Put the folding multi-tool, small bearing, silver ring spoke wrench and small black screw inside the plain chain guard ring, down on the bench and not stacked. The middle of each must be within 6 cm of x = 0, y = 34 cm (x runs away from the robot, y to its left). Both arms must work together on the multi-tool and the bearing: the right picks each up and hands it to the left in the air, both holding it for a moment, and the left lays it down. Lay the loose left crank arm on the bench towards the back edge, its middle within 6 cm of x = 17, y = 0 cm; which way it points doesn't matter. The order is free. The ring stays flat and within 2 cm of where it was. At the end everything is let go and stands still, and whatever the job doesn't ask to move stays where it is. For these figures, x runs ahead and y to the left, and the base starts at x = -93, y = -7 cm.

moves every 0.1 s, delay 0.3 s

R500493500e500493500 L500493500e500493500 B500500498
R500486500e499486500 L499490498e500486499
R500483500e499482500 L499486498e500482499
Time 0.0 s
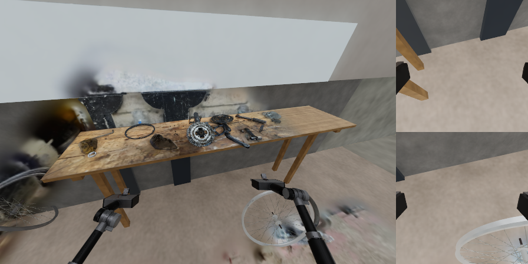C533 R604690400498566575600502501081e610653254 L397701379499567574600501501082e393656234 E500534

R500483500e500482500 L499484499e500482500
R500482500e500483500 L499485499e500483499
R500482500e500483500 L499485499e500483499
R500483500e500482500 L500484499e500482499
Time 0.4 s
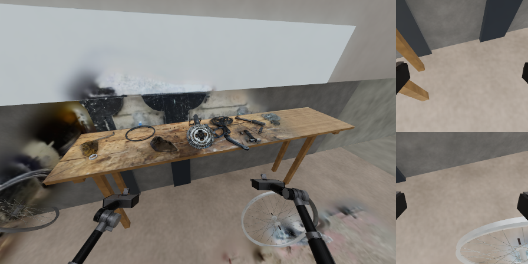C532 R602687398499566575600502500081e607651253 L396698379499567574600501500082e390653234 E500534

R500483499e499482500 L500483499e500482499
R500482500e499482500 L500483499e500482499
R501487500e500487500 L500488500e500488500
R500495500e500495500 L500495500e500495500
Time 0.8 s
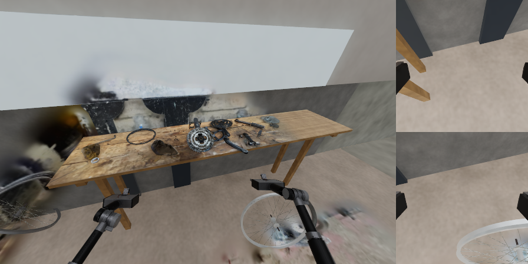C533 R605694399498566575600502501081e611658254 L399705378498567574600501501082e394661233 E500534

Re500498500 Le500498500
Re500498500 Le501498500
Re499498500 Le501498500
Re499498500 Le500498500
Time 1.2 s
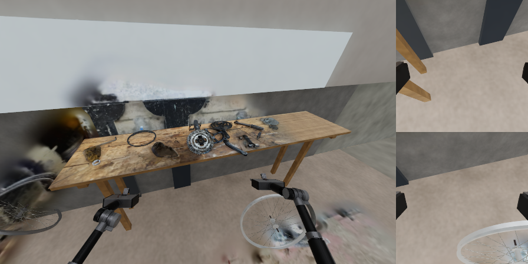C533 R601693398498566575600502501081e608658252 L395705377499567574600501501082e391660232 E500534

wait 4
R505493497498502501500 L498496492496499499500
R510487495497504501500 L497493484491498499500
R517478492495507502500 L496485472484495499500
R522470489492510503500 L494477463479493497500
R527462487491512503462 L491467460478492496482
R530457485490514504462 L488459459477490496482
R532454486490514504487 L485452466479489495495
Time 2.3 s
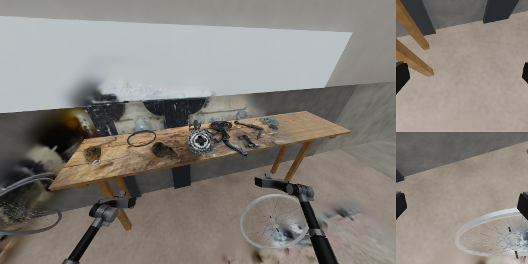C533 R609686393504573568599504490081e608656257 L393701363496584555600500508082e390660237 E500534

R531454486490514504500 L483450471482488496500
R532454486490514504500 L482445480487487497500
R532455485490514504500 L481443485490488497500e509483550
R532454486490514504500 L480443489492488497500e508480550
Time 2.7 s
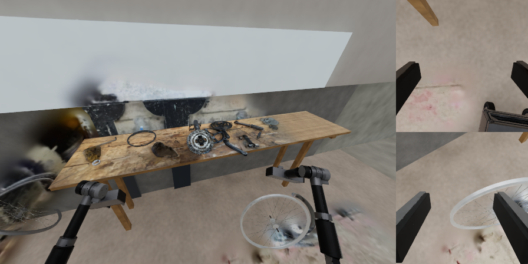C533 R620671386511583554596506471045e608652268 L388686347496596526597498523065e392658251 E500534

R531456487490514504500 L480442494494487497500
R528459490492512504500 L481446495495488498500
R525464491493511503500 L483451496496490498500
R519472492494509502500 L486460497497492499500
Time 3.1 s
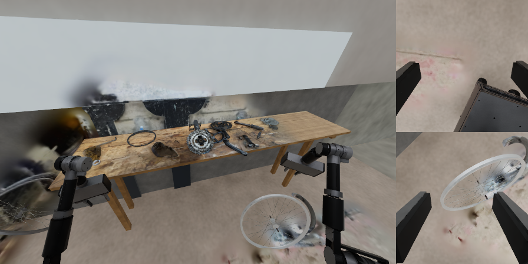C533 R634652379516592537587504451044e613643285 L380662339497600509591499541065e393651271 E500534

R515478494496506502500 L489469498498493499500e502480527
R511484495497504501500 L492479498498495499500e505485519
R508488497498503501500 L496486500499497499500
R504494499 L498492500
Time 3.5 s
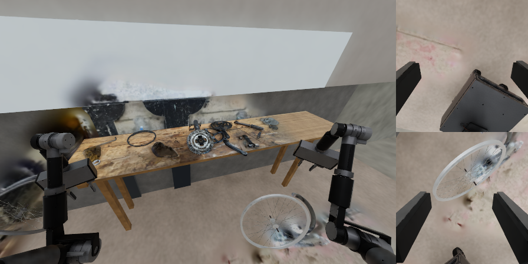C533 R645638375517596523578501437044e619631297 L372642336499600501583500555065e392640288 E500534

R501498500 L499497501
hold
hold
hold
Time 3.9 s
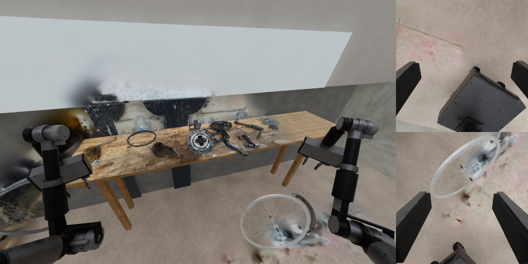C533 R647635374517596520576501435044e621628300 L371638336500600500582500557065e392637292 E500534

B505500501
B510500502
B515500503
B518500504
B519500504
B519500505
B519500505
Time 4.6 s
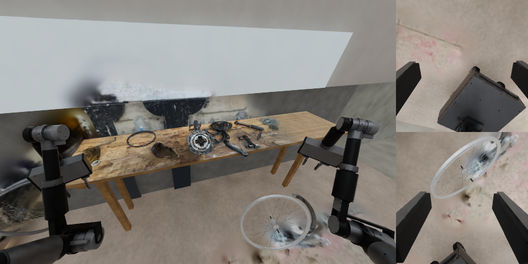C533 R646635375517596520576501435044e620628301 L371638337500600500582500557065e392637293 E500534

B519500505
B519500505
B519500505
B519500505
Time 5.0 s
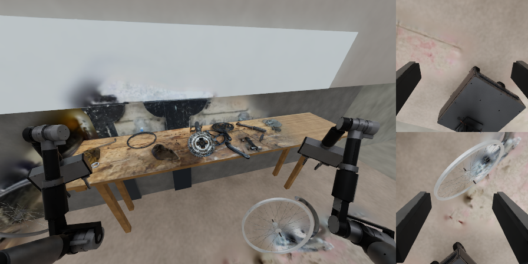C533 R648635378517596520576501435044e622628304 L373638340500600500582500557065e394637296 E500534

B519500505
B520500505
B520501505
B520501505
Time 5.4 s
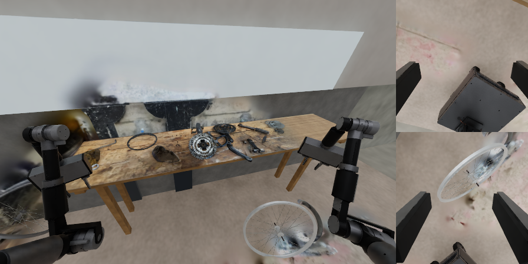C533 R648631371517596520576501435044e623625297 L373635332500600500582500558065e394633288 E500534

B519501505
B519501505
B519501505
B519501505
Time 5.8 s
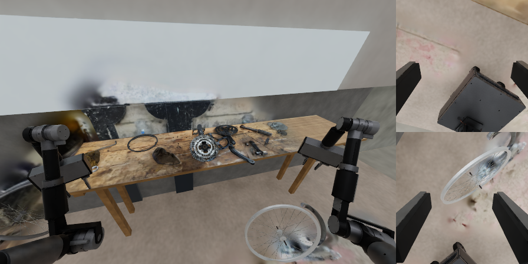C533 R644636377517596520576501435044e618629303 L369639340500600500582500557065e390638296 E500534

B519501504
B519500504
B519500505
B519500505
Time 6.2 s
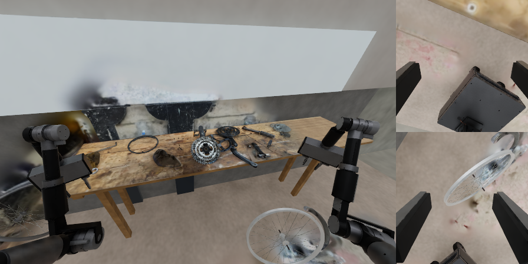C532 R648631376517596520576501435044e621625303 L372634340500600500582500557065e393633296 E500534

B519501505
B519501505
B519501505
B519501505
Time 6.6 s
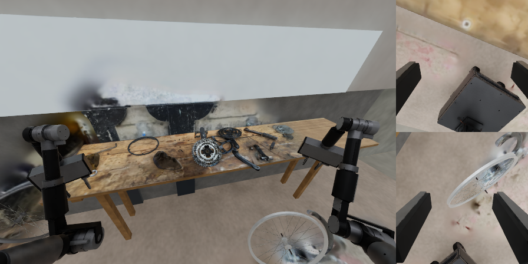C533 R648632376517596520576501435044e622625302 L373635337500600500582500558065e394634293 E500534

B519501505
B519501505
B519501505
B519501505
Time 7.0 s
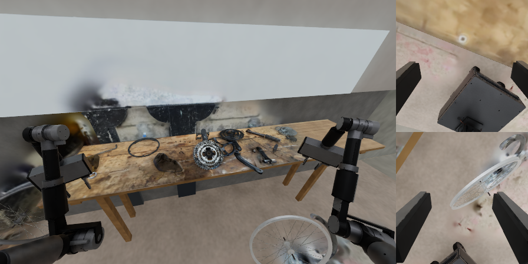C533 R648634377517596520576501435044e622627303 L372637338500600500582500558065e393636294 E500534

B519501505
B520501505
B520501505
B520501505
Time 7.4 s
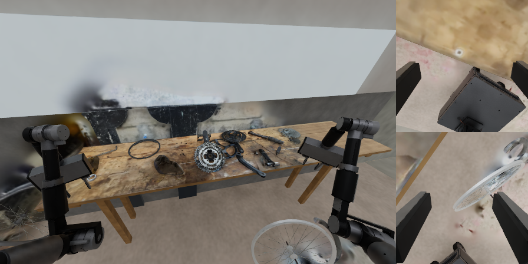C533 R649634375517596520576501435044e622627301 L373637337500600500582500557065e394636293 E500534

B519500505
B519500505
B519500505
B519501505
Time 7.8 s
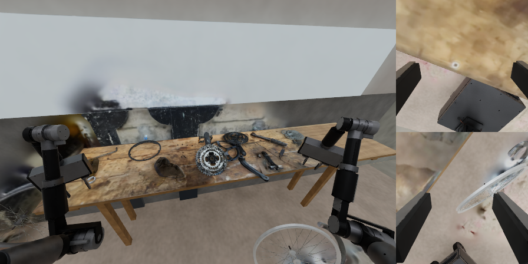C533 R652632379516596521577501436044e627625304 L377635338500600500581500558065e399634294 E500534

B519501504
B519501504
B519501505
B519501505
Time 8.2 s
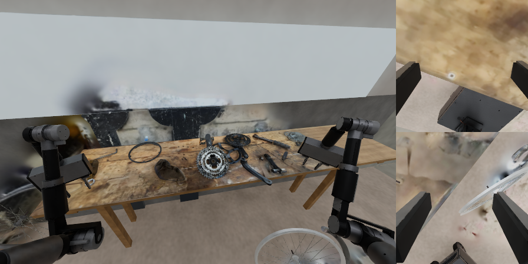C533 R648632376517596520576501435044e621625302 L372635339500600500582500557065e393634295 E500534

B519501505
B519501505
B519501505
B519501505
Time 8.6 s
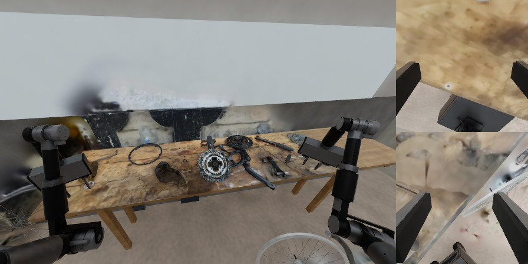C533 R648630374517596520576501435044e622624300 L372633336500600500582500557065e393632292 E500534

B520501505
B520501505
B520501505
B519500505
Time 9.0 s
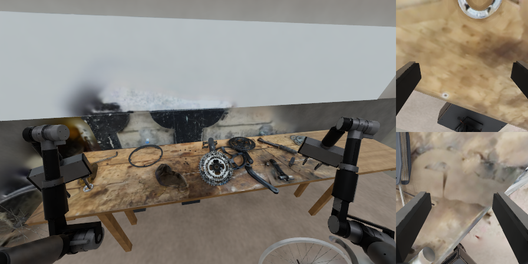C533 R646633377517596520576501435044e620626303 L371636338500600500582500558065e392635294 E500534

B519500505
B519500505
B519501505
B519501505
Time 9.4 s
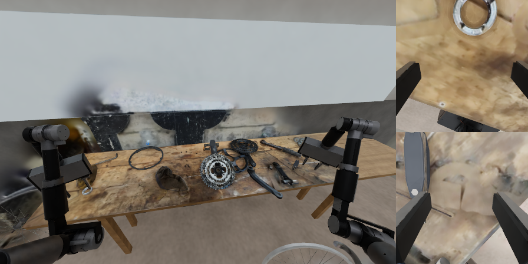C534 R647635373517596520576501435044e620629300 L371638337500600500582500557065e392637293 E500534

B519501505
B519501505
B519501505
B519501505
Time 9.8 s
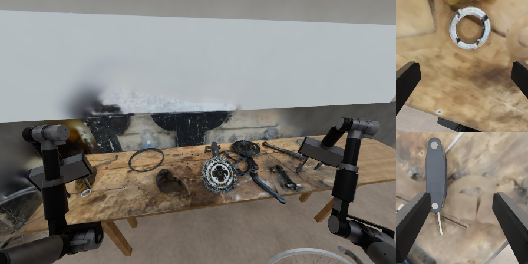C533 R648635375517596520575501434044e621629301 L372639339500600500582500557065e392637295 E500534

B515501503
B510501502
B505500501
hold
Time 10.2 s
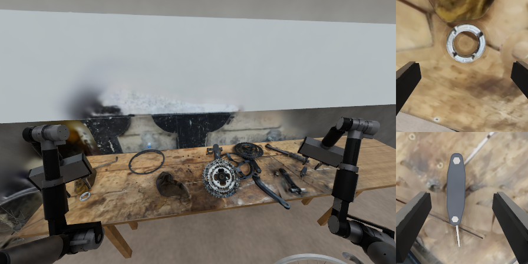C533 R649633375517596520576501435044e623626301 L373636336500600500582500558065e395635292 E500534

hold
hold
L500510500
L500521500
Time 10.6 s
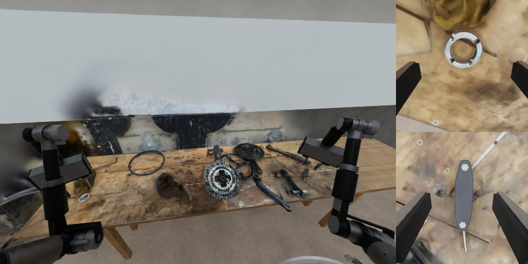C534 R649636371517596520575501434044e623630297 L373639335500600500582500557065e394639290 E500534

L500525499
L501525499
L501518498
L500513498e511505493
L500507499500501500466e511502498
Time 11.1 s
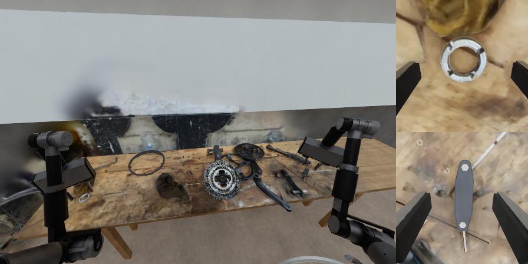C534 R649636371517596520575501434044e623630297 L373647336500600501582500557065e395642287 E500534

L502502500500501500466
L500500500500500500490
L500499500500500500490
L500500500500500500490
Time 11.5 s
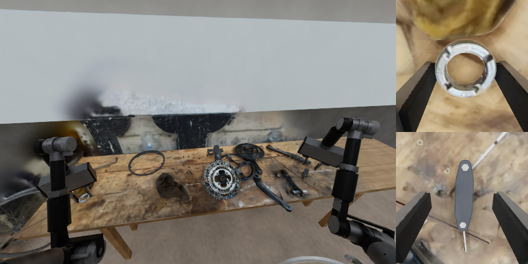C534 R649636371517596520575501434044e623630297 L373652335499600501583500556041e398644284 E500534

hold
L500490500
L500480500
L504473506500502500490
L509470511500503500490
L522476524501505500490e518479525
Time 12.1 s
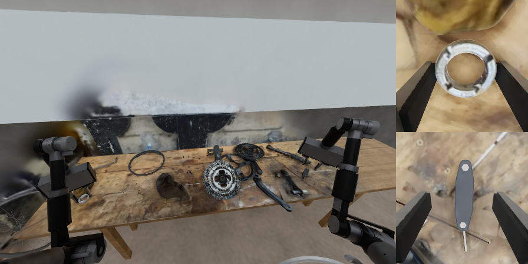C534 R649636371517596520575501434044e622630297 L373650335500600500583500556041e398643285 E500534

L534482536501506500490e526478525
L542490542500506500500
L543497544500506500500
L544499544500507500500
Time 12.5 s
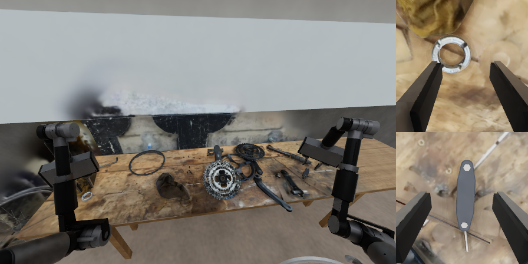C533 R648636374517596520576501435044e621629300 L378639344500600500585501552033e400635297 E500534

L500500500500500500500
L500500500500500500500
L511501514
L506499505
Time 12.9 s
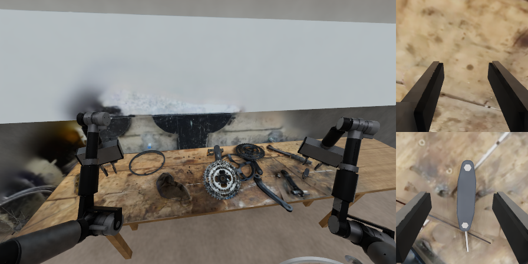C533 R648636373517596520575501434044e621629300 L393636360500600501589500545031e410628304 E500534

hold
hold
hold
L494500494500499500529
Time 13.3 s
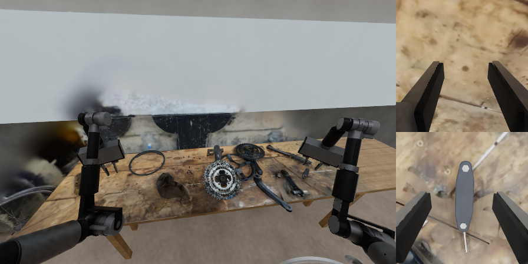C533 R648631376517596520576500435044e621625302 L395633363500600501590500544031e410624305 E500534

L488500488500499500529
L479502478500498500506
L471503470500497500500
L468503468500497500500
L469503469500497500500
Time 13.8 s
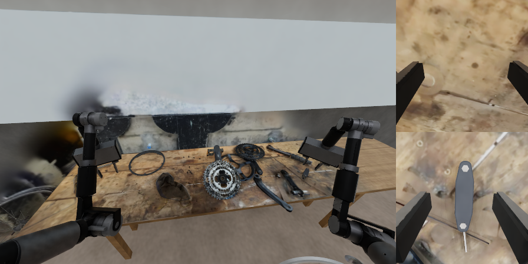C533 R648631375517596520576500434044e621625302 L390633358500600501589500546060e407626303 E500534

L474502475
L479501479500498500500
L486501486
L491501491
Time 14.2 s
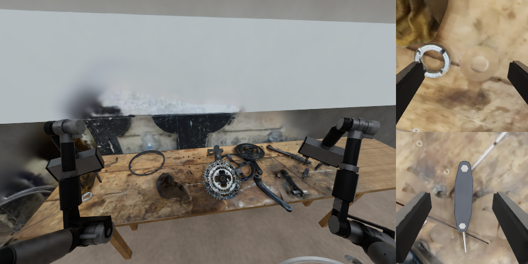C533 R648631376517596520576500435044e621625302 L378634346500600501587500549060e400630299 E500534

L495500495
hold
Le504499501
Le505499501
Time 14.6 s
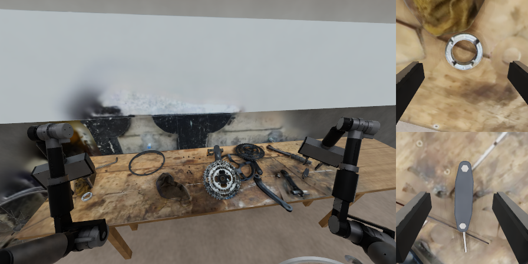C533 R648631376517596520576500435044e621625302 L373634340500600501586500551060e397632296 E500534

hold
hold
hold
L502510502500497500500
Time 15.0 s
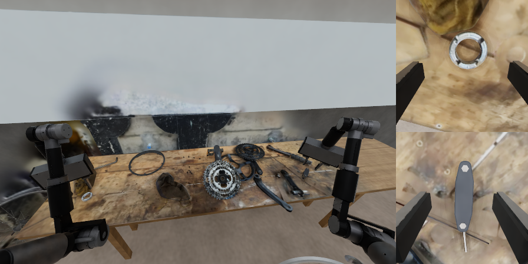C533 R648631376517596520576500435044e621625302 L372635340499600500586500550060e397633296 E500534

L504520503500495500500
L504523501499497500500
L502524500
L501518499
L500513498e509505493
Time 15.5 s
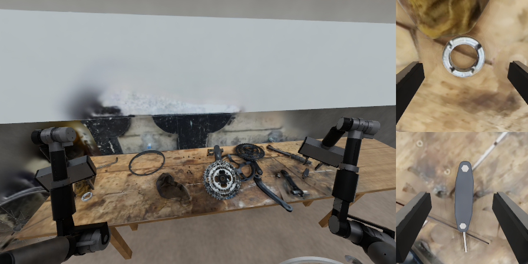C533 R648631376517596520576500435044e621625302 L373639341499600501584500554060e399635293 E500534

L500507499500499500471e508502497
L501502499500499500471
L500500500500500500491
L500500500500500500491
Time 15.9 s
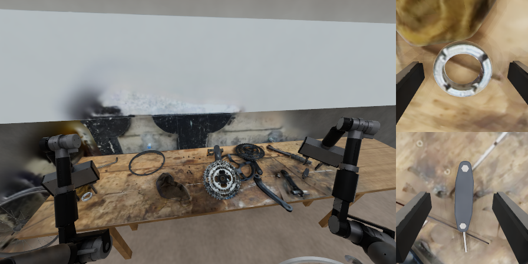C533 R648631376517596520576500435044e621625302 L373647341499600500584500555041e402638289 E500534

L500500500500500500491
hold
L500490500
L500481500
L504474505500502500490
L508469509500503500490
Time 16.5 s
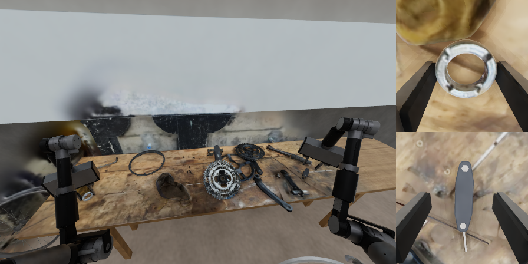C533 R648631376517596520576500435044e621625302 L374646340500600500583500555041e402637291 E500534

L520474523501504500490
L531482535501505500490
L539490540500506500490
L542496544500506500490
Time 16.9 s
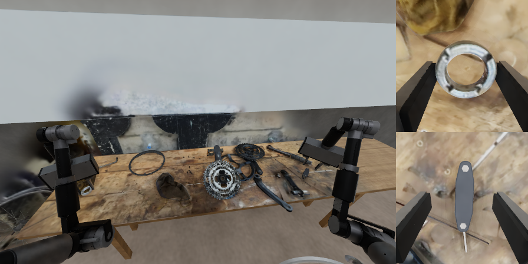C533 R648631376517596520576500435044e621625302 L377635345500600500585501552041e404631298 E500534

L543498543500506500490
L543499544500506500490
L543500543500506500490
L543500543500506500490e505476517
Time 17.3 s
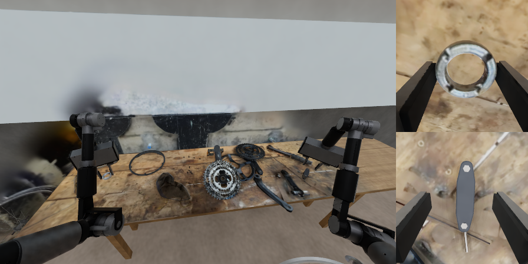C533 R648631376517596520576500435044e621625302 L395633364500600500589501545041e412622306 E500534

L540505540499506500490e499478516
L536508538500506500490
L526517527500504500490
L517524516
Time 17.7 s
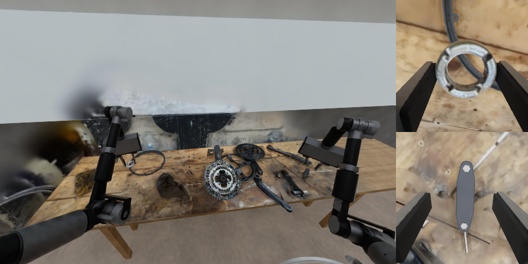C533 R648631375517596520576500434044e621625302 L412634381500600500593500537041e417614311 E500534

L508522508e488504500
L502518501e483508499
L499514500
L499511499
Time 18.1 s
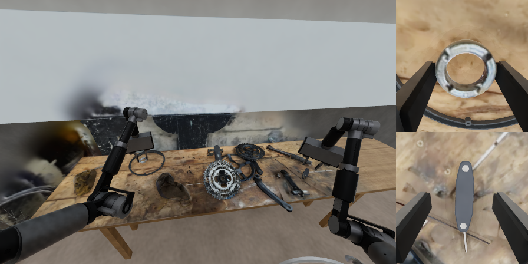C533 R648631375517596520576500434044e621625302 L422641392501600501594499533041e418609314 E500534

L500505500500500500514
L500501500500501500509e488500502
Le488499502
hold
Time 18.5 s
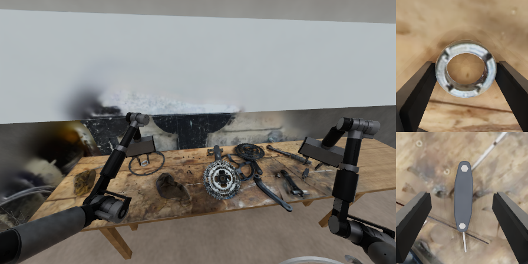C533 R648631375517596520576500435044e621625302 L422647392500600500594500533050e414612314 E500534

hold
hold
hold
hold
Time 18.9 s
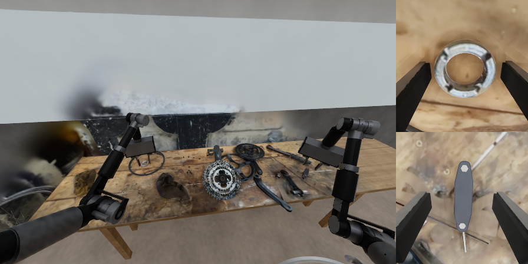C533 R648631376517596520576500435044e621625302 L422647392500600500595500532050e411612314 E500534

L500491500
L500482500
L503472500500502500500
L506463501500504500500e494480513
L521467500500506500476e500480511
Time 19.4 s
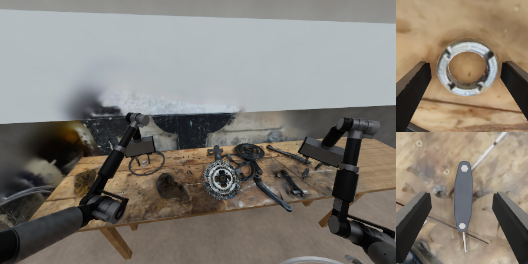C533 R648631376517596520576500435044e621625302 L422645392500600500595500532050e411611314 E500534

L534474499501507501476
L548484497501508500493
L557492496500508500500
L561496495500508500500e520485503
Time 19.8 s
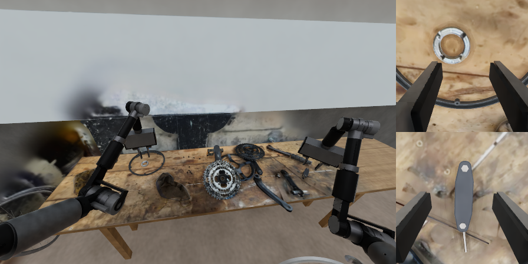C533 R648631376517596520576500435044e621625302 L430631392500600500597500524028e414604319 E500534

L561499494500508500500e517484504
L558499495500508500500
L558499495500508500500
L553500496500507500500
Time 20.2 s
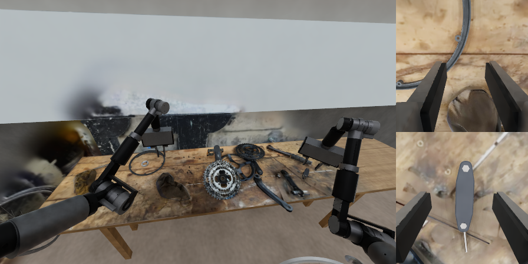C533 R648631375517596520576500435044e621625302 L452629390500600500599500514027e423598320 E500534

L547502496500506500500e515476504
L537502496500505500500e507478505
L526504498500504502500
L517508499
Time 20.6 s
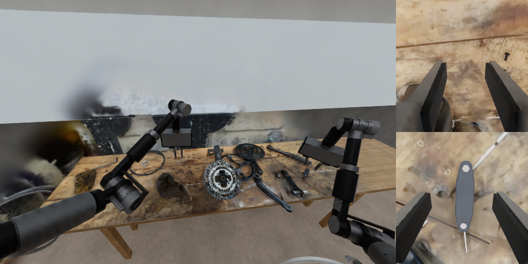C533 R648631375517596520576500434044e621625302 L477630388501600500600499503027e433591320 E500534

L508511499
L503513499e492501503
L500512500e489501504
L497506501
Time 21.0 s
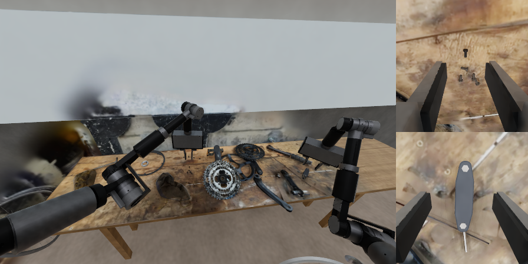C533 R648631375517596520576500434044e621625302 L487632388500600500600500498027e436584321 E500534

hold
hold
hold
hold
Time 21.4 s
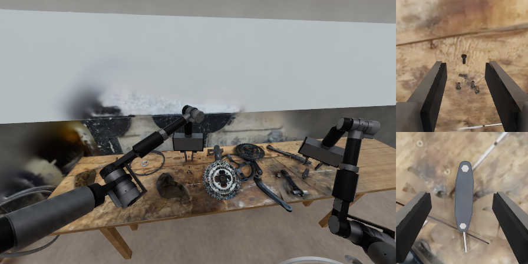C533 R648631375517596520576500435044e621625302 L488635388500600500600500498027e433585322 E500534

L499509498500501499500
L499518496500502499500
L499522497
L499522499e490506501
L499517499e489501503
L496512501
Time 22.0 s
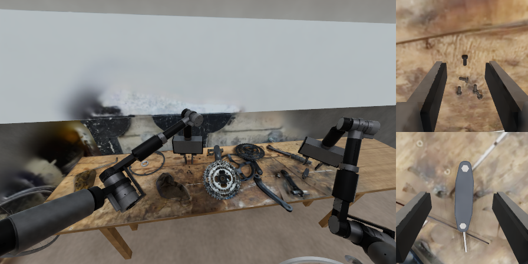C533 R648631375517596520576500435044e621625302 L488642387501600500600499497027e432588321 E500534

L499506500500500501473
L500501500500500500473
Le494496503
Le495496503
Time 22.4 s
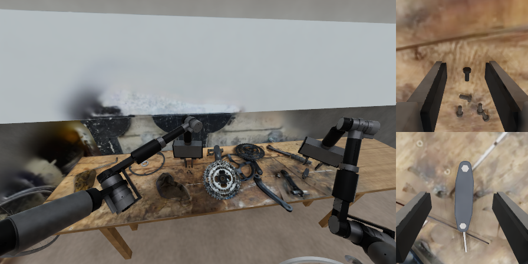C533 R648631376517596520576500435044e621625302 L487647387500600500600500497004e429590322 E500534

hold
hold
hold
hold
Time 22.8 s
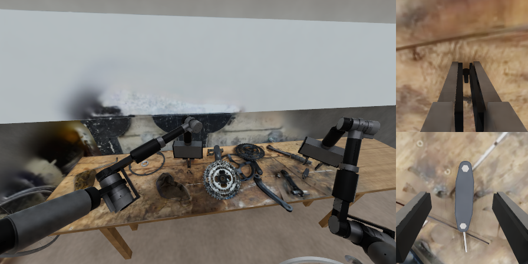C533 R648631375517596520576500435044e621625302 L487647387501600501600499496004e428589322 E500534

L500491500
L500481500500501500497
L493473500500508500496
L486467501501514500496
L467475503501519500497
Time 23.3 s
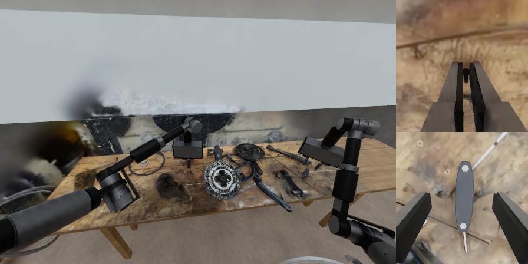C533 R648631375517596520576500435044e621625302 L487645387500600500600500496004e427588323 E500534

L451483503500524500496e453501509
L442491504500524500497e446506506
L433498506501523501497
L435502503500524500497
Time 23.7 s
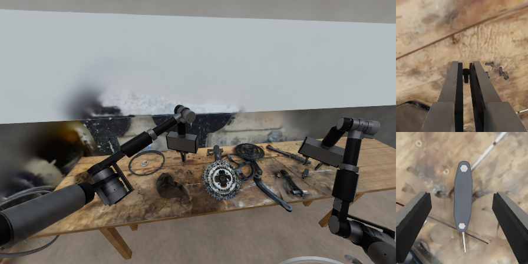C533 R648631375517596520576500434044e621625302 L475633387501600500594499466004e416587325 E500534

L433502503500524500496
L435501503500524500497
L434501503500523501496e456508490
L439506503500522501497e461510488
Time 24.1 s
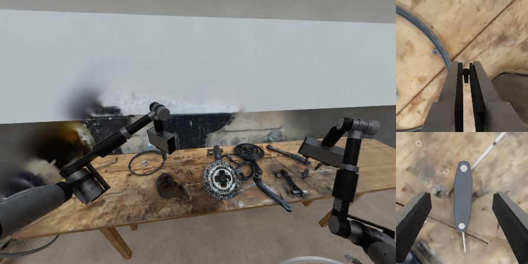C533 R648631376517596520576500435044e621625302 L451632388500600501577500437004e396589326 E500534

L443511502500521499497
L455518501500515500496
L470526500500509501496
L485524500500505500496
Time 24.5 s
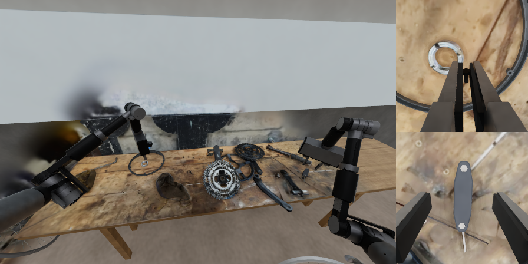C533 R648631375517596520576500435044e621625302 L421635389500600500545500411004e376593321 E500534

L495520499
L499515499
L500512499
L500506499499500500514e504505499
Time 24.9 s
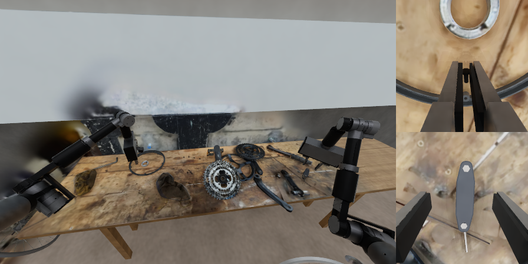C533 R648631376517596520576500435044e621625302 L413643390501600501538501408004e368595317 E500534

L500501499499500500510e504503500
hold
hold
hold
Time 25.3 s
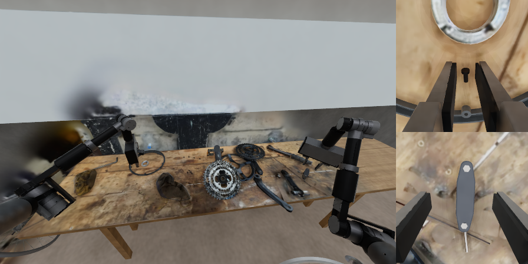C533 R648631376517596520576500435044e621625302 L413647390500600501538500407014e368598316 E500534

hold
R498504498496501503500 L500491500
R497507496493501506500 L500482500
R495512495490501509500 L507471502500500500526
R494518493487502512500 L513462504501500500526
R496521496491501508500 L516466505501500500505
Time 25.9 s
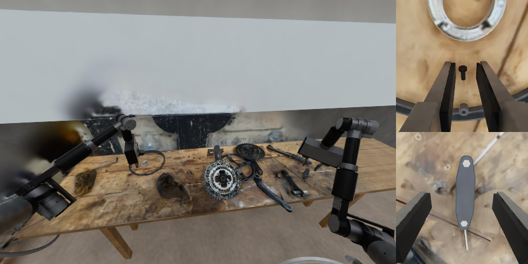C533 R647633375513598515575500434044e621623303 L413645389500600500538500407014e369596317 E500534

R498521499496500504500 L518473505
R499517499 L514481504
R500512499 L509488503e514499504
R500506499500500500465 L504494501e511504502
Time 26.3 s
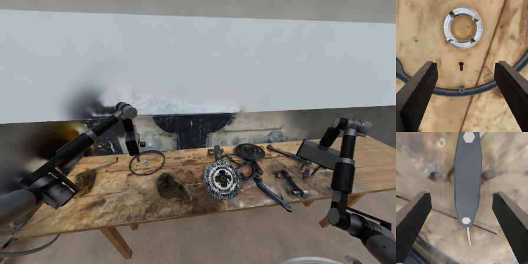C533 R645640373501600502574500433044e621620306 L418632390500600500538500407040e373591321 E500534

R500502499500500500465 L503499500
R500500500500501500490
R500500500500500500492
R500500500500500500492
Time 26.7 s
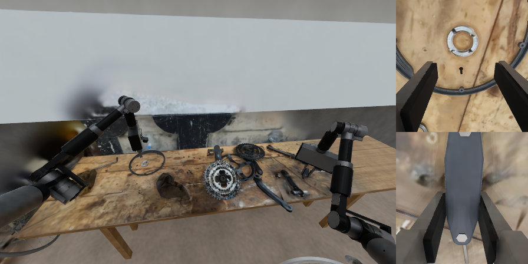C533 R645645372500600500574500433018e621622304 L422627392500600501538501407040e378589323 E500534

R500500500500500500492
R500490500501500499490 L503495500500501498500
R500480500503500499490 L507491499501502496500
R496472501508496500490 L513484498502503493500
R493466502513492502490 L518479497503504491500
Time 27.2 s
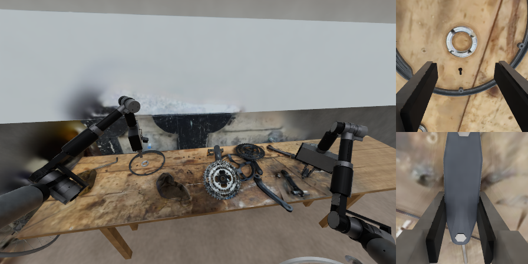C533 R645645372500600500574500432018e621622304 L422627392501600501538500407040e378589323 E500534

R486466502517487504490 L524473496504504488500e507506499
R480466502520483506490 L528469495504505486500e510508499
R473467502521482507490 L533467494504506484500
R468467502521481507490 L533468494504505483500
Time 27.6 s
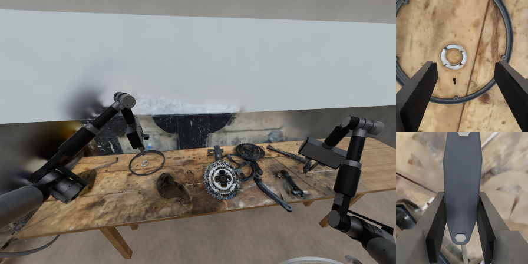C533 R641630373496598519581514443018e621622304 L430617390515599505532500405040e378590323 E500534

R462470502521480507490 L534469493504505482500
R458470503521480508490 L535470493504505481500
R451473503520479508490 L536473493503505481500
R447474503520479508490 L537473492503505481500
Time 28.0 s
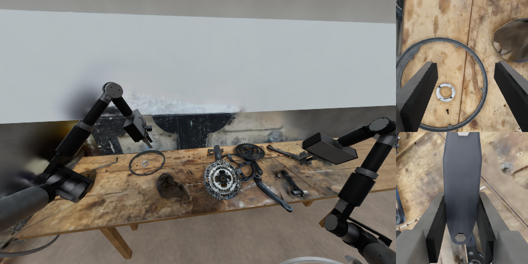C533 R629617374478588542590535474018e617625302 L442605388537593508525499403040e381593322 E500534

R444476502519478508490 L538475491503505481500
R443476502519478508490 L539476491503504480500e524520493
R442477502519479508490 L540477491503504480500e526523491
R443477502519479508490 L541479490502504479500
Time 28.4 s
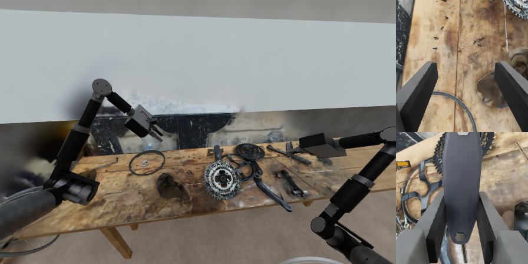C533 R607605375452568555586548517018e606628301 L459593385563577509517498401040e387598321 E500534

R441476502519478508490 L541481490501504479500
R442476501519478508490 L542482490502504479500
R442477501519478508490 L542483489502504479500
R441478502519478508490 L542485489501504478500
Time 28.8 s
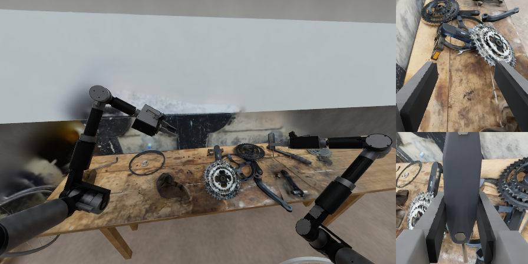C533 R582594376427544552568545557018e593629301 L476583381584554508510498401040e397608317 E500534

R440480501519478508490 L539487491501503480500e516520484
R440482500519478508490 L537489492500503483500e508515487
R444487500517480507490 L533494494500502488500
R448491500515483506490 L528497496500501491500
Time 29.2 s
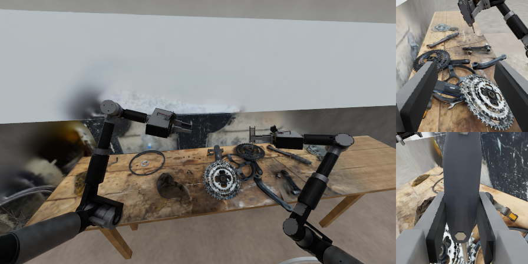C533 R557584376408520534539530587018e581627301 L495574377597523504504500400040e410617310 E500534

R458494499511486505490e494495503 L523497497500501493500e500504496
R466497499508489503490e500496504 L519499498500501495500e490502500
R477500500506493502490 L512502499
R486499499504496502490 L508501499500500498500
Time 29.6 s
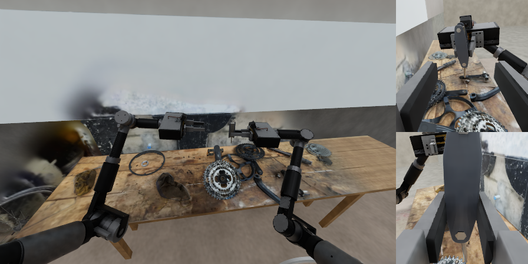C533 R531578375400503506507507600018e573624303 L509570375600503501501501400040e415622306 E500534

R493499500 L504500500e492500501
R498499500e504500501 Le489499503
Re505501501
hold
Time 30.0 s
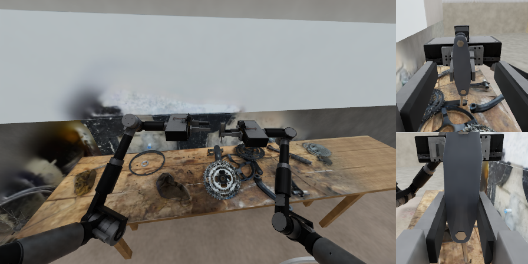C533 R525579375400501500500501600018e573623303 L513571374600499501501500400040e413623306 E500534

hold
hold
hold
L510500501
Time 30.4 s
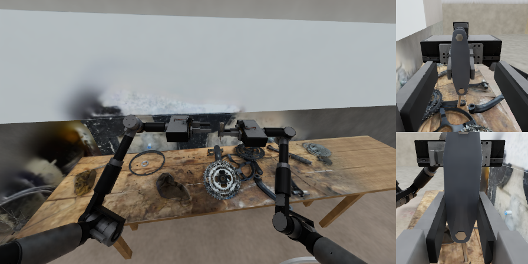C533 R524578375400501499499500600018e573623304 L513572374600500501501500400040e411623306 E500534

L519501503
L522501502e498492507
L523501501e494491509
L518503500
L513501500
L507499500500500501469e495495504
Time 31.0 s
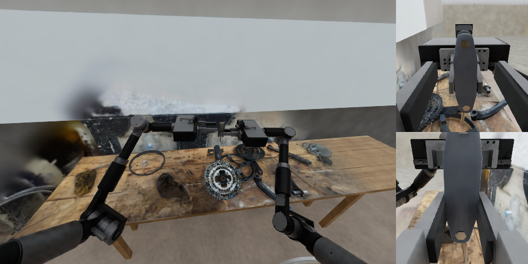C533 R524578375400501499499500600018e573623304 L522572376600499501501500400040e412621308 E500534

L502499500500500500469e492496504
L500501499500500500492
L500500499500500500492
L500500500500500500492
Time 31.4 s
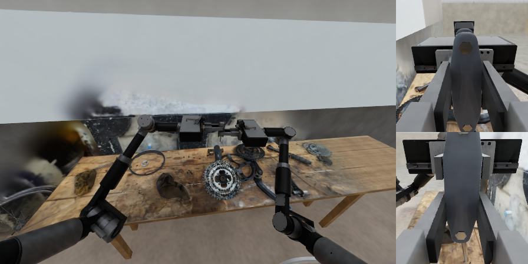C533 R524578375400500499499500600018e573623304 L526572376600500501501500400018e412619309 E500534

hold
hold
hold
hold
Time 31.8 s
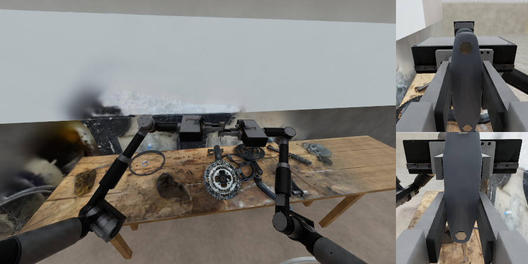C533 R524578375400500499499500600018e573623304 L526572376600500501501500400018e411619310 E500534

R500500500500500500521
R500500500500500500521 L499500500
R500500500500500500506 Le488496505
Le486494506
R508499500e514502502 L490502499
R516499500e519503503 L480500500
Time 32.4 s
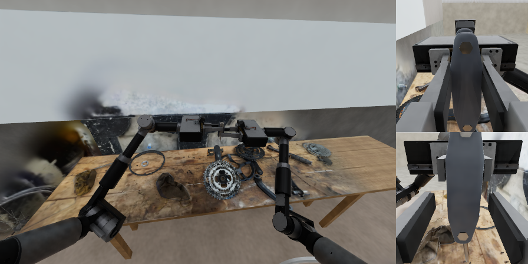C533 R524578375400500499499500600038e574623304 L525573376600499501501500400018e410618310 E500534

R529503500500500497500 L465504501500500503490
R540505500499501495500 L453507502500500506490
R546512500497505488500 L447518504501500515490
R548518500496508481500 L445528505501501524490
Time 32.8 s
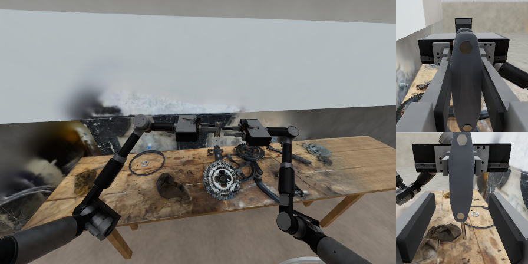C533 R529578375400501499499499600038e579623304 L520573376600501500500501400018e404618311 E500534

R546521499497509477500 L444531506502501527490
R542523499496510475500 L445531506502501528490
R541523499495510475500 L446532505502502529490
R541524499496509474500 L445531505502502529490
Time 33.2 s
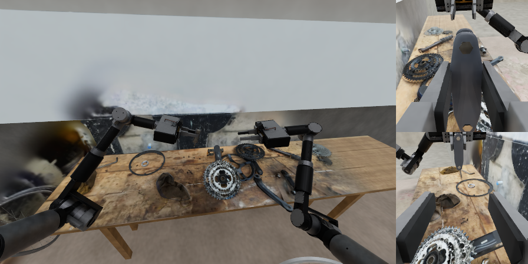C533 R548584375403522506507504600038e593623307 L497583376596528499499501400018e386611314 E500534

R541523499496509475500 L446533504502501529490e482467509
R541523498495510475500 L446533505502501529490e489473507
R541524498495509475500 L448533505501502528490
R542526498494509474500 L448535504501502528490
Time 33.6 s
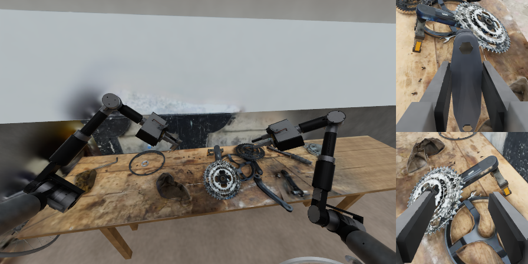C533 R566595374420558516523505597038e608620309 L473598378574567498495502400018e373595319 E500534

R541528498493509475500 L448537504502502527490
R542530497492508475500 L450539504502502526490e499497501
R541532497491507476500 L455541502502502523490e502506499
R540535498490507476500 L461541502502502520490
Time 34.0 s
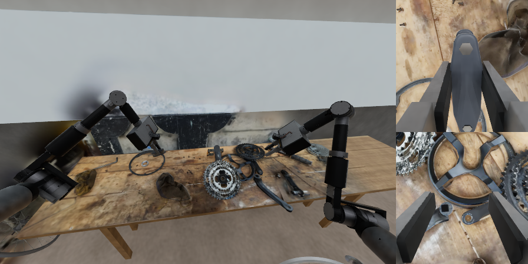C533 R586609373456588518539500592038e621616309 L448616380534594498491501400018e370586321 E500534

R534533497490505481500 L472540501501501514490
R529532497489504485500 L483538499500501508490
R519527498492503490500 L491530499499501503490e503521493
R509524499496501495500 L497523499e505521494
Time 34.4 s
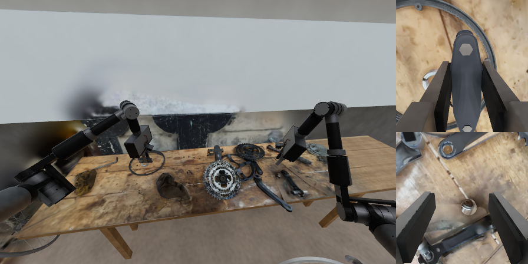C533 R601621373487599510547497588038e628614309 L432630381506600501489501401018e370588321 E500534

R504518499 L500519498
R502512499e494508496 L499514499
R501505500e492506499 L499507500500500500514
L499503499500500500510
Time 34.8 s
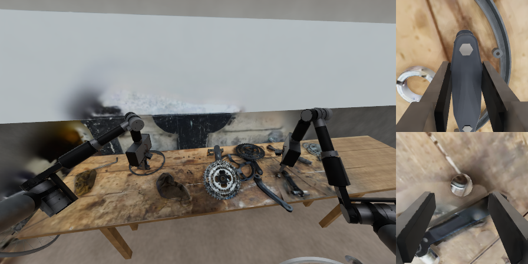C533 R608632372500600501550499587038e630614308 L428642381500600500488500401018e371595319 E500534

L499502499
L498502500
L498501500
hold
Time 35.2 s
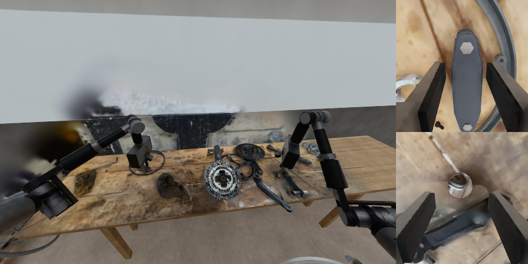C533 R608634372501600500550499587038e629616307 L429644381500600500488500401028e371596318 E500534

hold
hold
hold
hold
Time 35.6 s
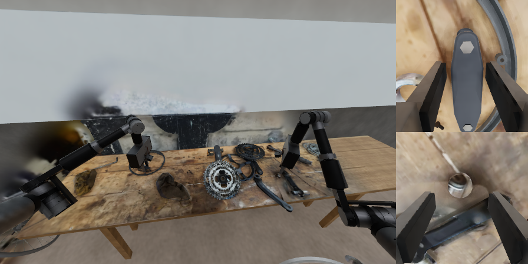C533 R608634372501600500550499587038e629617307 L428644381500600500488500401028e371596318 E500534

hold
R500510499 L500492500
R500520498 L500484500
R501523498 L498474506500500500512
R501523499 L496467511500500500512
R500517499 L495471515
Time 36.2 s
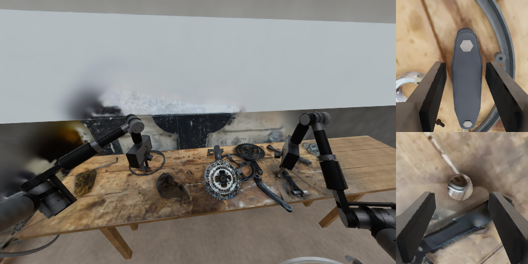C533 R608638372500600501550499587038e629618305 L428642381500600500488500401028e371594319 E500534

R500512499 L493478517e511490506
R500506499499500500476 L495485513e511497504
R500502499499500500476 L499491508
R500500500500500500490 L499495504
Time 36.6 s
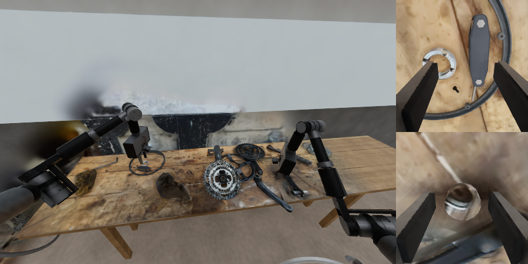C533 R608645372500600501550499587038e629622302 L426631385500600500488500401040e372588322 E500534

R501500500500500500490
R501500500500500500490
Re495502500
R500489500502500500490 L505494499500500497500
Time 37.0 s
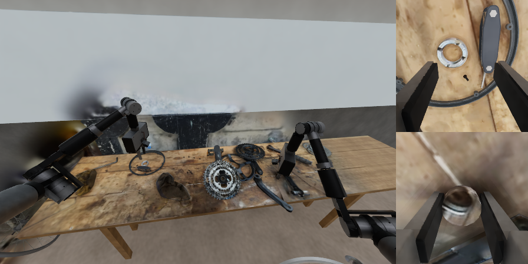C533 R608646372500600500550500587025e629622302 L425627389500600500488500401040e375586323 E500534

R498479501504500500490e504494503 L510487498500500494500
R497462501503503504490 L519477497499499490500
R494448501500505508490 L527469495499498486500e512503502
R484441503497508514490 L535464494499498481500e515508501
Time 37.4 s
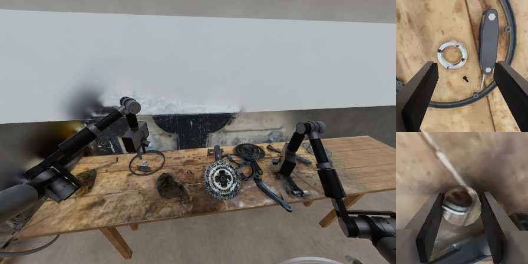C533 R608643371500600502550499587025e628621304 L427625388504600500488500401040e376586323 E500534

R477438503493511519490 L541462493498498478500
R468441504490512523490 L543463493498498477500
R461446505489512525490 L545463492499497476500
R456454505488512526490 L546467491498498475500
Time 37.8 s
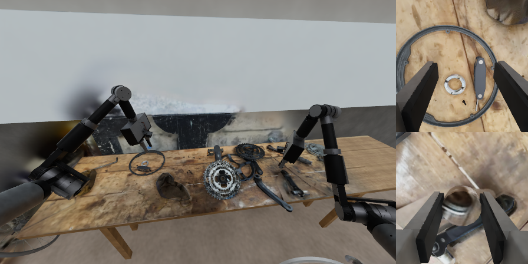C533 R604623371485599498558510581025e625612311 L439611386527596499491501400040e379587324 E500534

R453463504486512526490 L547470490498499475500e523526493
R450469503485512526490 L549473490499498474500e528532490
R449472503485512526490 L552475489499498472500
R449474503485511526490 L551479489498499473500
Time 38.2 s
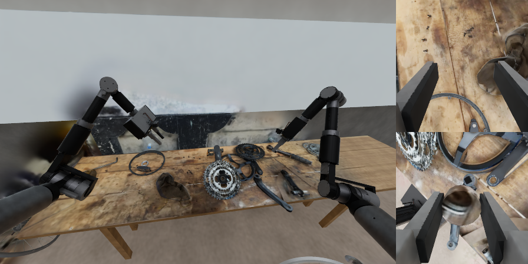C533 R587600373448585488562547563025e612601321 L459596383560580498495502400040e385594322 E500534

R447475503485511526490 L551481488498499473500
R444477503485512526490 L551484488498499473500
R441480502485511526490e449521482 L551488488498499473500
R442485501486510523490e452524478 L546492490498499478500
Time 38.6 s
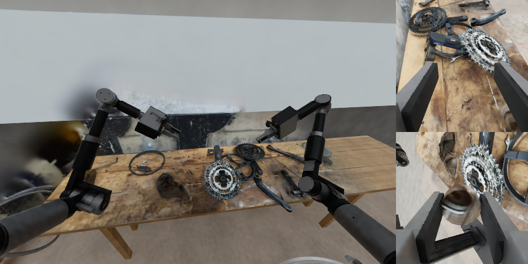C533 R562587375415550484543584533025e593602321 L484583378590544500499502400040e400610315 E500534

R443490501487509520490 L542493492499500482500e515520481
R454495499490506516490 L535496495499500487500e501512489
R463498499493505512490 L527502496499500493500
R474501499495503507490e487517482 L519501497500500495500
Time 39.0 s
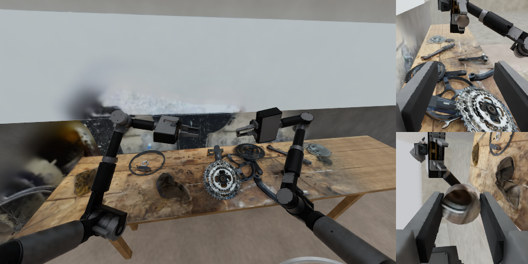C533 R537578376401514494513599509025e574609313 L505576375600508501501502400040e414623305 E500534

R483502499497502504490e500516488 L512500499500500497500e490500502
R492504500 L506500500e485498505
R499503500 L502502499
hold
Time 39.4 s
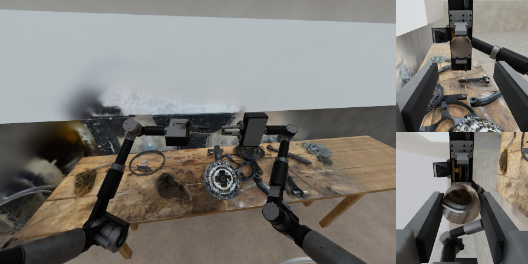C533 R525577376400500499500600501025e563615306 L514576374600499501501501400040e415626302 E500534

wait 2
L509499502
L518499503
L523499502e497490509
L525499502e493489511
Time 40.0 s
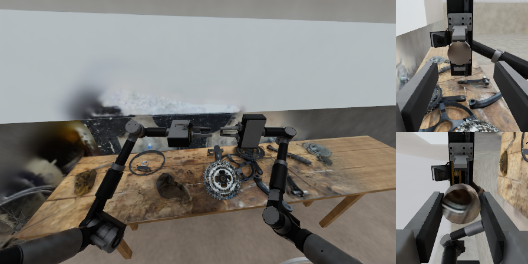C533 R525578376400500499500600500025e563616305 L514578374600500502502500400040e413626303 E500534

L519501500
L512500500
L506500500500500500475
L502500499500500500475e492497504
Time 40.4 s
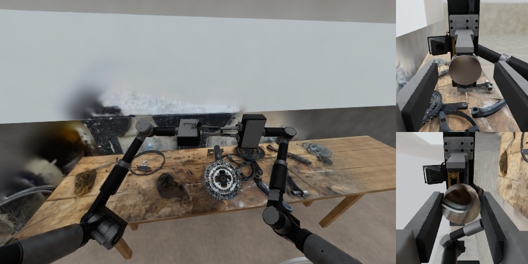C533 R525578376400500499500600500025e563616305 L524577375600500501501500400040e413623306 E500534

L500500499500500500490e491497504
L500501500500500501490
L500500500500500500490
hold
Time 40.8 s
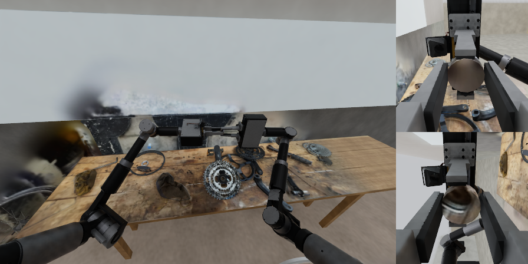C533 R525578376400500500500600500025e563616305 L526577376600500502502500400025e413622307 E500534

hold
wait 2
R500499500500500500516
R500500500500500500516
Le488495506
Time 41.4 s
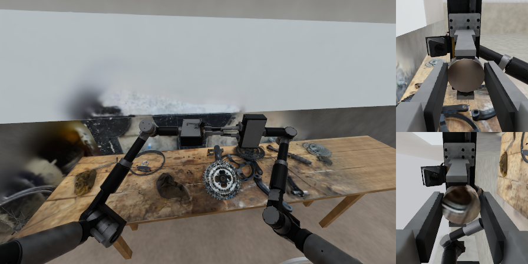C533 R525578376400500500500600500025e563616305 L526577376600500502502500400025e412621307 E500534

Re513508499 Le485494507
R507499500e520510500 L490502500
R515502499 L480499500
R525502499501499499500 L464503502501501503490
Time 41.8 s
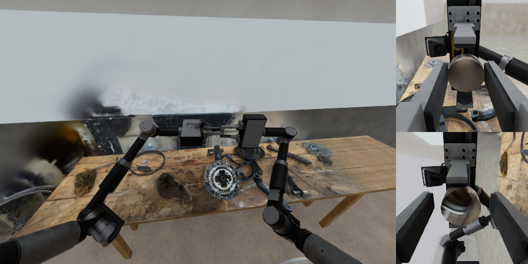C533 R525577376400500499500600501040e564617305 L526577376600500502502500400025e409621308 E500534

R532502498501499497500 L451506504502502505490
R534508495503498491508 L445513509504505512490
R533512491506496486508e541501510 L443521511507508519490
R528516489509496482500e542500509 L441522515509509522490
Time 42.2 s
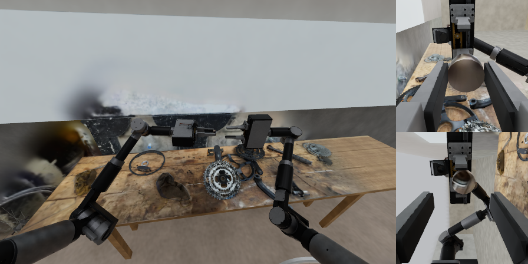C533 R533579375400502498502600501040e572619306 L515579375600504499499501400025e402620309 E500534

R525521488510496478500 L442523515509510524490
R522521486509495478500 L441523517508509524490
R521520486509494478500 L442522516509509524490
R520521486510494477500 L442523515509510524490e490458513
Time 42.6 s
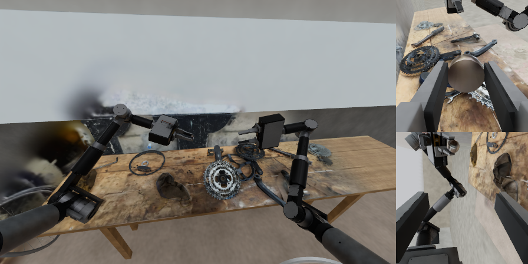C533 R547586370405529493528595514048e587618311 L487591379592538486481511402025e386604317 E500534

R519521486510494478500 L442522516509509523490e495464511
R520522485510494478500 L443522516509509523490
R520523485510494478500 L443523516509509524490
R521525485510494478500 L443526515510509523490
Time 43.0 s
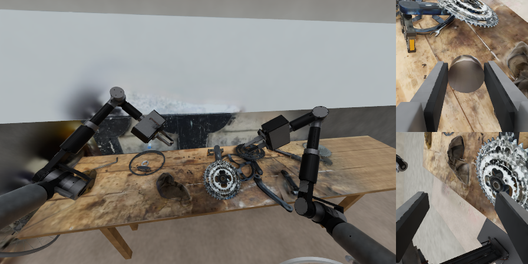C533 R556595363421561492556577532048e597616313 L462603385568571481461512409025e380586324 E500534

R521526484510494477500 L443527514510510522490e496491501
R522528484511494478500 L444530514510510521490e496502499
R523530484511494478500 L447533514511511520490
R524533484511494479500 L453537511510511517490
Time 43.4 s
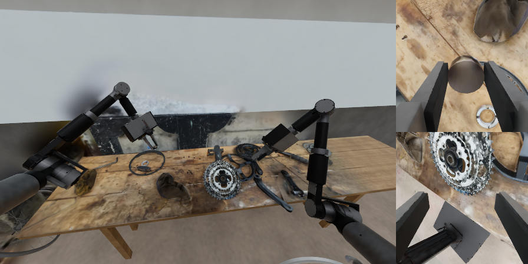C533 R565604357447585498574547548048e607617311 L437615390534593484443506418025e377578326 E500534

R524535484511494481500 L454540510510511515490
R521534485509495486500 L467539507508509510490e484524489
R518532487508495490500e533517471 L480537504505505505490e490526489
R511530492504497494500e526514474 L490531501502502502490
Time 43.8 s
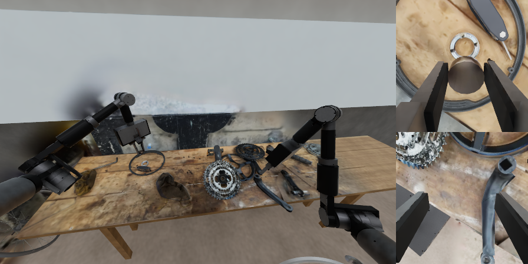C533 R575615351472595510579517559048e617621307 L419627394509599494430502429025e374581324 E500534

R506527494501498497500 L496523500
R502520495 L497517501
R499515496 L497513501
R498509497 L498506501501500499514
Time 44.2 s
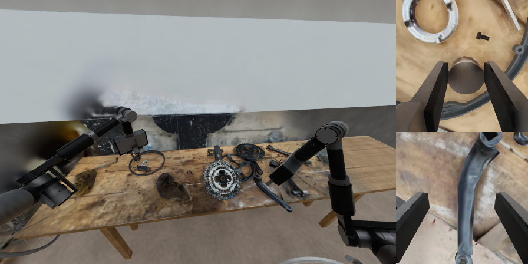C533 R581627348484597520577500563048e627628297 L412642395500600499425500434025e371590320 E500534

R498505498 L498502501501500499509
R498504498 L497501501e500502499
R498504497 L497500501e500501500
R498503497 L499501502
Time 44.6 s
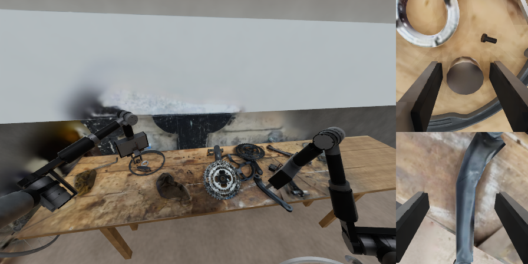C533 R582631348484597520577500563048e629630293 L412645395500600500425500434034e371592320 E500534

R498503498 L499501502
R499502499 L498500501
hold
hold
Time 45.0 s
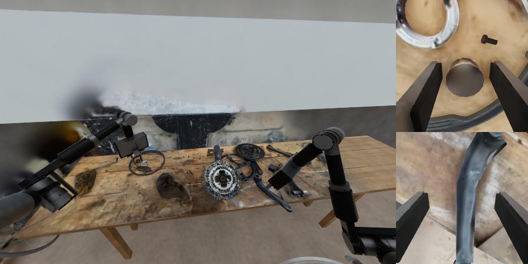C533 R582631347484597520577500564048e629630293 L412646395501600500425501434034e371593319 E500534

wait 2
R503511502500502500500 L500491500
R505522503500503501500 L500483500
R504527501 L505472496500500500506
R503528500 L509465492500500500506
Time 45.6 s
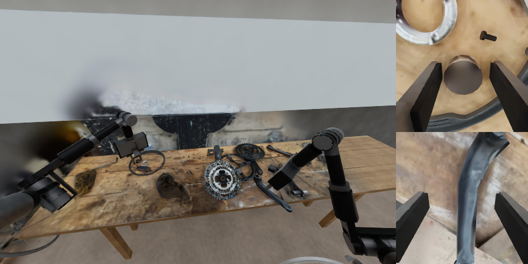C533 R582632347484597520577500564048e630631292 L411646395501600500425501434034e370592319 E500534

R502521499 L512469491
R501514499 L514476490e510501503
R501507499500501499464 L511484492e510504502
R501502499500501499464 L508491494
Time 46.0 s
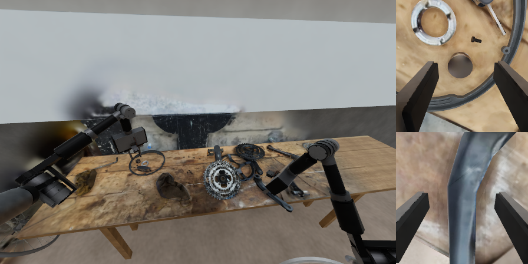C533 R583643348483596520578501562048e632635285 L413634393500600500425500434039e371589321 E500534

R499500500500500500488 L503495497
R500500500500500500490
R500500500500500500489
R500500500500500500489
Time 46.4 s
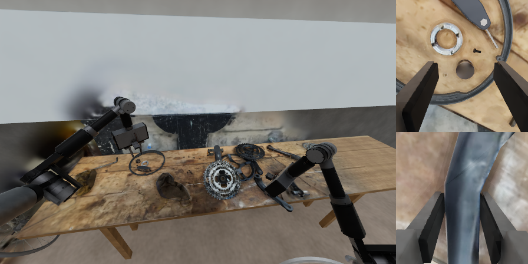C533 R583646348484597520578500562023e633636283 L417627390500600501425501434039e373589322 E500534

R500490500
R500480500
R496464503503496500490
R493450506505492500490
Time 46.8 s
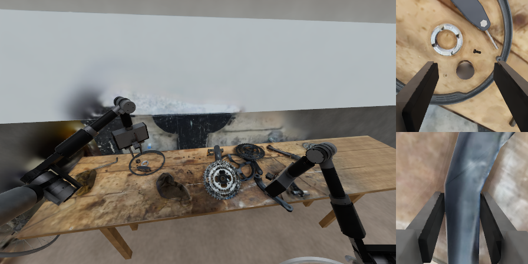C533 R584645347485597519579500562023e632635285 L417627390500600501425501434039e373589322 E500534

R484445515509486500490
R475445521513481499490
R466451527514480498490
R459459530513480497490
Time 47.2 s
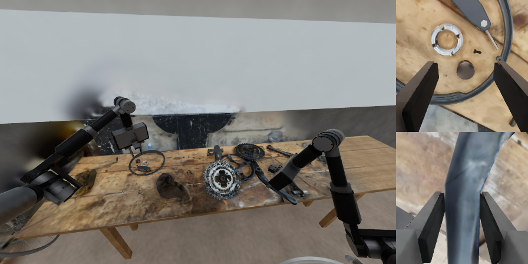C533 R580627350482596523571496571023e629627296 L417627390500600501425501434039e373589322 E500534

R454470532511481496490
R451478534511483496490
R449487534509485496490e463489518
R447492535508486496490e457493514
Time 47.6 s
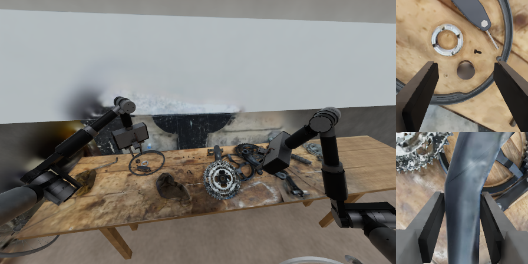C533 R565611361477591535549480585023e623618308 L417627390500600501425501434039e373589322 E500534

R445496535508487497490
R446499534508487497490
R447500534507487496490
R447500534507488496490e455492506
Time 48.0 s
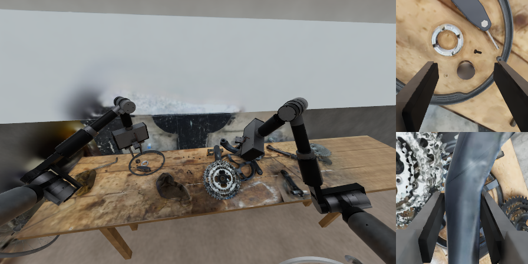C533 R543606376473587542527465590023e608612316 L417627390500600501425501434039e373589322 E500534

R447500534507488496490e451493503
R445501533507488496490
R447505534506488496490
R450510535504488496490e456484500
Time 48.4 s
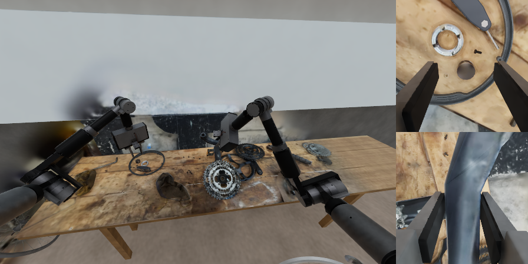C533 R517606394469583547505452588023e591606320 L417627390500600501425501434039e373589322 E500534

R460526531499490496490e447489493
R464538525494492497490
R479548519489495497490
R490555512485497498490
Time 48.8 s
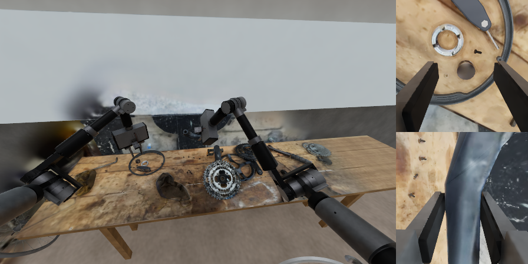C533 R499610408466581548489446584023e575600320 L417627390500600501425501434039e373589322 E500534

R492548504488498500490
R490545497490498501490
R494531497494499500490
R498520499497499499490
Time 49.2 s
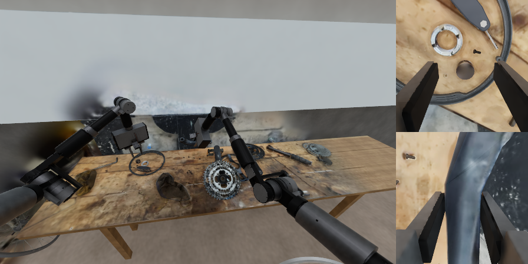C533 R493633417468589533482460590023e552593314 L417627390501600500425501434039e373589322 E500534

R499514500
R499510501
R499505501499500500515
R499501500499500500515
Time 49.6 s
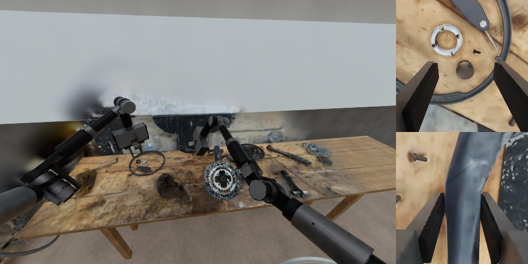C533 R492644416468590529481464591023e549590313 L417627390501600500425501434039e373589322 E500534

hold
hold
hold
hold
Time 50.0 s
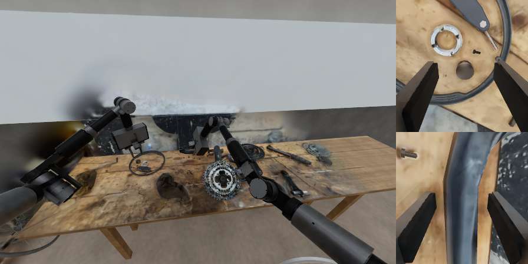C533 R492644418468590530482463591037e548589313 L417628390501600500425501434039e373589322 E500534

R502492498
R505486496
R505474491501500500512
R506465486502500501512e498518492
R500464484504500500500
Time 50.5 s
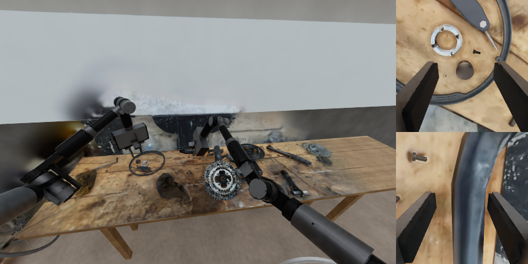C533 R493643416468590528481465592037e548590312 L417628390501600500425501434039e373589322 E500534

R493467482504500500500
R493473485504500501500
R494479488503500500500
R496485492
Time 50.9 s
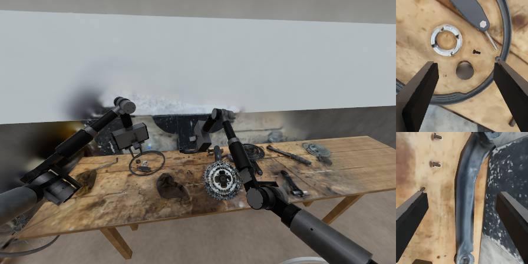C533 R493627409467589532481460590049e547596309 L417628390501600500425501434039e373589322 E500534

R497491495502500500500
R498495498e508505503
R500498500e508501505
R502500501
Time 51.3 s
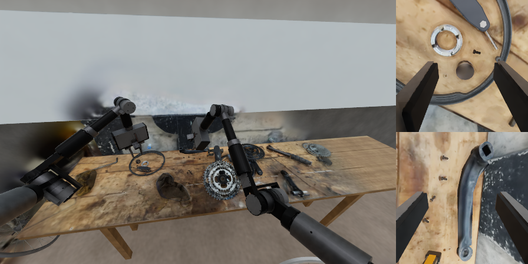C533 R491621405467588535481458589049e546598308 L417628390501600500425501434039e373589322 E500534

hold
hold
hold
hold
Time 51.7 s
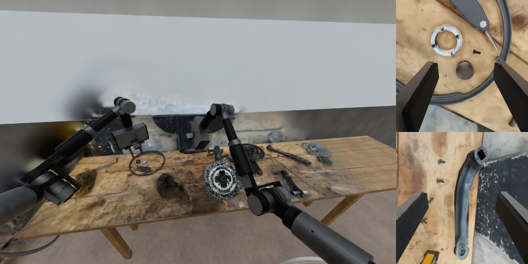C533 R490619405466587536481456588049e548600308 L417628390501600500425501434039e373589322 E500534

hold
hold
hold
hold
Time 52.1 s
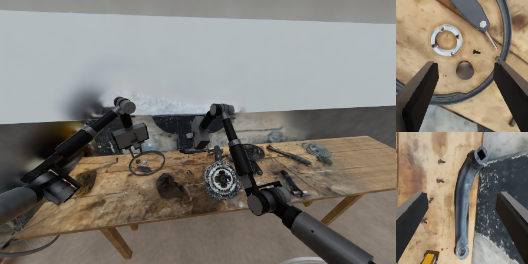C533 R490619405466587536481456588049e548600308 L417628390501600500425501434039e373589322 E500534

hold
hold
hold
hold
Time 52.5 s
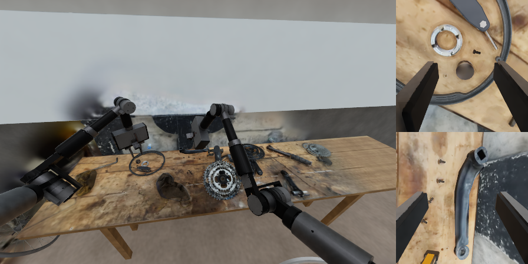C533 R490619405466587536481456588049e548600308 L417628390501600500425501434039e373589322 E500534

done
